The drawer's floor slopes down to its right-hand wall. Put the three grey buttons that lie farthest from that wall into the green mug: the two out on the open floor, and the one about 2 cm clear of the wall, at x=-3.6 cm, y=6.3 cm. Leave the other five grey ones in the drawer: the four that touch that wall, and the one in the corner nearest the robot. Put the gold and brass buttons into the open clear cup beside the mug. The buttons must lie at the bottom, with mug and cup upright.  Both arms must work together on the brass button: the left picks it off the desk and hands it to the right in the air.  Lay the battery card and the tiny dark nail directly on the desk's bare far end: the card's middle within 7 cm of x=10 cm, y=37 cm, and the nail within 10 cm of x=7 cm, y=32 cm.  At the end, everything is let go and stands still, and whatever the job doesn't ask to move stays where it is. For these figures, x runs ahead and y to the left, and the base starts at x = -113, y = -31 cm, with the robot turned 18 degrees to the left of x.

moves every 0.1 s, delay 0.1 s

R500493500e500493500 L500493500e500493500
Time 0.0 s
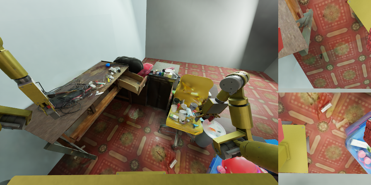C541 R607648341497600502600503501084e620619295 L390602324501600497575497434084e353574302 E500541

R502487499e501486500 L499487500e499487499
R502484500e500482497 L499484500e499484499
R502483499e500480497 L499482499e499482499
R502484500e500480495 L499483500e500483498
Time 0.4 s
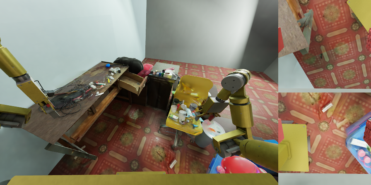C541 R606645341497600502600503502084e619617296 L391600324501600497575497434084e353571303 E500541

R502483499e500478494 L499482500e500482498
R503483499e500480496 L499482500e499482498
R503483499e500481498 L499482500e499482499
R502484500e500480496 L499483500e500483498
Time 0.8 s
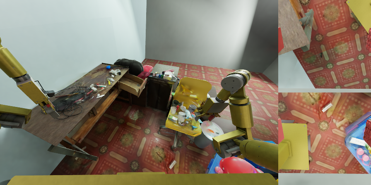C541 R607645344497600502600503501084e620617298 L391600329501600497575497433084e353571308 E500541

R502483499e500479495 L499482499e500482498
R502483498e501481497 L499482499e499482499
R502483498e501482499 L499482500e499482499
R502484500e500481497 L499483501e499483499
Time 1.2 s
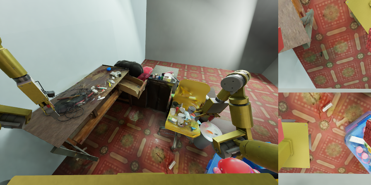C541 R605646339497600502600503501084e618618294 L390601324501600497575497434084e352573303 E500541

R502483500e500480497 L500482500e499482499
R502483499e501481498 L499483499e499482499
R502483500e500481497 L499483500e499484498
R503483499e500480496 L499482500e500482499
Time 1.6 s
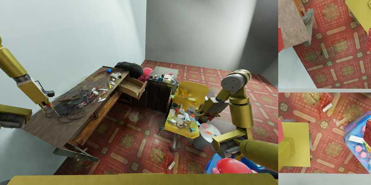C542 R605649338497600503600503501084e618621293 L390604323501600497574497433084e352576302 E500541

R503484500e500479494 L499483500e500483498
R502482499e500478494 L499482499e500482498
R502484498e500480495 L499483499e499483498
R502491499e500488497 L499490500e499489498
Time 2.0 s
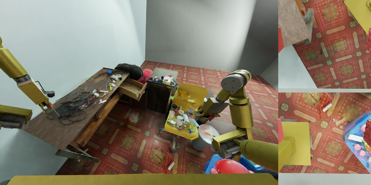C541 R606646340497600503600503501084e619618295 L390601325501600497575497433084e353573304 E500541

R502498500e500494496 L499497500e499497498
R502500499e500496494 Le500500498
R502500499e500496494 Le500500498
R502500499e500496494 Le500500498
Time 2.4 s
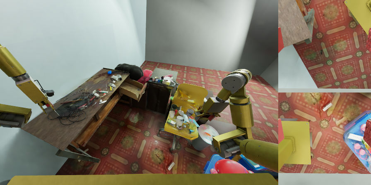C541 R607646340497600502600503500084e620618295 L391600326501600497574497433084e353572306 E500541

R503500500e500496494
Re499496494
Re499496494
Re499496494
B505500503
B510500504
B515500505
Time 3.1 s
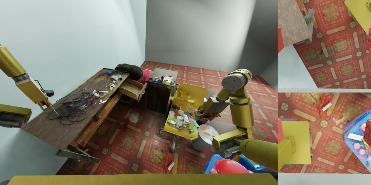C541 R607646340497600502600503499084e620618295 L391600327501600497574497433084e353572306 E500541

B518500504
B519500506
B520500506
B520500506
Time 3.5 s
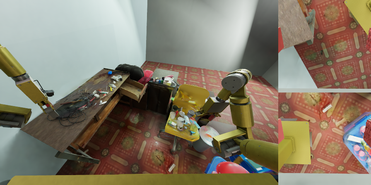C542 R608647340497600502600503500084e620619295 L391602325501600497575497433084e354574305 E500541

B520500506
B520500506
B519500506
B519500506
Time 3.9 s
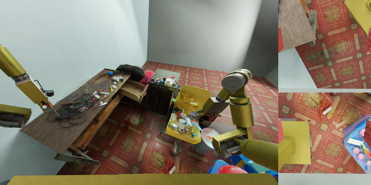C543 R605647341497600502600503502084e619619296 L389602323501600497576497435084e352573301 E500541

B519501506
B519501506
B519501506
B520501506
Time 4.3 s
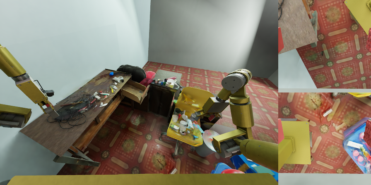C541 R607645341497600502600503501084e620617297 L391599325501600497575497434084e353571304 E500541

B520501506
B520501506
B520501506
B519501506
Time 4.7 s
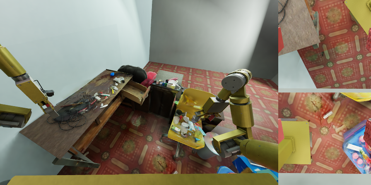C541 R603646344497600502600503501084e616618300 L386600329501600497575497434084e349572308 E500541

B519501506
B519501506
B519501506
B520501506
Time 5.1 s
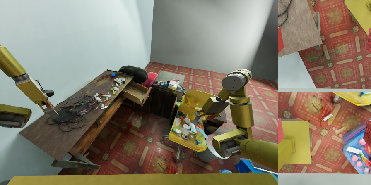C542 R605651338497600502600503500084e618623293 L389605323501600497575497434084e352577302 E500541

B520501506
B520501506
B520502506
B519502506
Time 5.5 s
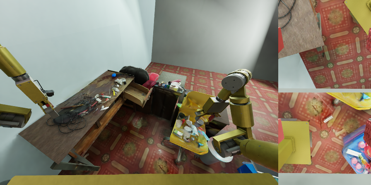C542 R603648335497600502600503501084e616620291 L387603319501600497575497434084e350575298 E500541

B519502506
B519501506
B519501505
B520501506
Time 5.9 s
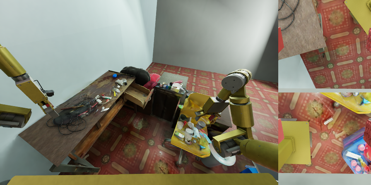C541 R605645343497600502600503501084e618617298 L389599326501600497575497434084e351571305 E500541

B520501506
B520501506
B520501506
B519501506
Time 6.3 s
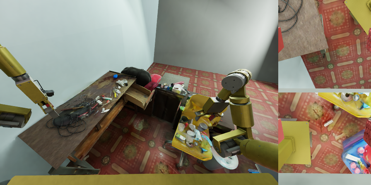C543 R605649340497600502600503501084e618622295 L389604324501600497575497434084e351576303 E500541

B519501506
B519501506
B519501506
B520501506
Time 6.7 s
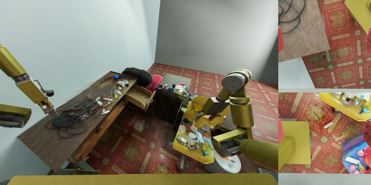C541 R607647340497600502600503501084e620619295 L390601323501600497575497434084e353573302 E500541

B520501506
B520502506
B520502506
B520502506
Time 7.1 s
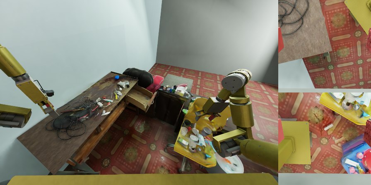C541 R608642341497600502600503501084e621615296 L392597325501600497575497434084e355569304 E500541

B519501506
B519501506
B519501506
B519501506
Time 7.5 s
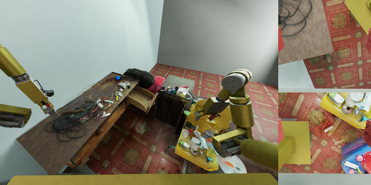C541 R602646341497600502600503500084e615618296 L385601326501600497575497434084e348573305 E500541

B520501506
B520501505
B520501506
B520501506
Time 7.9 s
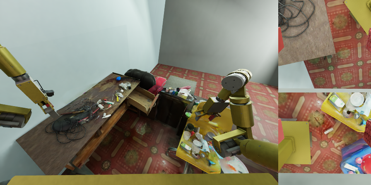C541 R605646341497600502600503500084e618618297 L389600326501600497575497434084e351572305 E500541

B520501506
B519501506
B519501506
B519501506
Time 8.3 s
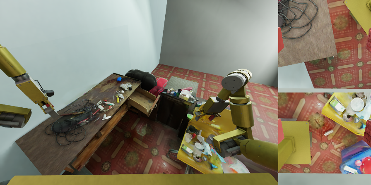C542 R604647339497600502600503500084e617619294 L388602325501600497574497433084e350573305 E500541

B520501506
B520501506
B520501506
B520501506
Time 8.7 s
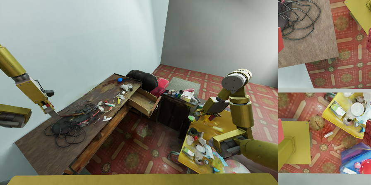C542 R603644339497600502600503500084e615616295 L386598325501600497574497433084e349570305 E500541

B520501506
B519501505
B519501506
B519501506
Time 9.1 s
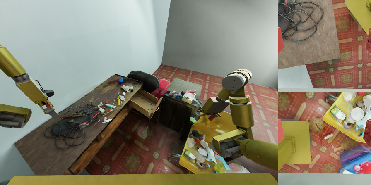C541 R603642342497600502600503501084e616614297 L387597325501600497575497434084e349568304 E500541

B520501506
B520502506
B520502506
B520501506
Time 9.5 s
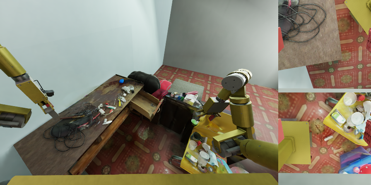C542 R609649341497600502600503500084e621621296 L392604326501600497575497434084e355575305 E500541

B520501506
B520501506
B519501506
B519501506
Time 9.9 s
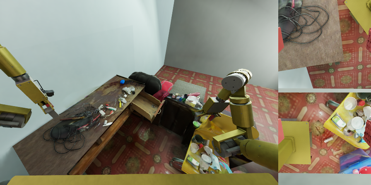C541 R600644342497600502600503501084e613616297 L384599325501600497575497434084e346570304 E500541

B519501506
B520501506
B520501506
B520501506
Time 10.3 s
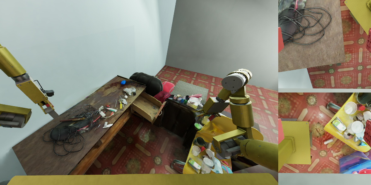C541 R605643338497600502600503501084e618615293 L389598322501600497575497434084e352569301 E500541

B520501506
B520501506
B520501506
B519501505
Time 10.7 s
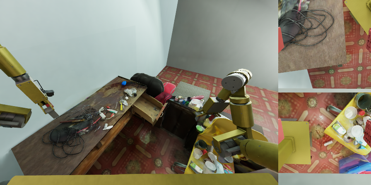C542 R607646341497600502600503501084e620618297 L390600324501600497575497434084e353572303 E500541

B519501505
B519501506
B520501506
B520501506
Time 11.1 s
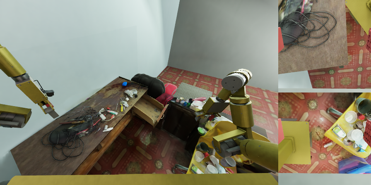C542 R606645343497600502600503501084e619618298 L390600325501600497575497434084e352572304 E500541

B520501506
B520501506
B520501506
B520501506
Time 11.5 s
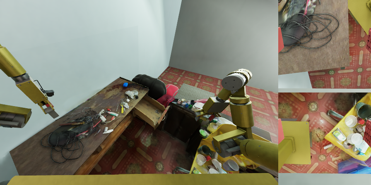C542 R606646340497600502600503501084e619619295 L389601323501600497575497434084e352573302 E500541

B520501506
B519501506
B519501506
B519501506
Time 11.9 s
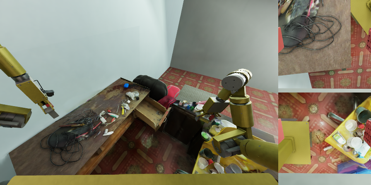C541 R608642338497600502600503500084e621614293 L392597324501600497574497433084e354568303 E500541

B520501506
B520501506
B520501506
B520501506
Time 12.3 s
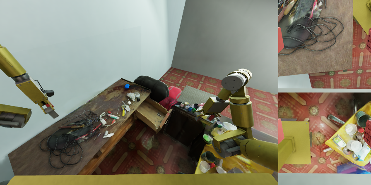C541 R605645340497600502600503500084e618618295 L389600326501600497574497433084e351572305 E500541

B520501506
B520501506
B520501506
B519501506
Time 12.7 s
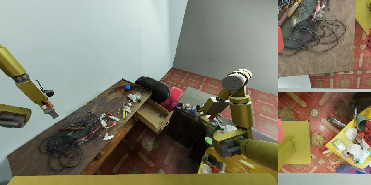C541 R605645341497600502600503501084e618617297 L389600325501600497575497434084e352572305 E500541

B519501506
B519501506
B520501506
B520501506
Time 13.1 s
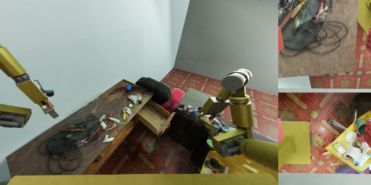C541 R603650342497600502600503502084e616623298 L387605324501600497576497435084e350577302 E500541

B520501506
B520501506
B520501506
B520501506
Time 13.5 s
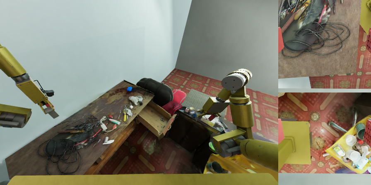C541 R606642342497600502600503500084e619614298 L389596327501600497575497434084e352568306 E500541

B520501506
B520501506
B519501506
B519501506
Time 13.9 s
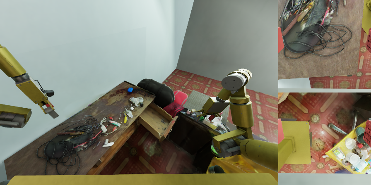C541 R605643337497600502600503500084e618615293 L388598323501600497575497434084e351569302 E500541

B519501506
B520501506
B520500506
B520500506
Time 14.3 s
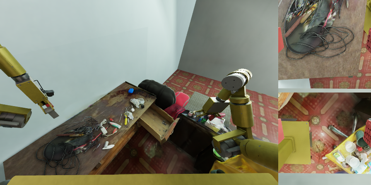C541 R605645341497600502600503501084e618617297 L389600325501600497575497434084e352572304 E500541

B520500505
B520501505
B520501506
B520501506
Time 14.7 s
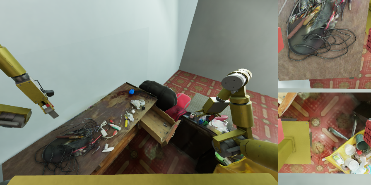C541 R607646341497600502600503500084e619619297 L390601326501600497575497433084e353573306 E500541

B520501506
B520501506
B519501506
B519501506
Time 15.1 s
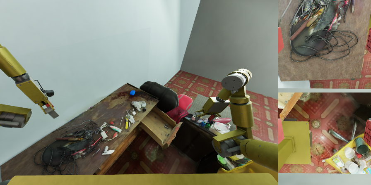C542 R604647338497600502600503499084e616619293 L388602325501600497574497433084e350573305 E500541

B519501506
B520501506
B520501506
B520501506
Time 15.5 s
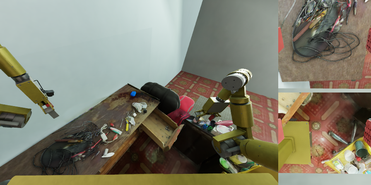C542 R606646340497600502600503500084e619618295 L390601325501600497575497434084e353573304 E500541

B520501506
B520501506
B520501506
B520501506
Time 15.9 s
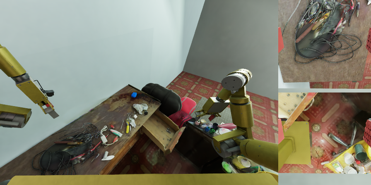C541 R605642336497600502600503500084e617615292 L388597321501600497575497434084e351569300 E500541

B520500506
B520500506
B520500506
B515501504
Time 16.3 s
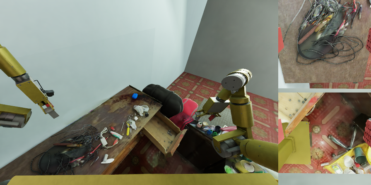C541 R601645344497600502600503501084e614617300 L385600327501600497575497434084e348571306 E500541

B509501502
hold
hold
hold
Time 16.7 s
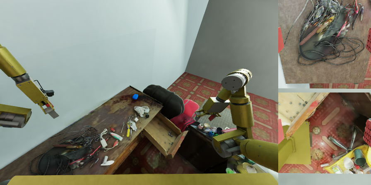C541 R605648342497600502600503500084e618621297 L389602327501600497575497434084e352574306 E500541

hold
R496508501500505501500
R492517502500510502500
R487530504500516504500
R483540506501522506500e491522477
R478551506500528507500e484527469
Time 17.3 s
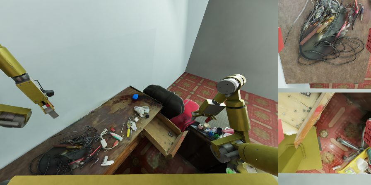C541 R601657345493600505598508481084e615626292 L389602327501600497575497434084e352574306 E500541

R476559506500532507500
R473562506500533508500
R473562506500533508500
R475561506500533508500
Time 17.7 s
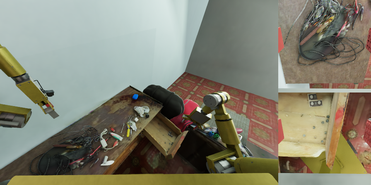C541 R591681349485598512576519437084e606637278 L389602327501600497575497434084e352574306 E500541

R475561506500532509500
R481557505500517505500
R485554505499503501500e508505487
R490549507500498500500e517502496
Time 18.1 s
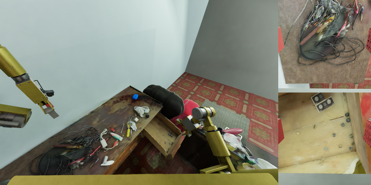C541 R582705354481596518547525416084e596642266 L389602327501600497575497434084e352574306 E500541

R496545506500496499500
R497532504
R498521503500498499500
R499509502e508499502
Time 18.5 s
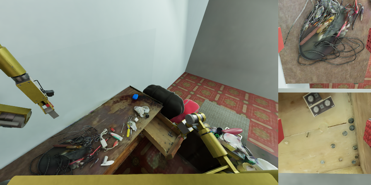C541 R580722356481597517550525417084e600643265 L389602327501600497575497434084e352574306 E500541

Re507499501
hold
hold
hold
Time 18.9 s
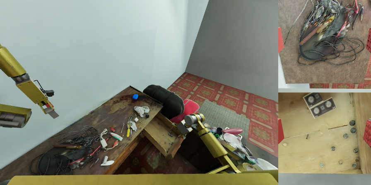C541 R580724356482597517551525418084e601643266 L389602327501600497575497434084e352574306 E500541

R497505502499505501487
R495511505498509502487
R491519508497514503461
R488525511497519503472
R487526511497517503465e495494513
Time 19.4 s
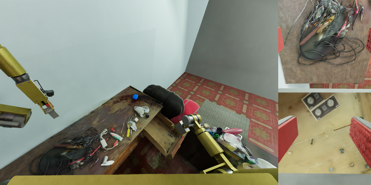C541 R577730359481597518535523409050e598642268 L389602327501600497575497434084e352574306 E500541

R488526510497514503483e502494515
R495521506498507501492
R496516503
R498508502
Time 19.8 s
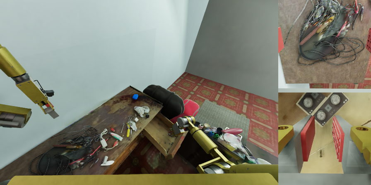C541 R573740362482597517519521404021e597640273 L389602327501600497575497434084e352574306 E500541

hold
hold
hold
R500500501
R499501501
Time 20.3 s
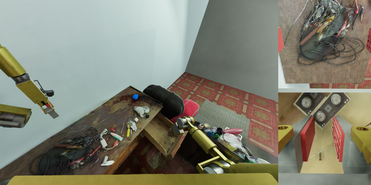C541 R573742363482597517519520404021e597639274 L389602327501600497575497434084e352574306 E500541

R499502501
R499502501
R500502501e511499502
R500502501e512499502
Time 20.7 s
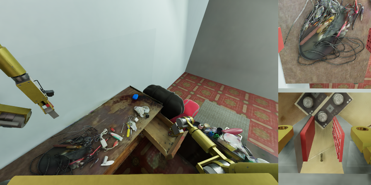C541 R572743363481597517519521404021e597639275 L389603327501600497575497434084e352574306 E500541

R502501501
R500501501
R500501501
R500501501
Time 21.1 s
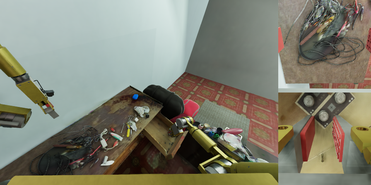C541 R572743364481597517519521404021e600639276 L389603327501600497575497434084e352574306 E500541

R499501502e508499502
R499502502e509498503
R502502501
R501501500
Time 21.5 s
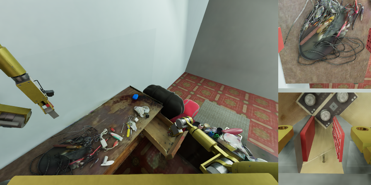C541 R572744364481597517519521404021e601638277 L389603327501600497575497434084e352574306 E500541

R500501501
R500502501
hold
R500501500
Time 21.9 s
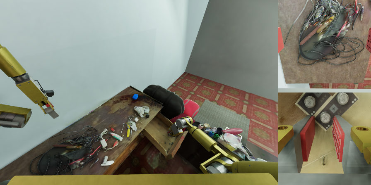C541 R572745364481597517519521404021e602638277 L389603327501600497575497434084e352574306 E500541

R499502501
Re507499501
R500501500e508499501
hold
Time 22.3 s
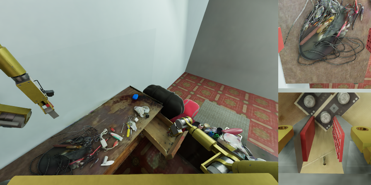C541 R571745365481597517519521404021e602637278 L389603327501600497575497434084e352574306 E500541

R500500500
hold
R500499500
R500498499
hold
R500500500500500500492
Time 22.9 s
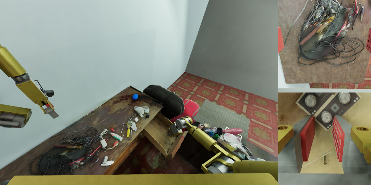C541 R571745365481597517519521404021e603637278 L389603327501600497575497434084e352574306 E500541

R501501499500500500492
R500500500500500500488
R500499500500500500491
R500500500500500500492
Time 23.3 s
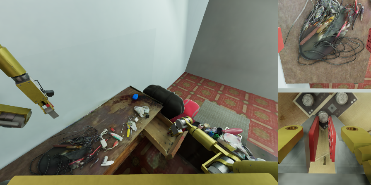C541 R571745365481597517519521404011e603637278 L389603327501600497575497434084e352574306 E500541

R500500500500500500495
R500500500500500500495
R501495499
R501491499
R501483497
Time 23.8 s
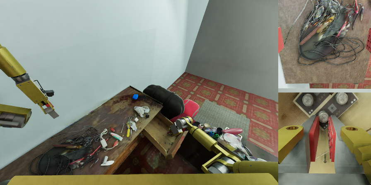C541 R571744364481597517519521404010e603638277 L389603327501600497575497434084e352574306 E500541

R502475496
R498460498
R494447500
R489445508503489497491
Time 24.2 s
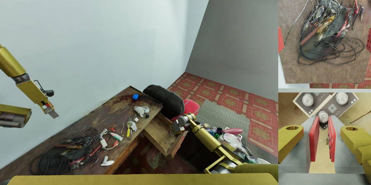C541 R571730363481597517519520404010e605639275 L389603327501600497575497434084e352574306 E500541

R485446514505479494491
R482448521507471492491
R480451525508465490491
R481452525508464489491
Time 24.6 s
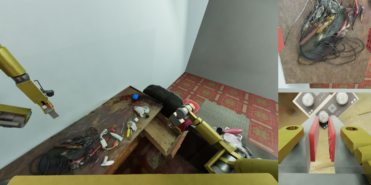C541 R565708368485597518554524419010e606634283 L389603327501600497575497434084e352574306 E500541

R480451526509464490491
R479454527509464490491
R478457527508464489491
R473468531506475492491
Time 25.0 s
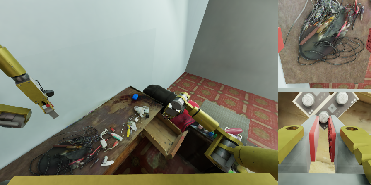C541 R554687380489596524594518471010e604622299 L389603327501600497575497434084e352574306 E500541

R468478535504486496491
R462491538502493498491
R459499540
R468508530
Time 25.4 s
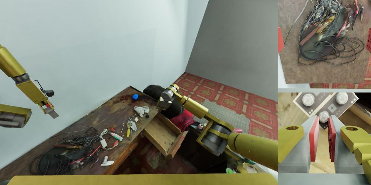C541 R539683396490596526597515483010e593608310 L389603327501600497575497434084e351574306 E500541

R478514522
R489516513e480474509
R495513506e489482506
R501510504
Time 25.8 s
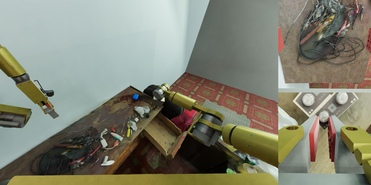C541 R533689401489596526597515484010e582597314 L389603327501600497575497434084e352574306 E500541

R500507502
R499504502
R499503501
hold
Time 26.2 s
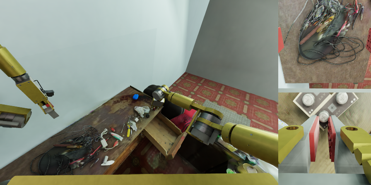C541 R533692402490596526598515483010e580595314 L389603327501600497575497434084e352574306 E500541

Re501494503
Re502495503
R503499501
hold
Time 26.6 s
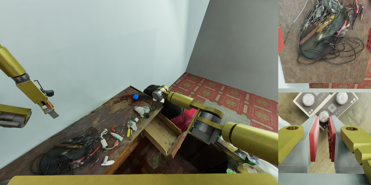C541 R532692402490596526598515484010e580594315 L389603327501600497575497434084e352574306 E500541

hold
hold
hold
hold
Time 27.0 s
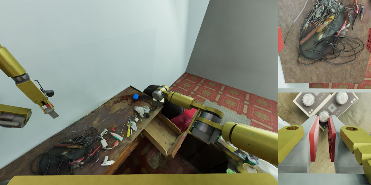C541 R533692402490596526598515484010e580594315 L389603327501600497575497434084e352574306 E500541

hold
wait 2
R500500500500500500514
R500500500499500500512
R500500500500500500510
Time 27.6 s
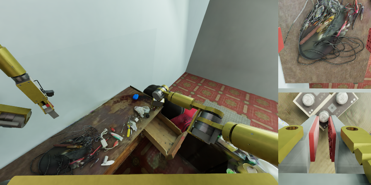C541 R533693402490596525598514483018e580594315 L389603327501600497575497434084e352574306 E500541

R499498501e501501500
hold
hold
hold
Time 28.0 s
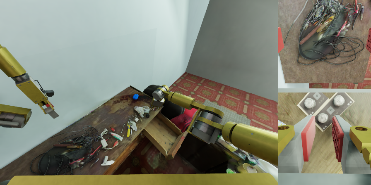C541 R533693402490596526597515483020e581594315 L389603327501600497575497434084e352574306 E500541

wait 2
R501489497
R502479494
R514475482
R524473471
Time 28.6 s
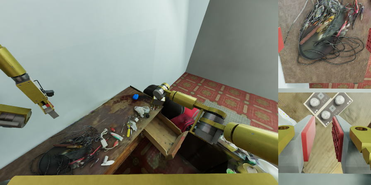C541 R534684399489596526597515484020e590599314 L389603327501600497575497434084e352574306 E500541

R540490457
R548503448
R540520452496514504500e539544464
R528530461493528508500e515541463
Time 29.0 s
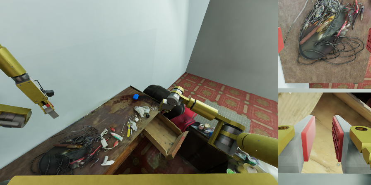C541 R550682382490596526596516479020e610613306 L389603327501600497575497434084e352574306 E500541

R516540466492534510500
R511545470492536511500
R508547471492536511500
R508547472491537511500
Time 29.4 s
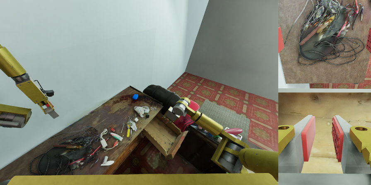C541 R557699369487597521570524432020e612628291 L389603327501600497575497434084e352574306 E500541

R506546475491535511500
R505544478492533510500
R502544484495521506500
R500544490498508502500e488509484
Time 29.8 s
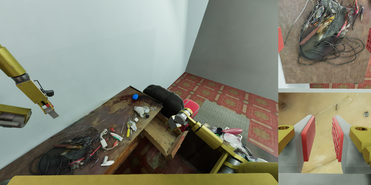C541 R559718361481597518525522406020e609637278 L389603327501600497575497434084e352574306 E500541

R499544496e487504493
R496544499
R497534500
R498524501
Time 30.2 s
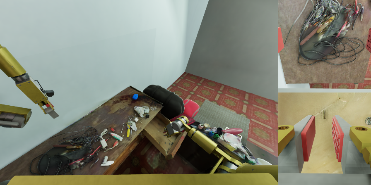C541 R559737359481597517520521404020e605639275 L389602327501600497575497434084e352574306 E500541

R499511502
R500502500
hold
hold
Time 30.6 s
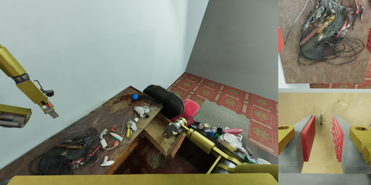C541 R558741360481597517520521404020e603639276 L389602327501600497575497434084e352574306 E500541

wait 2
R500503501500502500496
R499505503499503501500
R499505503499503501500
R500503504500503500500
R500503502
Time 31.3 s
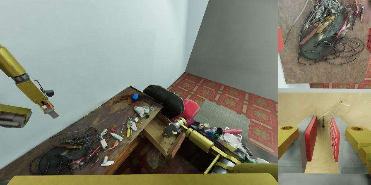C541 R558743361481597517516520403016e602638277 L389602327501600497575497434084e352574306 E500541

R500502501
R499501501
R499501500
R500501500e505498504
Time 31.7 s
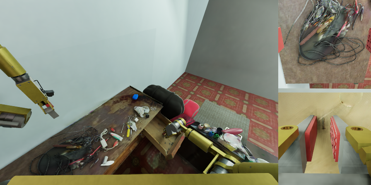C541 R558744361482597517515520403016e602638278 L389602327501600497575497434084e352574306 E500541

Re506497504
R501500501
R500501501
hold
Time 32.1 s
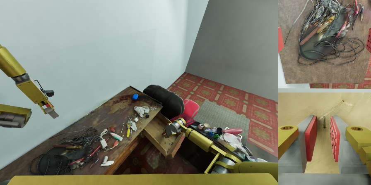C541 R558744361481597517515520403015e603638279 L389602327501600497575497434084e352574306 E500541

R502500499
R501498499
R500500500500500500500 B500500500
R500500500500500500500
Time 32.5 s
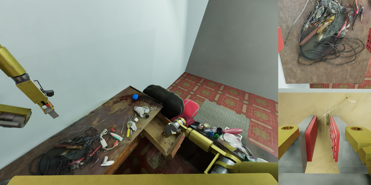C541 R557743362481597518515521403015e602638279 L389602327501600497575497434084e352574306 E500541

R503501500
hold
hold
R499500500
R500501499
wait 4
R499501500
hold
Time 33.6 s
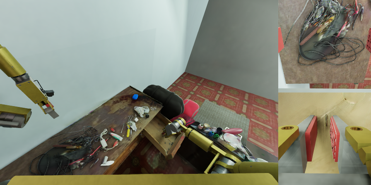C541 R557744362481597518515521403015e602638279 L389603327501600497575497434084e352574306 E500541

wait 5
R500501500
hold
hold
hold
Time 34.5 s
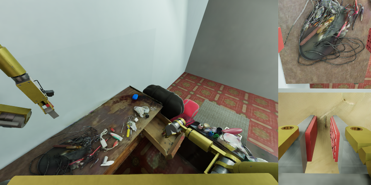C541 R557744362481597518515521403015e602638279 L389603327501600497575497434084e352574306 E500541

hold
R500499500500500500486
R500499500500500500486
R500500500500500500492
hold
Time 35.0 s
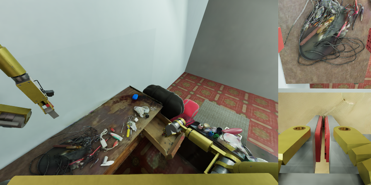C541 R557744362481597518515521403003e602638279 L389603327501600497575497434084e352575306 E500541

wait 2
R501496499 L507505501500505500500
R502491499 L514511502500511500500
R503481498 L526520503501519500494e503505502
R503472497 L534527503501525500494e505506503
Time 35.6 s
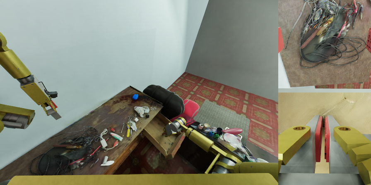C541 R558739361481597518515521403003e604638278 L396607328501600497562497422083e355578308 E500541

R499456500 L536531503501528501490
R496442502 L542534504501531500495
R490434511503489496498 L544535503500532499494
R485430518505478493498 L544534503500531500500e523516507
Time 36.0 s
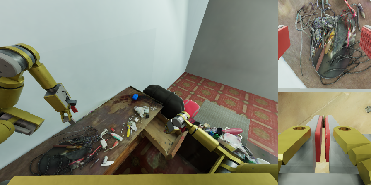C541 R557721361482597517518520404003e606637279 L410619330500600499527499404073e362584310 E500541

R481427525506470491498 L544534503501531500492e522513506
R480428528507466489498 L542534504501532500495
R475438533507470489498e481462545 L543535503500532500500
R469449536506473490498e474459542 L544535503500531500500
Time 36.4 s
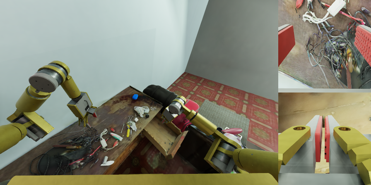C541 R549692370489598519561522424003e603625295 L429634332500600501478501402065e372591313 E500541

R462472539503485495498 L544534503500531500500
R458492543502497499498 L543534503500531501500
R465506535 L543534503499531501500e538521498
R474513527 L543534503499532500500e540523495
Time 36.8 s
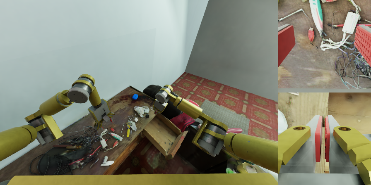C541 R533684386491597521576520438003e589609309 L447648334500600501435501424065e384596314 E500541

R487516515e482474511 L543535502499531499500
R495515507e493484507 L539535503500530500500
R501512504 L527534502500520501500e525519490
R501508502 L517534500500510501500e520527485
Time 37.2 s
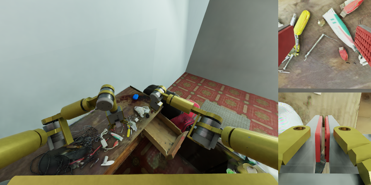C541 R528691392491597521575520438003e581600312 L464663336500600501408500460065e397603313 E500541

R499505502 L510537497499504499500
R500504501 L503539499
L499532499e505524483
Re502494504 L499523498e509524482
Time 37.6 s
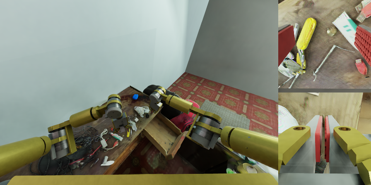C541 R528693393492597521576520438003e580599312 L468678336501600500406501466065e401612307 E500541

Re502494504 L502512497
R502499502 L500503499
hold
hold
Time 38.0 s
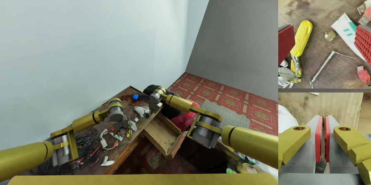C541 R528693393491597521576520438003e580599313 L467683335500600500406500465065e403617303 E500541

hold
hold
hold
hold
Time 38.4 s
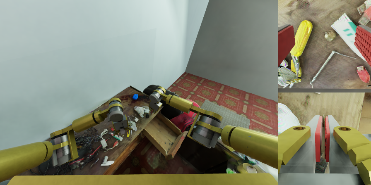C541 R527693393491597521576520438003e580598313 L467683335500600500406500466065e403617303 E500541

hold
R500500500500500500517
R500500500500500500517
R500500500500500500515
R500499500500500500505
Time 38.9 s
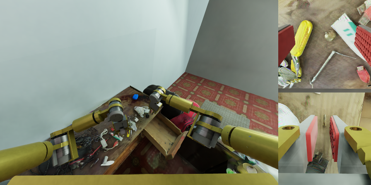C541 R527693393491597521576520438016e580598313 L467683335500600500406500466065e403617303 E500541

hold
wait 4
R501490498
R502480496
R502467490 Le510510490
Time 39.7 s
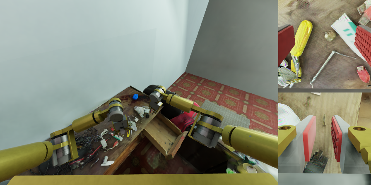C541 R528690392492597522576520438018e582599313 L467683335500600500406500466065e403617303 E500541

R502457485 Le513512488
R497458470 L502502499500507500493
R491461455 L497503504501516501493
R481475454502493508500 L495504506501522501484
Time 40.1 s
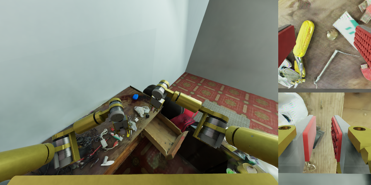C541 R527670379492597521575520437018e592605312 L468683336500600501403501477057e404619301 E500541

R472485460504487515500 L494505507501525500490e500505496
R470496467505482521500e532544470 L494505508501526500484e502507493
R466500474506478526500e535545463 L495506506500526500491
R468504476506478527500 L495506506500526501483
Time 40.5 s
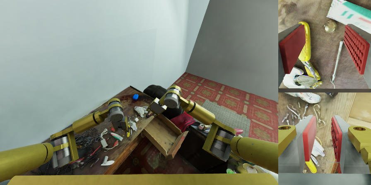C541 R514665366462590523579544458018e602617304 L466685339501600501401501513040e403619302 E500541

R467504478506478527500 L494506507501526501490e501504496
R472505481505481523500 L495509505501517501492e505512489
R477504484504484520500 L498513502500507500500
R483503488503489514500 L499512501500503500500
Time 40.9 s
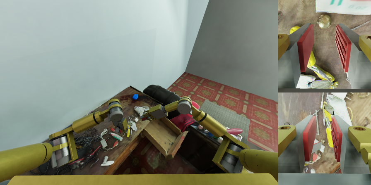C541 R500665358426566512565575489018e613628292 L465689341501600502409500542025e402619302 E500541

R490502493501494509500 L498509500e510514486
R495500496501496505500 L498505500e511513487
L500502498
hold
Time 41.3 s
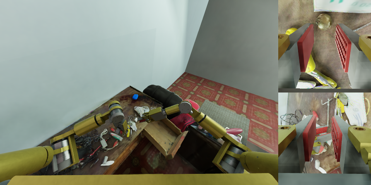C541 R497666355418557507557582496018e614629290 L465692341501600502410500543025e403622299 E500541

hold
hold
hold
hold
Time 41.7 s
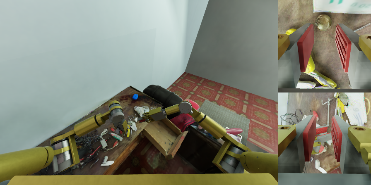C541 R497666355418557507556582496018e614629289 L464692341501600502410500543025e403623298 E500541

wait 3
L500500500
L500501499
L500502499
L500502499e507507492
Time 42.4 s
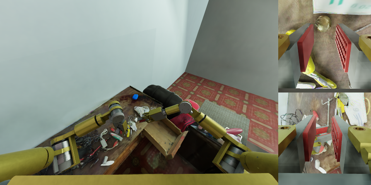C541 R497666355418557507556582496018e614629289 L464693341500600502410500543025e404623297 E500541

L500502499e508508491
L501503497
hold
L500501499
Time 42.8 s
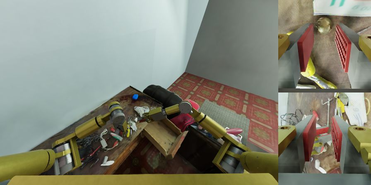C541 R497666355418557507556582496018e614629289 L464693340501600502410500543025e406625295 E500541

L500502499
L500502499e505504495
L500502499500501501500e506504495
L501501498
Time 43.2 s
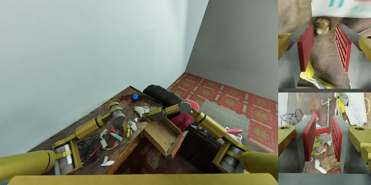C541 R497666355418557507556582496018e614629289 L464694340500600502410499544025e406626294 E500541

L500501499
L500502500
hold
L500501500
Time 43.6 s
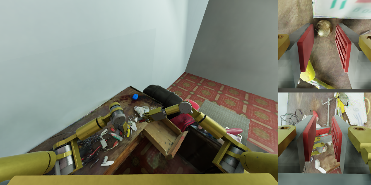C541 R497666355418557507556582496018e614629289 L464695340500600502410499544025e407626294 E500541

L500502500
hold
hold
hold
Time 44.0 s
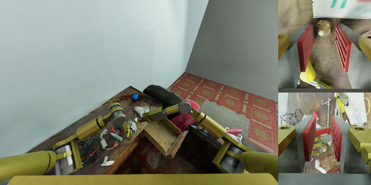C541 R497666355418557507556582496018e614629289 L464695340500600502410499544025e407627294 E500541

L500499500
L500498500
hold
hold
L500500500
hold
hold
hold
hold
L500501500
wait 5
L500501500
hold
hold
hold
hold
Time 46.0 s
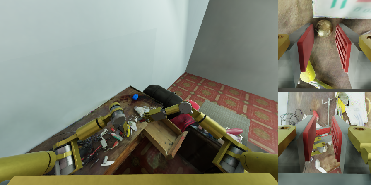C541 R497666355418557507556582496018e614629289 L464695340500600502410499544025e407627294 E500541

hold
hold
L499500500499500499500
hold
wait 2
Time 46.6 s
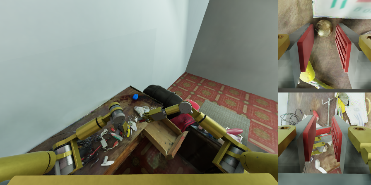C541 R497666355418557507556582496018e614629289 L464695340501600501410501544025e407627294 E500541

hold
L500500499500500500475
L500500499500500500475
L500501500500500500482
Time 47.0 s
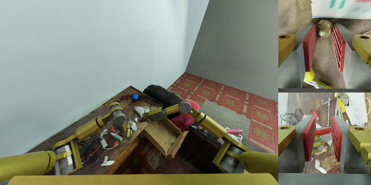C541 R497666355418557507556582496018e614629289 L464695340501600501410500544018e407627294 E500541

L500500500500500500482
L500500500500500500482
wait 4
R497501497 L500496500500500500506
R494503495 L500492500
R491503492 L501484501500499500500
R489504489 L502477503499497499500
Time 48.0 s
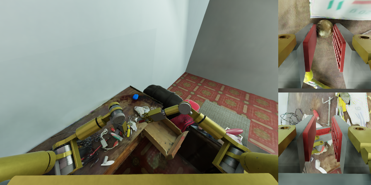C541 R495667354418556507556583496018e613630288 L464694340500600501410500544018e407626294 E500541

R485506486 L504482504493480494500
R482506484 L505488504486464489500
R480507482 L505491505484459487500e491495504
R480507481 L506491506484458487500e484498503
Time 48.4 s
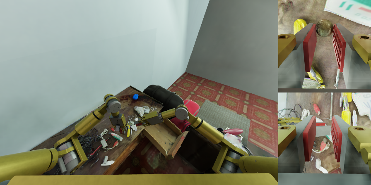C541 R489670348418557507556582496018e610633285 L466687341514599490401514507018e409625295 E500541

R482507484 L503492508485462489500
R483507487 L505493506486465489500
R485507491 L504495504490474492500
R487507494 L502497503493482494500e485505495
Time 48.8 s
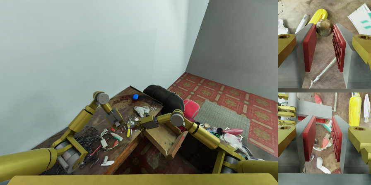C541 R481673342418556507556583496018e605636282 L467684344539591483419525447018e404626293 E500541

R488506498 L502498502495488496500e483502498
R488507499 L498499502497492498500
R488507500 L500499501498494498500
R488507500 L501499500499496499500
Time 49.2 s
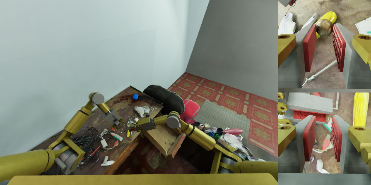C541 R476676341418556507556583496018e602636282 L468683344545588484428526436018e401627292 E500541

R491505500 Le492499502
R493504501 Le490497503
R496502501 L498501501
hold
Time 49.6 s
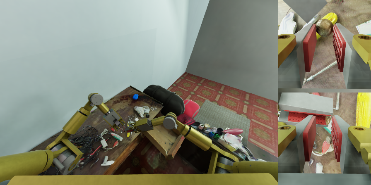C541 R473678341418556507556583495018e599636282 L469683344546587485430526433018e399628292 E500541

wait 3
R500500500
R499501500
R499502499
R499502499
R498502499
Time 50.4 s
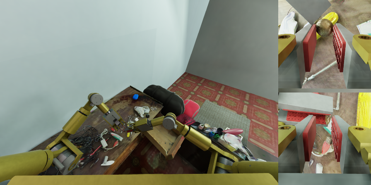C541 R472679341418556507556583496018e599636282 L469683345546587485430526433018e398628292 E500541

R498502499
hold
R499501499
R498502499
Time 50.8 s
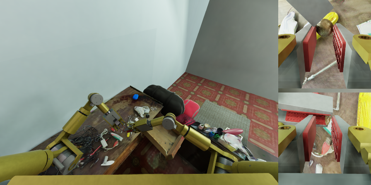C541 R472679341418556507556583496018e598636282 L469683345546587485430526433018e398628292 E500541

R498502499
R499502499
R499502499
R499502499
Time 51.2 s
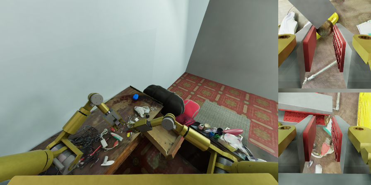C541 R471680341418556507556583496018e598636281 L469683345546587485430526433018e398628292 E500541

R499501499e502498503
R498501499
R499502500
R498502500
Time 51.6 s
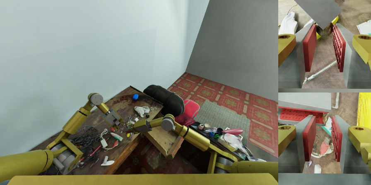C541 R471681341418556507556583496018e598636282 L469683345546587485430526433018e398628292 E500541

R498501500
R498501500
R498501500
hold
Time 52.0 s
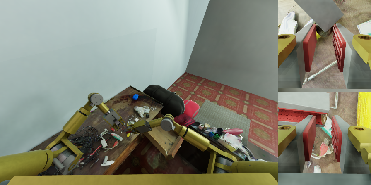C541 R470682341418556507556583496018e597636282 L469683345546587485430526433018e398628292 E500541

R499500500
R498501500
R498501500
R498501500
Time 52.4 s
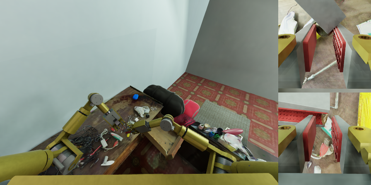C541 R469682341418556507556583495018e597636282 L468683345546587485430526433018e398628292 E500541

hold
R500500500
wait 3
R500500500500500500495
R500500500500500500495
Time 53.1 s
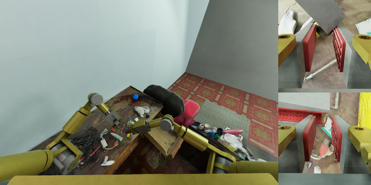C541 R469682341418556507556583496018e597636282 L468683345546587485430525433018e398628292 E500541

R500499500500500500495
R500500500500500500495
R500500500500500500495
R500500500500500500495
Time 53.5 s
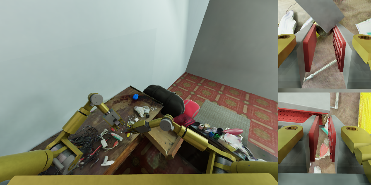C541 R469683341418556507556583495006e597636282 L468683345546587485430525433018e398628292 E500541

R500500500500500500495
R500499500500500500495
L500500500500500500514
R500500500500500500506 L499500500500500500512
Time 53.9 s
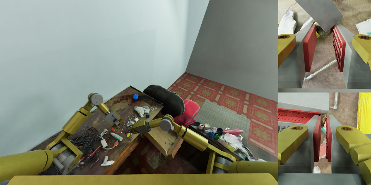C541 R469683341418556507556583495005e597636282 L468683345546587485430525433019e398627292 E500541

L493492504500500500509
R500500500500500500506 L486484508
R503497499 L478479511500496503500
R507495499 L474478511500492506500e485491508
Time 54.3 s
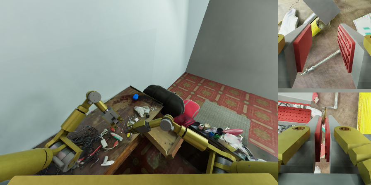C541 R469682341418556507556583496004e597636282 L464679346546588485430525432029e397626294 E500541

R516491499 L473482507500482512500e491496503
R523486499 L472487502499474518500
R541490504496503493500 L475489499499473519507
R557496509491506486500 L475489499499473519507
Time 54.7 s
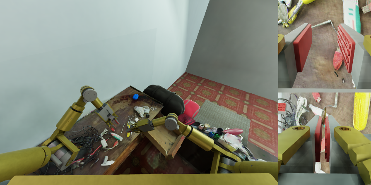C541 R477678340419558506558581494004e603635283 L452672349529596495451511413030e395624296 E500541

R568497516490507481500 L477490499499475518508
R575499519488507478500 L479490499500477516505e509490510
R577501517488508477500 L485492500500483511500e502491509
R578504513488509476500e505476526 L488495500500490508500
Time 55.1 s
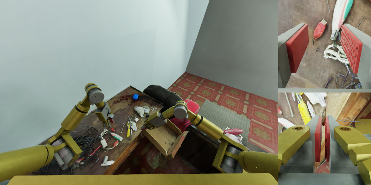C541 R507678345440580501577558475004e612628292 L443668348505600500485501401037e401622298 E500541

R577511504489508479500e508486513 L494498500500495504500
R573515497490508483500
R572524486493508486500
R569528479496508490500 Le493496504
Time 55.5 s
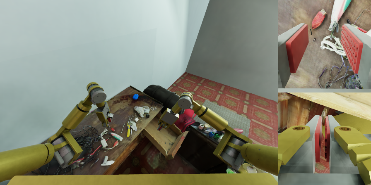C541 R539684345466594493586528458004e618622296 L440667348500600501491501400037e401621300 E500541

R568534472495507491500 Le492495504
R566536468495507491500
R564536466496507491500e528514462
R563537464495507490500e525513461
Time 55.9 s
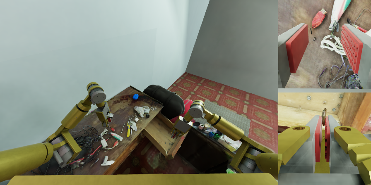C541 R568698334478597490584513447004e633626285 L440667348500600501492501400037e400620300 E500541

R560536460495507490500
R559535457495507491500
R554534454497508493500
R550532452498508494500 Le494496504
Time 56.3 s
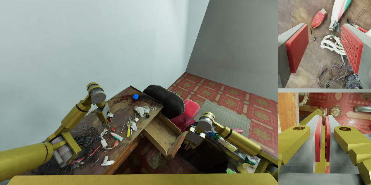C541 R593713318490598486578499438004e644629268 L440667348500600501492501400037e399620300 E500541

R546530449500508495500 Le494496504
R542529448502509497500e522496434
R539528443502508498500e517493431
R536527441502508498500
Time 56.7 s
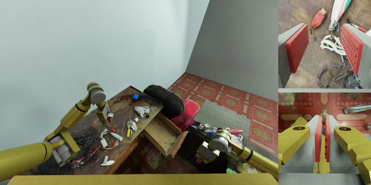C541 R611726298493599489569497428004e655628244 L440667348500600500492500400037e398619301 E500541

R534526439501508498500
R533525438501509498500
R533525439502509497500
R533525438502508497500e490480439
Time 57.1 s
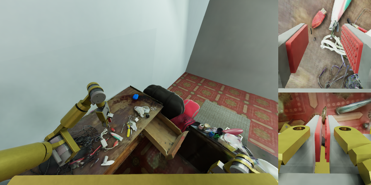C541 R626737275495600494560498420004e659620217 L440667348500600501492500400037e398619301 E500541

R532525437501508498500e485481443
R531525437501509498500
R530524440502509498500 Le496496503
R530524441502508499500 Le495496503
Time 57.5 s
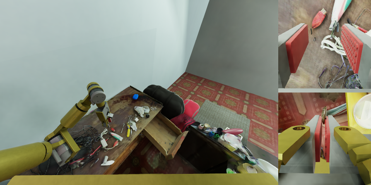C541 R639748252498600499549500413004e654613195 L440667348500600500492500400037e398619301 E500541

R524522452501506499500
R518519464500504499500e484500485
R511516479e487505493
R507514487
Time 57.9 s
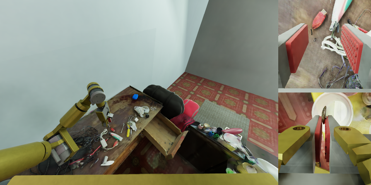C541 R649757234499600501543501410004e648609185 L440667348500600500492500400037e396618302 E500541

R504510492
R503506495
R502504497
R501503498
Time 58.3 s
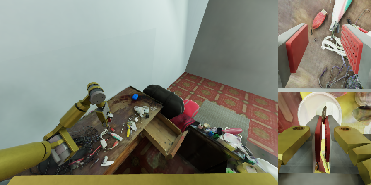C541 R651761231500600501542501409004e647610185 L440667348500600500492500400037e396618302 E500541

hold
Re496502498
Re496502498
hold
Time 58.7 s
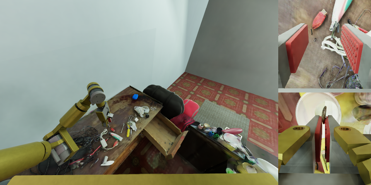C541 R651761230499600501542501409004e646611185 L440667348500600500492500400037e396618302 E500541

hold
hold
R500503501502500501500
R500506502504500501500
R501514502505500502500
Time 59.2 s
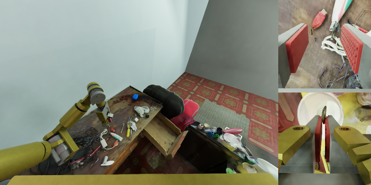C541 R651762231499600503542503409004e646611186 L440667348500600500492500400037e396618302 E500541

R500522503507500503500
R500528503504499502500
R500532501
R500526504
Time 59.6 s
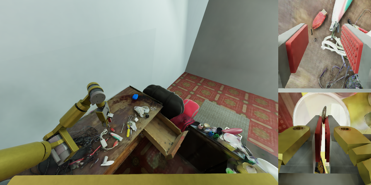C541 R651772232496599510542511410004e646615190 L440667348500600500492500400037e396618302 E500541

R499518503e492515512
R499512501e493510507
R499509502
R500506501
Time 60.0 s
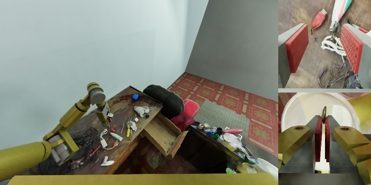C541 R651780232496599510542511410004e644621195 L440667348500600500492500400037e396618302 E500541

R499504501
hold
hold
hold
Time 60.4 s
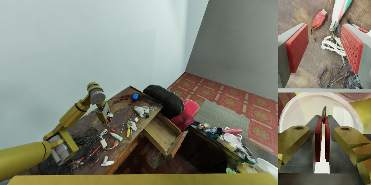C541 R651781233496599510542511410004e644622196 L440667348500600500492500400037e396618302 E500541

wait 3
R500499500500500500514
R500499500500500500507
R500500500500500500505
hold
hold
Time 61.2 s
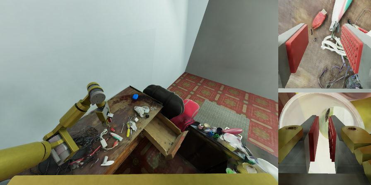C541 R651781233496599510542511410011e644622196 L440667348500600500492500400037e396618302 E500541

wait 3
R501489499
R501479498
R502468496
R501460496
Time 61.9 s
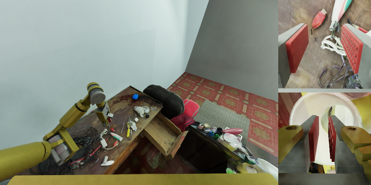C541 R650775233495599510542511410011e645618192 L440667348500600500492500400037e396618302 E500541

R501449496
R501442497
R493447514498498499500e496475479
R486455530497497499500e492495490
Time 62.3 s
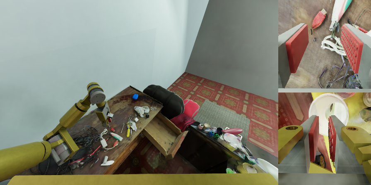C541 R650753233496600509543510410011e648605182 L440667348500600500492500400037e396618302 E500541

R477473554497496500504
R472488567496494499500
R468490576496492499508e501549549
R466489574496492499506e499549558
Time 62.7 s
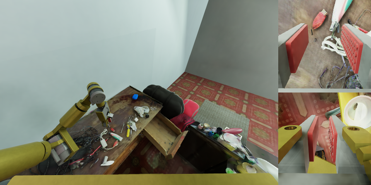C541 R640743254497600501550502413013e647613190 L440667348500600500492500400037e396618302 E500541

R461484572497493500507
R459479567497493500505
R455474561498494501500
R451470557499495502500e478529558
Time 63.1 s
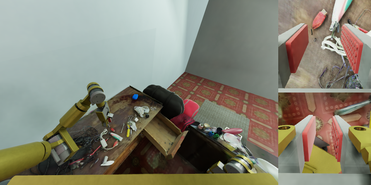C541 R624736281497600493559496419019e646630216 L440667348500600500492500400037e396618302 E500541

R448466552499495502500e471526557
R446464549499496502500
R445463547499496502500
R445463546498495502500
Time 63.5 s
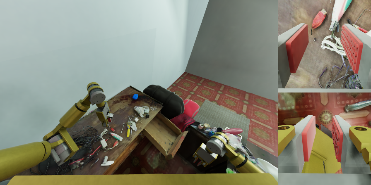C541 R602722301496599490564495423019e635640240 L440667348500600500492500400037e396618302 E500541

R443469546502496504500
R441475546507497505500
R440487542514497507500e467507508
R439495542521498508500e472510486
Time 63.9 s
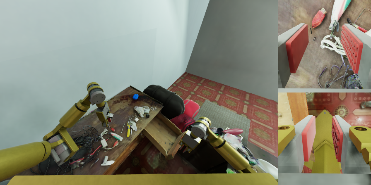C541 R575710323489599500569508428019e621643258 L440667348500600500492500400037e396618302 E500541

R447519527516499506500
R458538517510498504500
R474551507504498502500
R484557500
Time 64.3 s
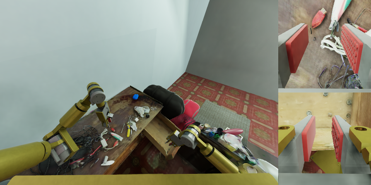C541 R557720332482597517569525432019e613646254 L440667348500600500492500400037e396618302 E500541

R490552500499499499500
R492545502
R494532504
R496522504
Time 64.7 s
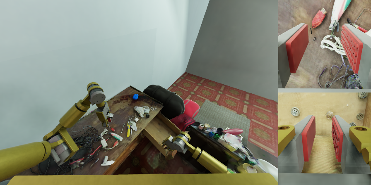C541 R552741332482597516570524433019e609646254 L440667348500600500492500400037e396618302 E500541

R498510503
R500502500
hold
hold
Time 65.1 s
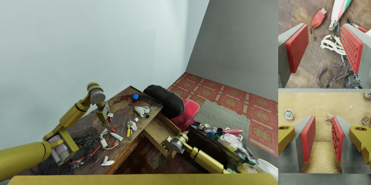C541 R552745333482597516570524433019e608646255 L440667348500600500492500400037e396618302 E500541

hold
R502503500
R503506501501500501500
R504506500
R505505499
R503503500
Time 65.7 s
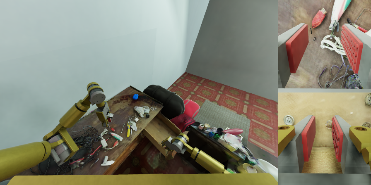C541 R553747334481597518570526433019e608646255 L440667348500600500492500400037e396618302 E500541

R501502500
hold
R500501500
R500502500
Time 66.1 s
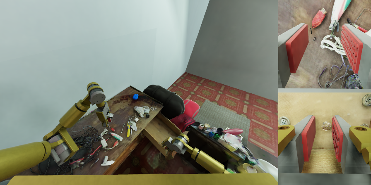C541 R553748334481597517570526433019e608646255 L440667348500600500492500400037e396618302 E500541

hold
hold
hold
hold
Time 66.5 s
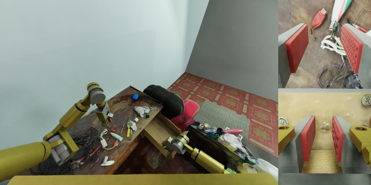C541 R553748334481597518570526433020e608646255 L440667348500600500492500400037e396618302 E500541

hold
R500500500500500500481
R500500500500500500481
R500498499500500500488
R501499498500500500491
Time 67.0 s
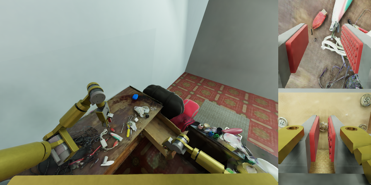C541 R553748334481597517570526433010e608646255 L440667348500600500492500400037e396618302 E500541

R500499500501500500491
R500500500500500500491
hold
hold
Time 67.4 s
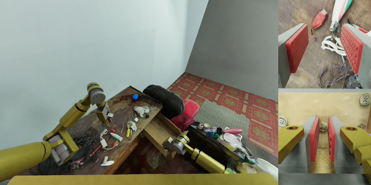C541 R553748334481597518570526433010e609646254 L440667348500600500492500400037e396618302 E500541

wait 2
R500496500
R499492501
R499482501
R500474500
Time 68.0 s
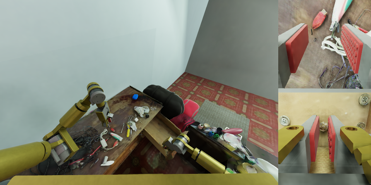C541 R554745334481597517570526433010e609646254 L440667348500600500492500400037e396618302 E500541

R505460497
R510449493
R515440493500502500491
R517434493
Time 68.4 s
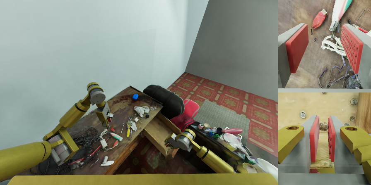C541 R557726332482597517569525433010e613646253 L440667348500600500492500400037e396618302 E500541

R532446484493502498491
R546460475487502496491e507495515
R556487470482502493491e507494515
R559511463478502491491
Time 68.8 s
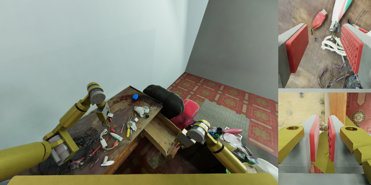C541 R573708322487599503569511428010e618645254 L440667348500600500492500400037e396618302 E500541

R559524461488503494491
R556530462500504498491
R556536454501504498491
R555537453501505497491e522492434
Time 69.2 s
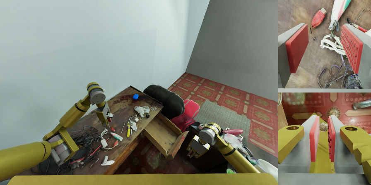C541 R597718306493599491565498424010e628643245 L440667348500600500492500400037e396618302 E500541

R554537453501505497491e515489435
R552537451501505498491
R550535448502505498491
R547532444501505498491
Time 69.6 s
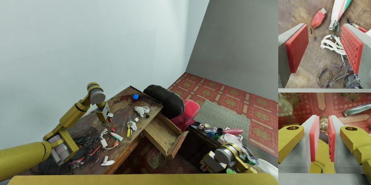C541 R619734289496600496560499420010e635637219 L440667348500600500492500400037e396618302 E500541

R540528441500506498491
R535526441501507499491e489480451
R530523439501507499491e484479453
R526521437501508499491
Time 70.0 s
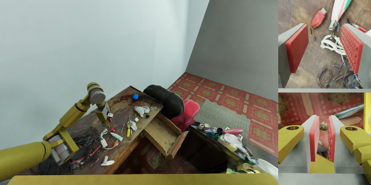C541 R636745266498600499552500415010e635628197 L440667348500600500492500400037e396618302 E500541

R524519438500507499491
R523518439500507499491
R518518453500505499491
R514518465
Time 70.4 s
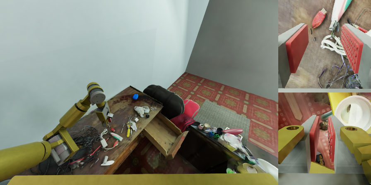C541 R646754242499600501543501410010e631620184 L440667348500600500492500400037e396618302 E500541

R509515480
R506512486e494502500
R504509492e494503500
R502507496
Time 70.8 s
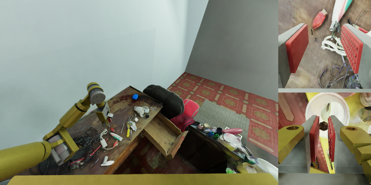C541 R650760234500600500543500410010e630619182 L440667348500600500492500400037e396618302 E500541

R502504498
R501503498
hold
hold
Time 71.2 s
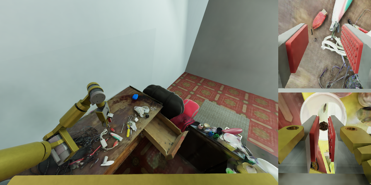C541 R650762232500600500542500409010e630619183 L440667348500600500492500400037e396618302 E500541

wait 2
R500505498501501500491
R499511496
R499522497
R499531499
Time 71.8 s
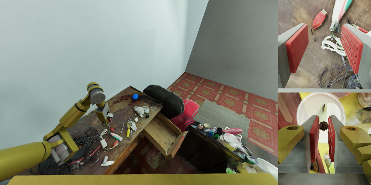C541 R651766231500600501542501409010e629621184 L440667348500600500492500400037e396618302 E500541

R500534502500500501508
R499534502
R501523502500500500514
R500513502500500500506
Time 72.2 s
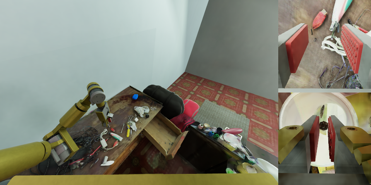C541 R651779231499600501541501409011e629628192 L440667348500600500492500400037e396618302 E500541

R500505501
hold
hold
hold
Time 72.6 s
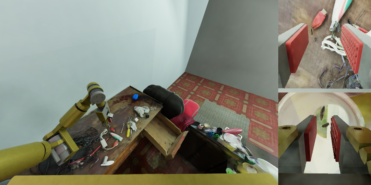C541 R650782231499600501541501409016e629629194 L440667348500600500492500400037e396618302 E500541

hold
R500490500
R499479499
R500467497
R500459497
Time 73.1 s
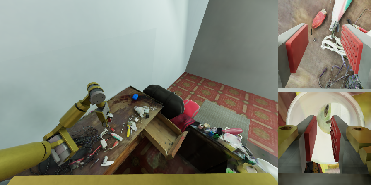C541 R650775232499600501542502409016e629626190 L440667348500600500492500400037e396618302 E500541

R501449497
R501442497
R494446514500494500500e495481481
R486453531499489500500e496496495
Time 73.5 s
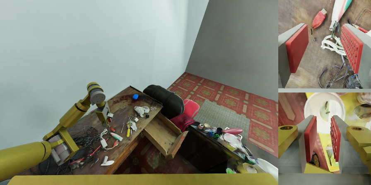C541 R649754233499600501543501410016e631616180 L440667348500600500492500400037e396618302 E500541

R478472554499484500500
R472488569499479501500
R469491574500477501507
R469488574500477501507
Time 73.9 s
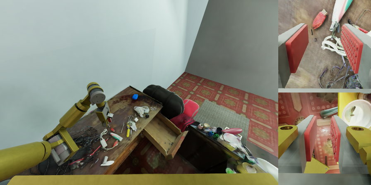C541 R639743255498600497565499424017e634622189 L440667348500600500492500400037e396618302 E500541

R466483571499477502508e512531560
R464479569499476502505e507528565
R460474566500476503500
R458469562500475503500
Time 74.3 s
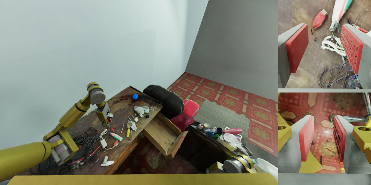C541 R624736282497600494588500452023e639634214 L440667348500600500492500400037e396618302 E500541

R457465558499475503500
R455462556499475503500
R455462555500476503500
R454462555500476504500e478499573
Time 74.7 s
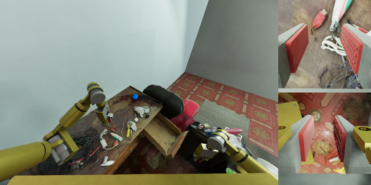C541 R605721305495599490599504488023e639638244 L440667348500600500492500400037e396618302 E500541

R453469555505475504500e479496560
R451476556510474505500
R452488551517472506500
R453497550523472507500
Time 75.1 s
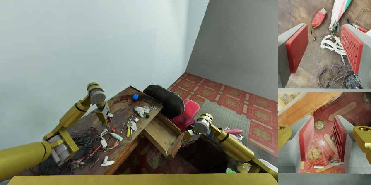C541 R584710328491600499595509528023e633636267 L440667348500600500492500400037e396618302 E500541

R465519534517477504500e515490507
R475538522511481502500e515489511
R490551512506485499500
R497558503502489498500
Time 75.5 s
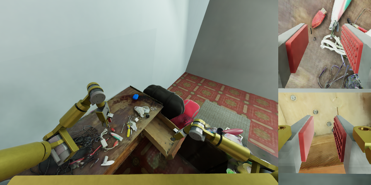C541 R570720342482597517580505560023e636633270 L440667348500600500492500400037e396618302 E500541

R498553501501494499500e501491518
R502546502
R499534502
R497523502e492498511
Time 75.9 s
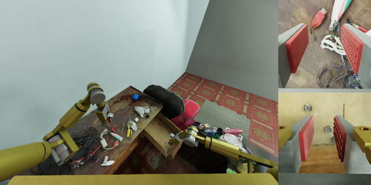C541 R569742343482597517575503566023e635632275 L440667348500600500492500400037e396618302 E500541

R498511501e498496510
R500502501
hold
hold
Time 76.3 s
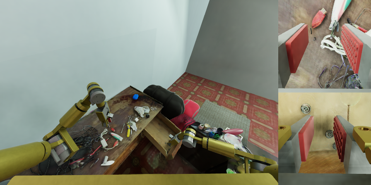C541 R568746343482597517575502566023e633632277 L440667348500600500492500400037e396618302 E500541

hold
R502503500500499500496
R504506500
R505506499
R504505499
R505504499e504495505
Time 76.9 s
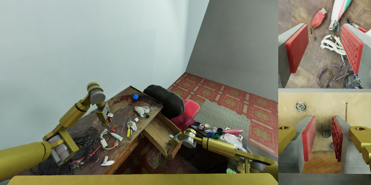C541 R569748344481597517575502567019e633631277 L440667348500600500492500400037e396618302 E500541

R505503498e505494505
R504502500
hold
R500501500
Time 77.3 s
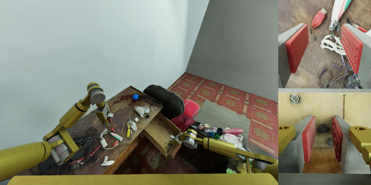C541 R571749343482597517575502567019e634630278 L440667348500600500492500400037e396618302 E500541

hold
R500501500
hold
hold
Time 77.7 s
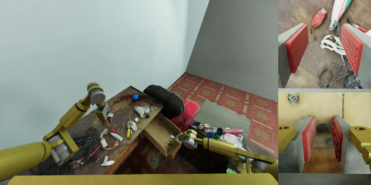C541 R571749343482597517575502566019e634630278 L440667348500600500492500400037e396618302 E500541

hold
hold
hold
R499501500
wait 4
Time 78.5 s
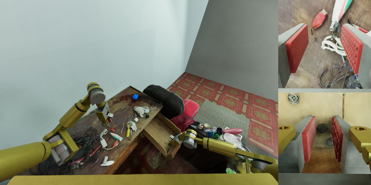C541 R570750344481597518574502567019e634631278 L440667348500600500492500400037e396618302 E500541

hold
R500500500500501500482
R501500500500501500482
R500500500499500500490
R500500500500500500491
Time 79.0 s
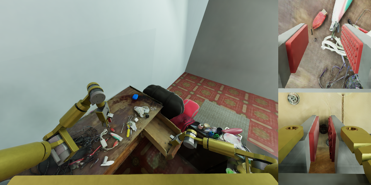C541 R570750344481597517575502566011e634631278 L440667348500600500492500400037e396618302 E500541

R500500500500500500491
hold
hold
hold
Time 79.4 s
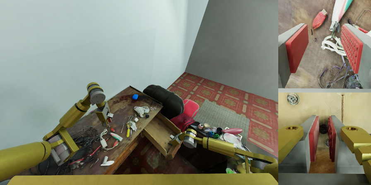C541 R570750344481597517575502567011e634630279 L440667348500600500492500400037e396618302 E500541

hold
R500496500
R500492500
R499482501
R499472502
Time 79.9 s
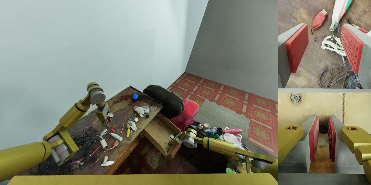C541 R570747343482597517575503567011e635630279 L440667348500600500492500400037e396618302 E500541

R502457500501502500491
R505446498500503500491
R507436496499506501491
R508429497499509502491e522488494
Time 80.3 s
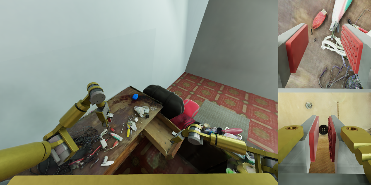C541 R571728342482597516577503564011e643625279 L440667348500600500492500400037e396618302 E500541

R518443486494515500491e514493493
R525459473488521498491
R535485463481525494491
R541505458476529492491
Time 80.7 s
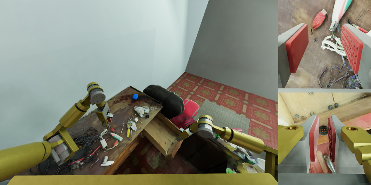C541 R581708332488599506591509540011e649621277 L440667348500600500492500400037e396618302 E500541

R543519454484528495491e508509474
R545526452494526496491e522510449
R548535445498526496491
R547538446500525496491
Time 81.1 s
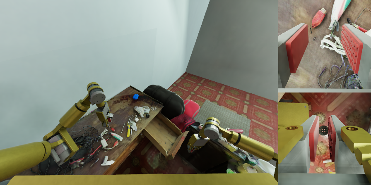C541 R599716313493599491600506498011e654622265 L440667348500600500492500400037e396618302 E500541

R548538444500524496491
R548537444501524497491
R550535443501524496491
R552532442500524496491e505487436
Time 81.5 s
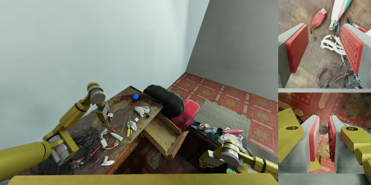C541 R619732292495600495592503461011e664619238 L440667348500600500492500400037e396618302 E500541

R551525446501522497491e501484436
R550520448503521497491
R551515449504520498491
R552512449503519498491
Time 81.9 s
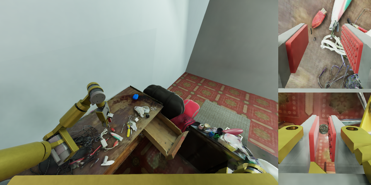C541 R640742272498600501574502433011e664612213 L440667348500600500492500400037e396618302 E500541

R552510451503518497491
R550509453504518498491e480486456
R538511461502513499491e481495469
R527514470501509499491
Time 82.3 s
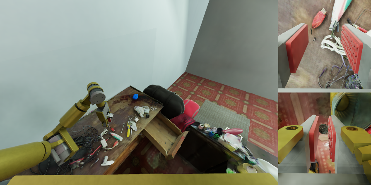C541 R661747254501600507555505416011e660604195 L440667348500600501492500400037e396618302 E500541

R516513482501505499491
R509512487
R504509492
R503507495
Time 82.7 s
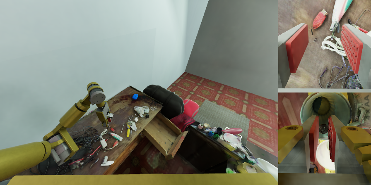C541 R668752246503600507549505413011e656605191 L440667348500600501492500400037e396618302 E500541

R502504497
R502503498e493505497
R501501499e493505497
hold
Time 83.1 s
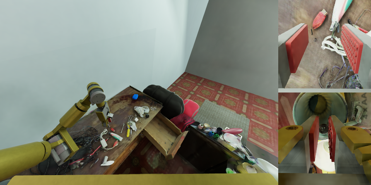C541 R668754244503600507550505413011e655607191 L440667348500600501492500400037e396618302 E500541

hold
hold
R500506501
R500512503
R500525504
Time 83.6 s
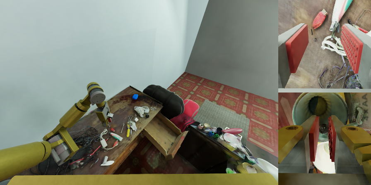C541 R668756245503600507549505413011e654609192 L440667348500600501492500400037e396618302 E500541

R501536504
R501540505500500500508
R500540505
R500526505501500500514
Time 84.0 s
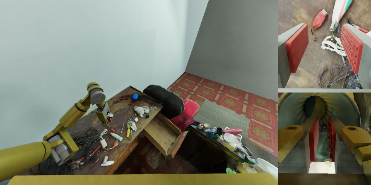C541 R669773246503600507550505413011e652618200 L440667348500600501492500400037e396618302 E500541

R500514504501500500506
R500506502
hold
hold
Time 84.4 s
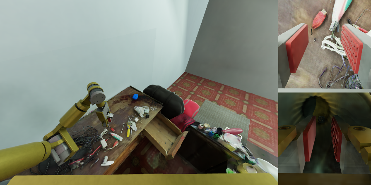C541 R669776247503600508550505413018e650622204 L440667348500600501492500400037e396618302 E500541

hold
R500489500
R500478498
R500467495
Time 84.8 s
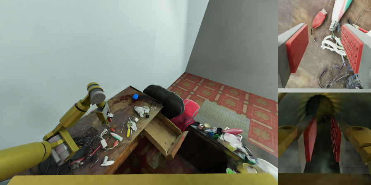C541 R668774247502600508550506413017e651620202 L440667348500600501492500400037e396618302 E500541

R499460495
R500452494
R499447494
R491445501499499500500
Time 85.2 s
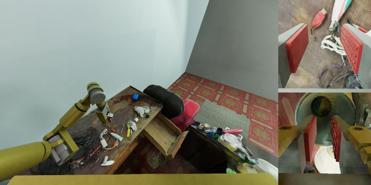C541 R668755246503600508549506413017e654609192 L440667348500600501492500400037e396618302 E500541

R484444508498498501500e492480477
R466469529497496501500e485514497
R450494548496496502500
R443501559497494503506
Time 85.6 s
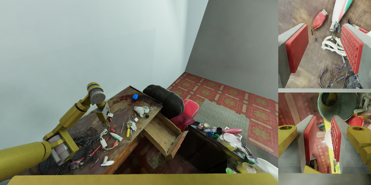C541 R654739255501600502553501415017e651609191 L440667348500600501492500400037e396618302 E500541

R444500559497494502506e491548546
R444494558496494502508e486547551
R443488560497494503505
R446480559498494503500
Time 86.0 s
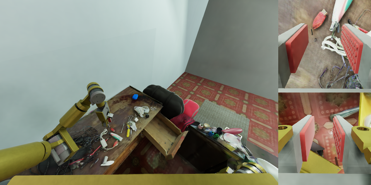C541 R633738275498600495560498420022e649625208 L440667348500600501492500400037e396618302 E500541

R447474556499493502500
R448468555499492502500e477525560
R449464553499493502500e472521563
R449462554499493503500
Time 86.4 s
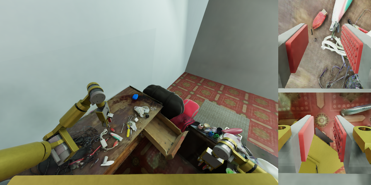C541 R608724300496600491569497428023e640637237 L440667348500600501492500400037e396618302 E500541

R450462552499493503500
R449467553502494503500
R446472553505494504500
R444483552514494506500e470505522
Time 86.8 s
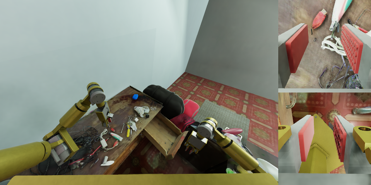C541 R589712318493599491575500434023e630640258 L440667348500600501492500400037e396618302 E500541

R444492552521495508500e475509497
R452515537516496507500
R460535528512496504500
R475550515506496501500
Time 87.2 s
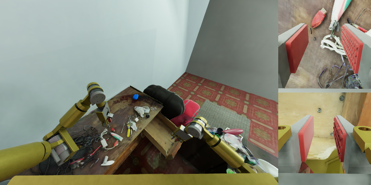C541 R568713339483597515578523442023e621642261 L440667348500600501492500400037e396618302 E500541

R486559504501496500500
R492554503
R493546504
R494533503
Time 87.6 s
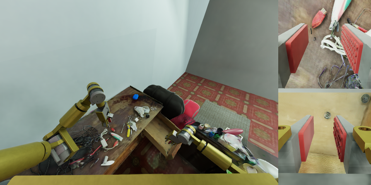C541 R561736342481597517581525446023e616644260 L440667348500600501492500400037e396618302 E500541

R495523503
R497511502
R500502501
hold
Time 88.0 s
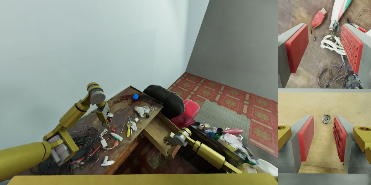C541 R559745342482597517581525446023e612644262 L440667348500600501492500400037e396618302 E500541

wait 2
R501503501500500500496
R502506502
R502505502
R503504501
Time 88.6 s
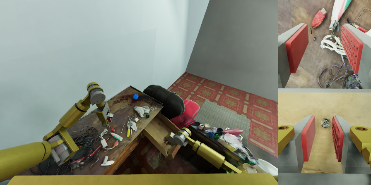C541 R560746343482597517581525447019e612644263 L440667348500600501492500400037e396618302 E500541

R502503501
R500502501
R499502500
hold
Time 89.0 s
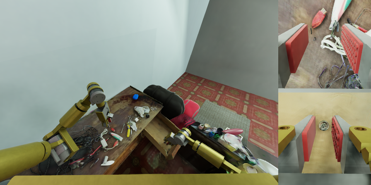C541 R560747344482597517581525446019e612643263 L440667348500600501492500400037e396618302 E500541

R500501500
hold
R500501501
hold
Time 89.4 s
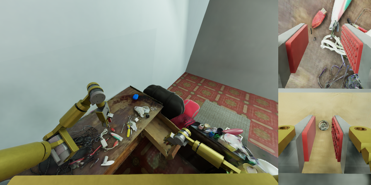C541 R560748344482597517581525446019e612643263 L440667348500600501492500400037e396618302 E500541

hold
hold
hold
hold
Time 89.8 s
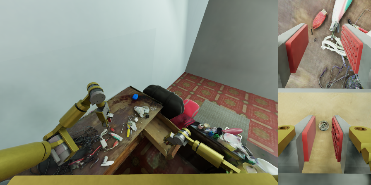C541 R560748344481597517581525446019e612643264 L440667348500600501492500400037e396618302 E500541

R500500500500500500482
R500500500500500500482
R500500500500500500490
R500500500500500500491
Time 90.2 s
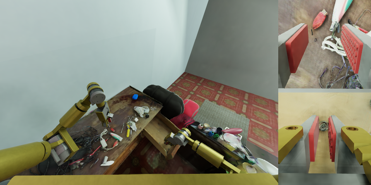C541 R560748344482597517581525446011e612643264 L440667348500600501492500400037e396618302 E500541

R500500500500500500491
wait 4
R500496500
R500492500
R502483498
R503475497
R507462494
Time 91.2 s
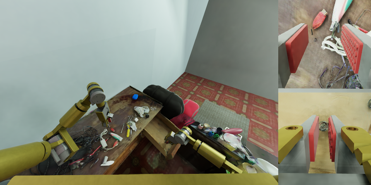C541 R561741344482597518581525447011e614643262 L440667348500600501492500400037e396618302 E500541

R510451492
R513441491500501501491
R514434491500503501491
R527445480494504498491
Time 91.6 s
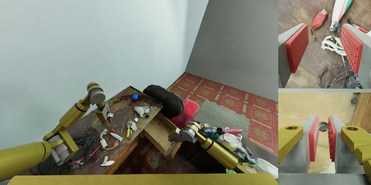C541 R565720340481597517580525446011e620643260 L440667348500600501492500400037e396618302 E500541

R539458468488504496491
R548485461481505493491e504495510
R554510455477505490491e501495511
R550523454487506494491
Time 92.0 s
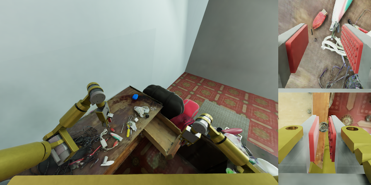C541 R583708324491599495577504437011e625641260 L440667348500600501492500400037e396618302 E500541

R549529455499507498491
R550535449501507498490
R550537448501507497491
R549538448501507497491e514492431
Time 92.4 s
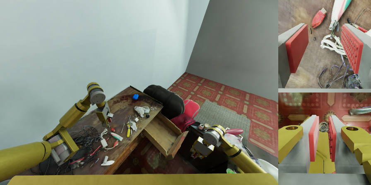C541 R604721306494599492571499429011e634640242 L440667348500600501492500400037e396618302 E500541

R549537448501507498490e508488434
R550533448501507498490
R552530447501507498490
R551524450502507498490
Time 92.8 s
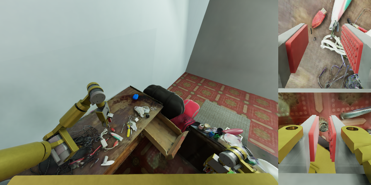C541 R625736286496600496563500422011e639635216 L440667348500600501492500400037e396618302 E500541

R550519451503506497490e497477450
R550514452504506497490e494476454
R550512452504506498490
R550510455503505498490
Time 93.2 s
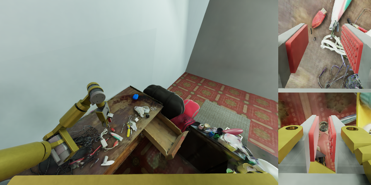C541 R646744268499600503556503417011e639625196 L440667348500600501492500400037e396618302 E500541

R549508457503506498490
R536511466502504498490e496487484
R525514472501502499491e495496492
R513514482
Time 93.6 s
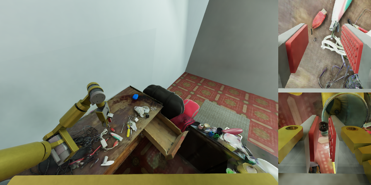C541 R664748253502600508551505414011e640617187 L440667348500600501492500400037e396618302 E500541

R508512487
R504509493
R503506495
R502504497
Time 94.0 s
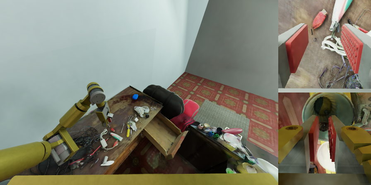C541 R667753247502600508550505414011e639617187 L440667348500600501492500400037e396618302 E500541

R501503498
hold
hold
hold
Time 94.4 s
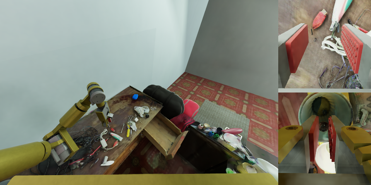C541 R668754247503600508550505414011e639618187 L440667348500600501492500400037e396618302 E500541

hold
R501506498
R502512496500501500490
R502525498
R501536501
R501539503500500500508
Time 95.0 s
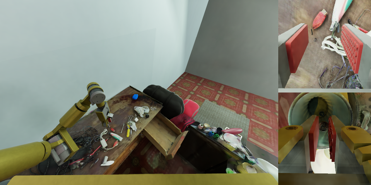C541 R669762246503600508550505413011e639621191 L440667348500600501492500400037e396618302 E500541

R501539504
R500527504500500500514
R500514503500500500506
R500506501
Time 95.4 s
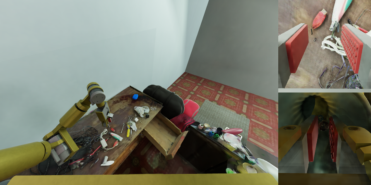C541 R669775247503600507550505413016e639628200 L440667348500600501492500400037e396618302 E500541

hold
hold
hold
hold
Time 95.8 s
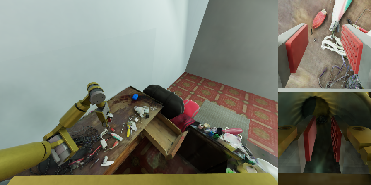C541 R669776247503600507550505413017e639628201 L440667348500600501492500400037e396618302 E500541

R500489499
R499479499
R500469496
R499461495
R499453494
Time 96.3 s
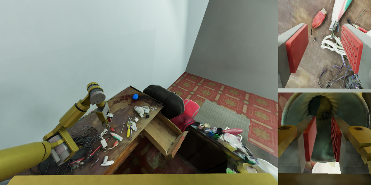C541 R668764247502600508550506414017e639622193 L440667348500600501492500400037e396618302 E500541

R499449494
R494446499
R488443505499499500500e488484477
R469467526497497501500e485511501
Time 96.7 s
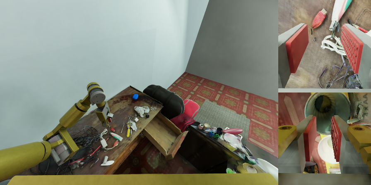C541 R666744247502600507550505414017e639615184 L440667348500600501492500400037e396618302 E500541

R452492546496496502500
R445500557497494502505
R445501557497494502505
R444496556496494503508e486540550
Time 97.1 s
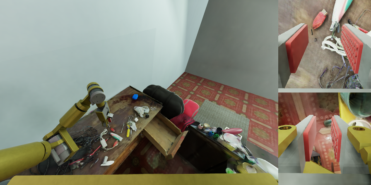C541 R644739266499600499557500418019e634627196 L440667348500600501492500400037e396618302 E500541

R444491555496494503506e482538554
R443483555498494502500
R444477553499493502500
R445471550499493502500
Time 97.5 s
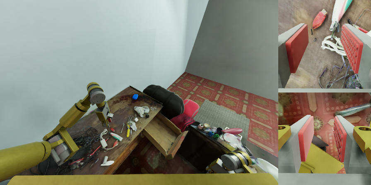C541 R623734284497600493563497423023e629639215 L440667348500600501492500400037e396618302 E500541

R447466548499493502500
R447464547499493503500
R447463546499493502500e467509562
R445466547499494502500e461504562
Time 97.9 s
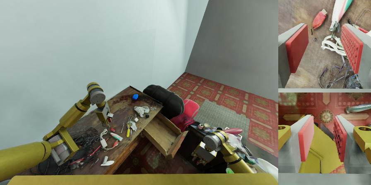C541 R601720303495599490571497430023e620645239 L440667348500600501492500400037e396618302 E500541

R442470548500494503500
R443477547507495504500
R443483546514496506500
R442491541516496507500
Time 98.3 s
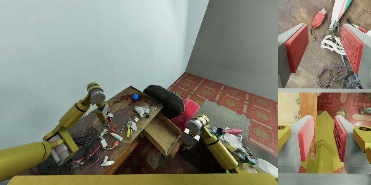C541 R577709322491599495577504436023e607645258 L440667348500600501492500400037e396618302 E500541

R442495542516497506500
R451516532512497504500
R459536522508496503500
R474550509503497501500
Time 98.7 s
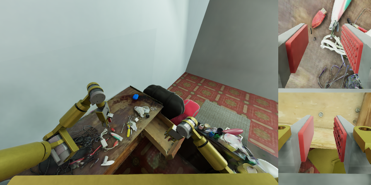C541 R554712339482597516579524443023e600646258 L440667348500600501492500400037e396618302 E500541

R485556501500497500500
R490552500e504499505
R493545502e503497510
R496532504
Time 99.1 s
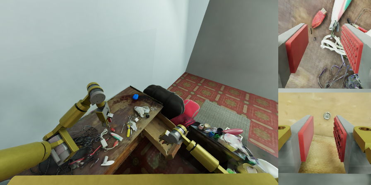C541 R547734341481597517580525446023e599646259 L440667348500600501492500400037e396618302 E500541

R497522503
R498510502
R500503501
hold
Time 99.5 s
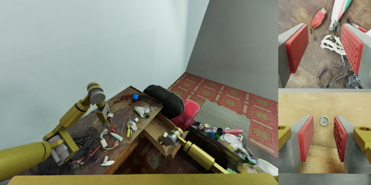C541 R546742342481597517581525447023e598645261 L440667348500600501492500400037e396618302 E500541

hold
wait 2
R500502500501500500495
R500505501501500499495
R500505500
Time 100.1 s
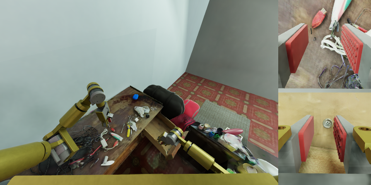C541 R545742343481597518581525446021e598645261 L440667348500600501492500400037e396618302 E500541

R500503500e507499505
R500503500e509498506
R502502501
R501501501
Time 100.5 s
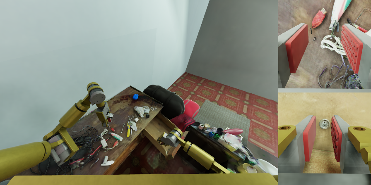C541 R545744342482597518581525446018e600645262 L440667348500600501492500400037e396618302 E500541

hold
R500501500
R500501500
R500501501
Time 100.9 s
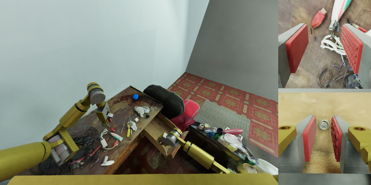C541 R546745342482597518581525446018e600644263 L440667348500600501492500400037e396618302 E500541

R499501501e506498505
Re506499504
hold
hold
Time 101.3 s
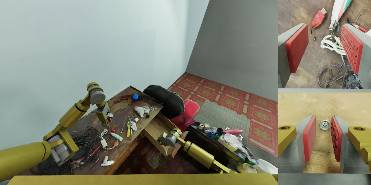C541 R545745343482597518581525446018e601644264 L440667348500600501492500400037e396618302 E500541

hold
hold
R500501500
hold
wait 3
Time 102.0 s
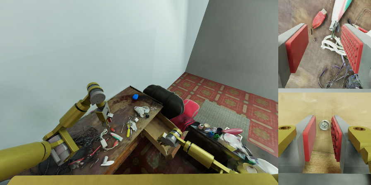C541 R545745343482597518581525447018e601644264 L440667348500600501492500400037e396618302 E500541

R500500500500500500483
R500500500500500500483
R501498500500500500490
R504501498500500500490
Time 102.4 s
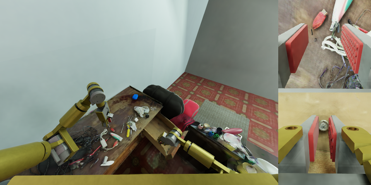C541 R545744343482597518581525447011e601644264 L440667348500600501492500400037e396618302 E500541

R501499499500500500490
hold
hold
hold
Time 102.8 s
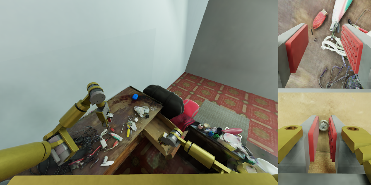C541 R545744343482597518581525446011e602644264 L440667348500600501492500400037e396618302 E500541

hold
R501496499
R502492498
R503482497
R505474495
R508459494
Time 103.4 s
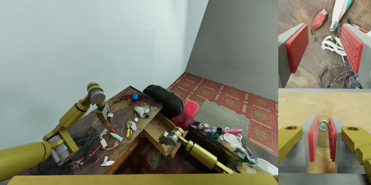C541 R547738342482597518581525446011e604645263 L440667348500600501492500400037e396618302 E500541

R512446493499500501490
R516437493500502501490
R520432492500503501490
R536452479493503498490
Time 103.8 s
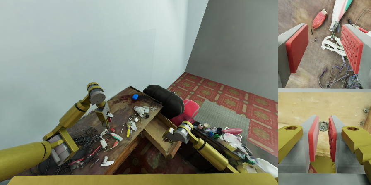C541 R553715338482597517580525445011e609645261 L440667348500600501492500400037e396618302 E500541

R551472468487504496490
R559495462484504494490
R561513459483504493490
R561523456488505494490e519502474
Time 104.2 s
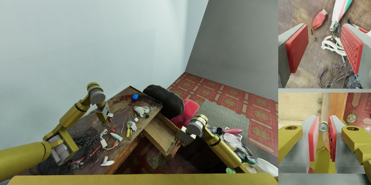C541 R574707323489599498578507438011e616643260 L440667348500600501492500400037e396618302 E500541

R559527456494506496490e521503457
R556533453498507497490
R555536454501507497490
R555538452501507497490
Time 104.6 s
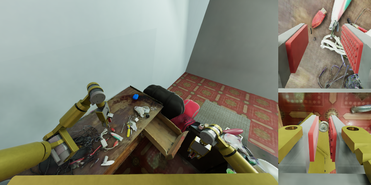C541 R599719305493599492572499430011e626643242 L440667348500600501492500400037e396618302 E500541

R556538452501507498490
R557536451501507498490
R557533450501508497490e504482445
R555526451502507497490e499481448
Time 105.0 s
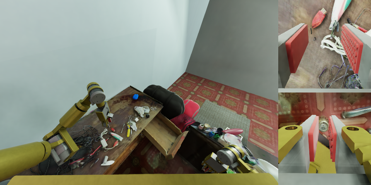C541 R625736285496600496563499422011e635636214 L440667348500600501492500400037e396618302 E500541

R552521452503506498490
R553516452503506498490
R554513452503506498490
R552511453504506497490e497477466
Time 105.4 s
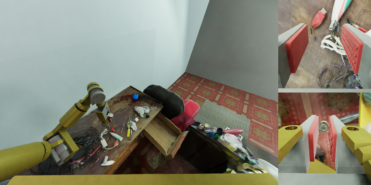C541 R645743269498600502557503418011e636628198 L440667348500600501492500400037e396618302 E500541

R551509454504506497490e495479471
R538511462502505499490
R529513470501503499490
R517514481
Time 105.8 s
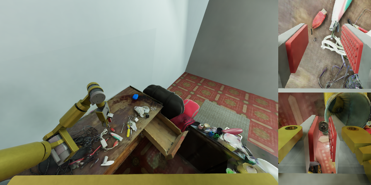C541 R664748253502600507551505414011e636620187 L440667348500600501492500400037e396618302 E500541

R509513486
R504509492
R503506494
R502504497
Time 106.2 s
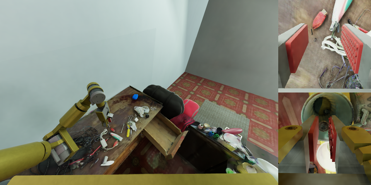C541 R668753247503600507550505414011e636619187 L440667348500600501492500400037e396618302 E500541

R501503498
R500502499
hold
hold
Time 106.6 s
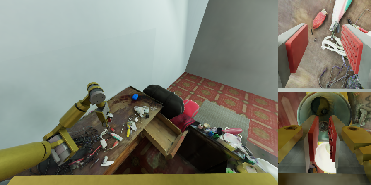C541 R668754246503600507550505414011e637619187 L440667348500600501492500400037e396618302 E500541

hold
R501506499
R501512498
R501525500
R501536501
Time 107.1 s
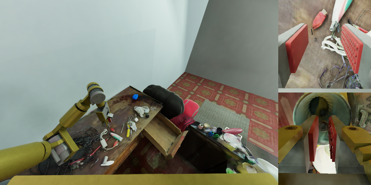C541 R669760246503600507550505414011e637622191 L440667348500600501492500400037e396618302 E500541

R501539503500501500508
R500539504
R500526504500500500514
R500513503500500500506
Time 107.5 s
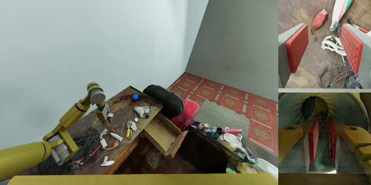C541 R669774246503600507550505413013e636628199 L440667348500600501492500400037e396618302 E500541

R500506501
hold
hold
hold
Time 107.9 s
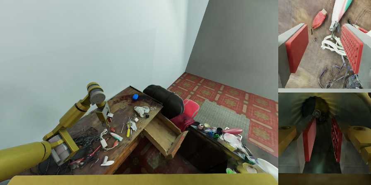C541 R669776247503600507550505413018e636629201 L440667348500600501492500400037e396618302 E500541

hold
R500490500
R499481499
R499467496
R499456495
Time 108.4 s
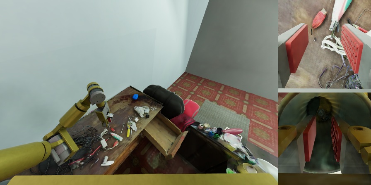C541 R668768248502600507550505413018e636626196 L440667348500600501492500400037e396618302 E500541

R500450494
R501448495
R505451500500500500530
R508455504500500500530e501484486
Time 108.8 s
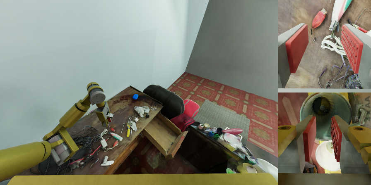C541 R668750246502600507550505413021e637618186 L440667348500600501492500400037e396618302 E500541

R507467505500500499536e498492492
R505479505500500499519
R503490501500500500511
R502497500
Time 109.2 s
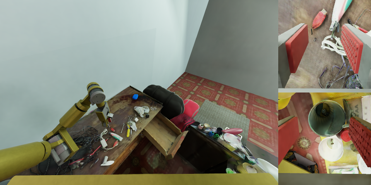C541 R671737249503600507550505414058e638613182 L440667348500600501492500400037e396618302 E500541

hold
hold
hold
hold
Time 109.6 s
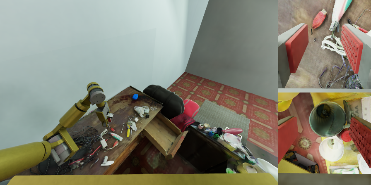C541 R671737249503600508550505413059e638613182 L440667348500600501492500400037e396618302 E500541

hold
hold
hold
hold
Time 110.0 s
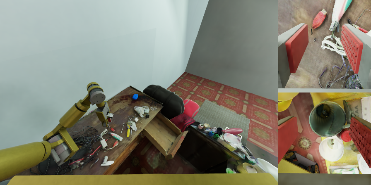C541 R671737249503600508550505413059e638613182 L440667348500600501492500400037e396618302 E500541

hold
hold
hold
hold
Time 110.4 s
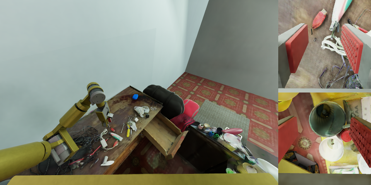C541 R671737249503600508550505413059e638613182 L440667348500600501492500400037e396618302 E500541

done
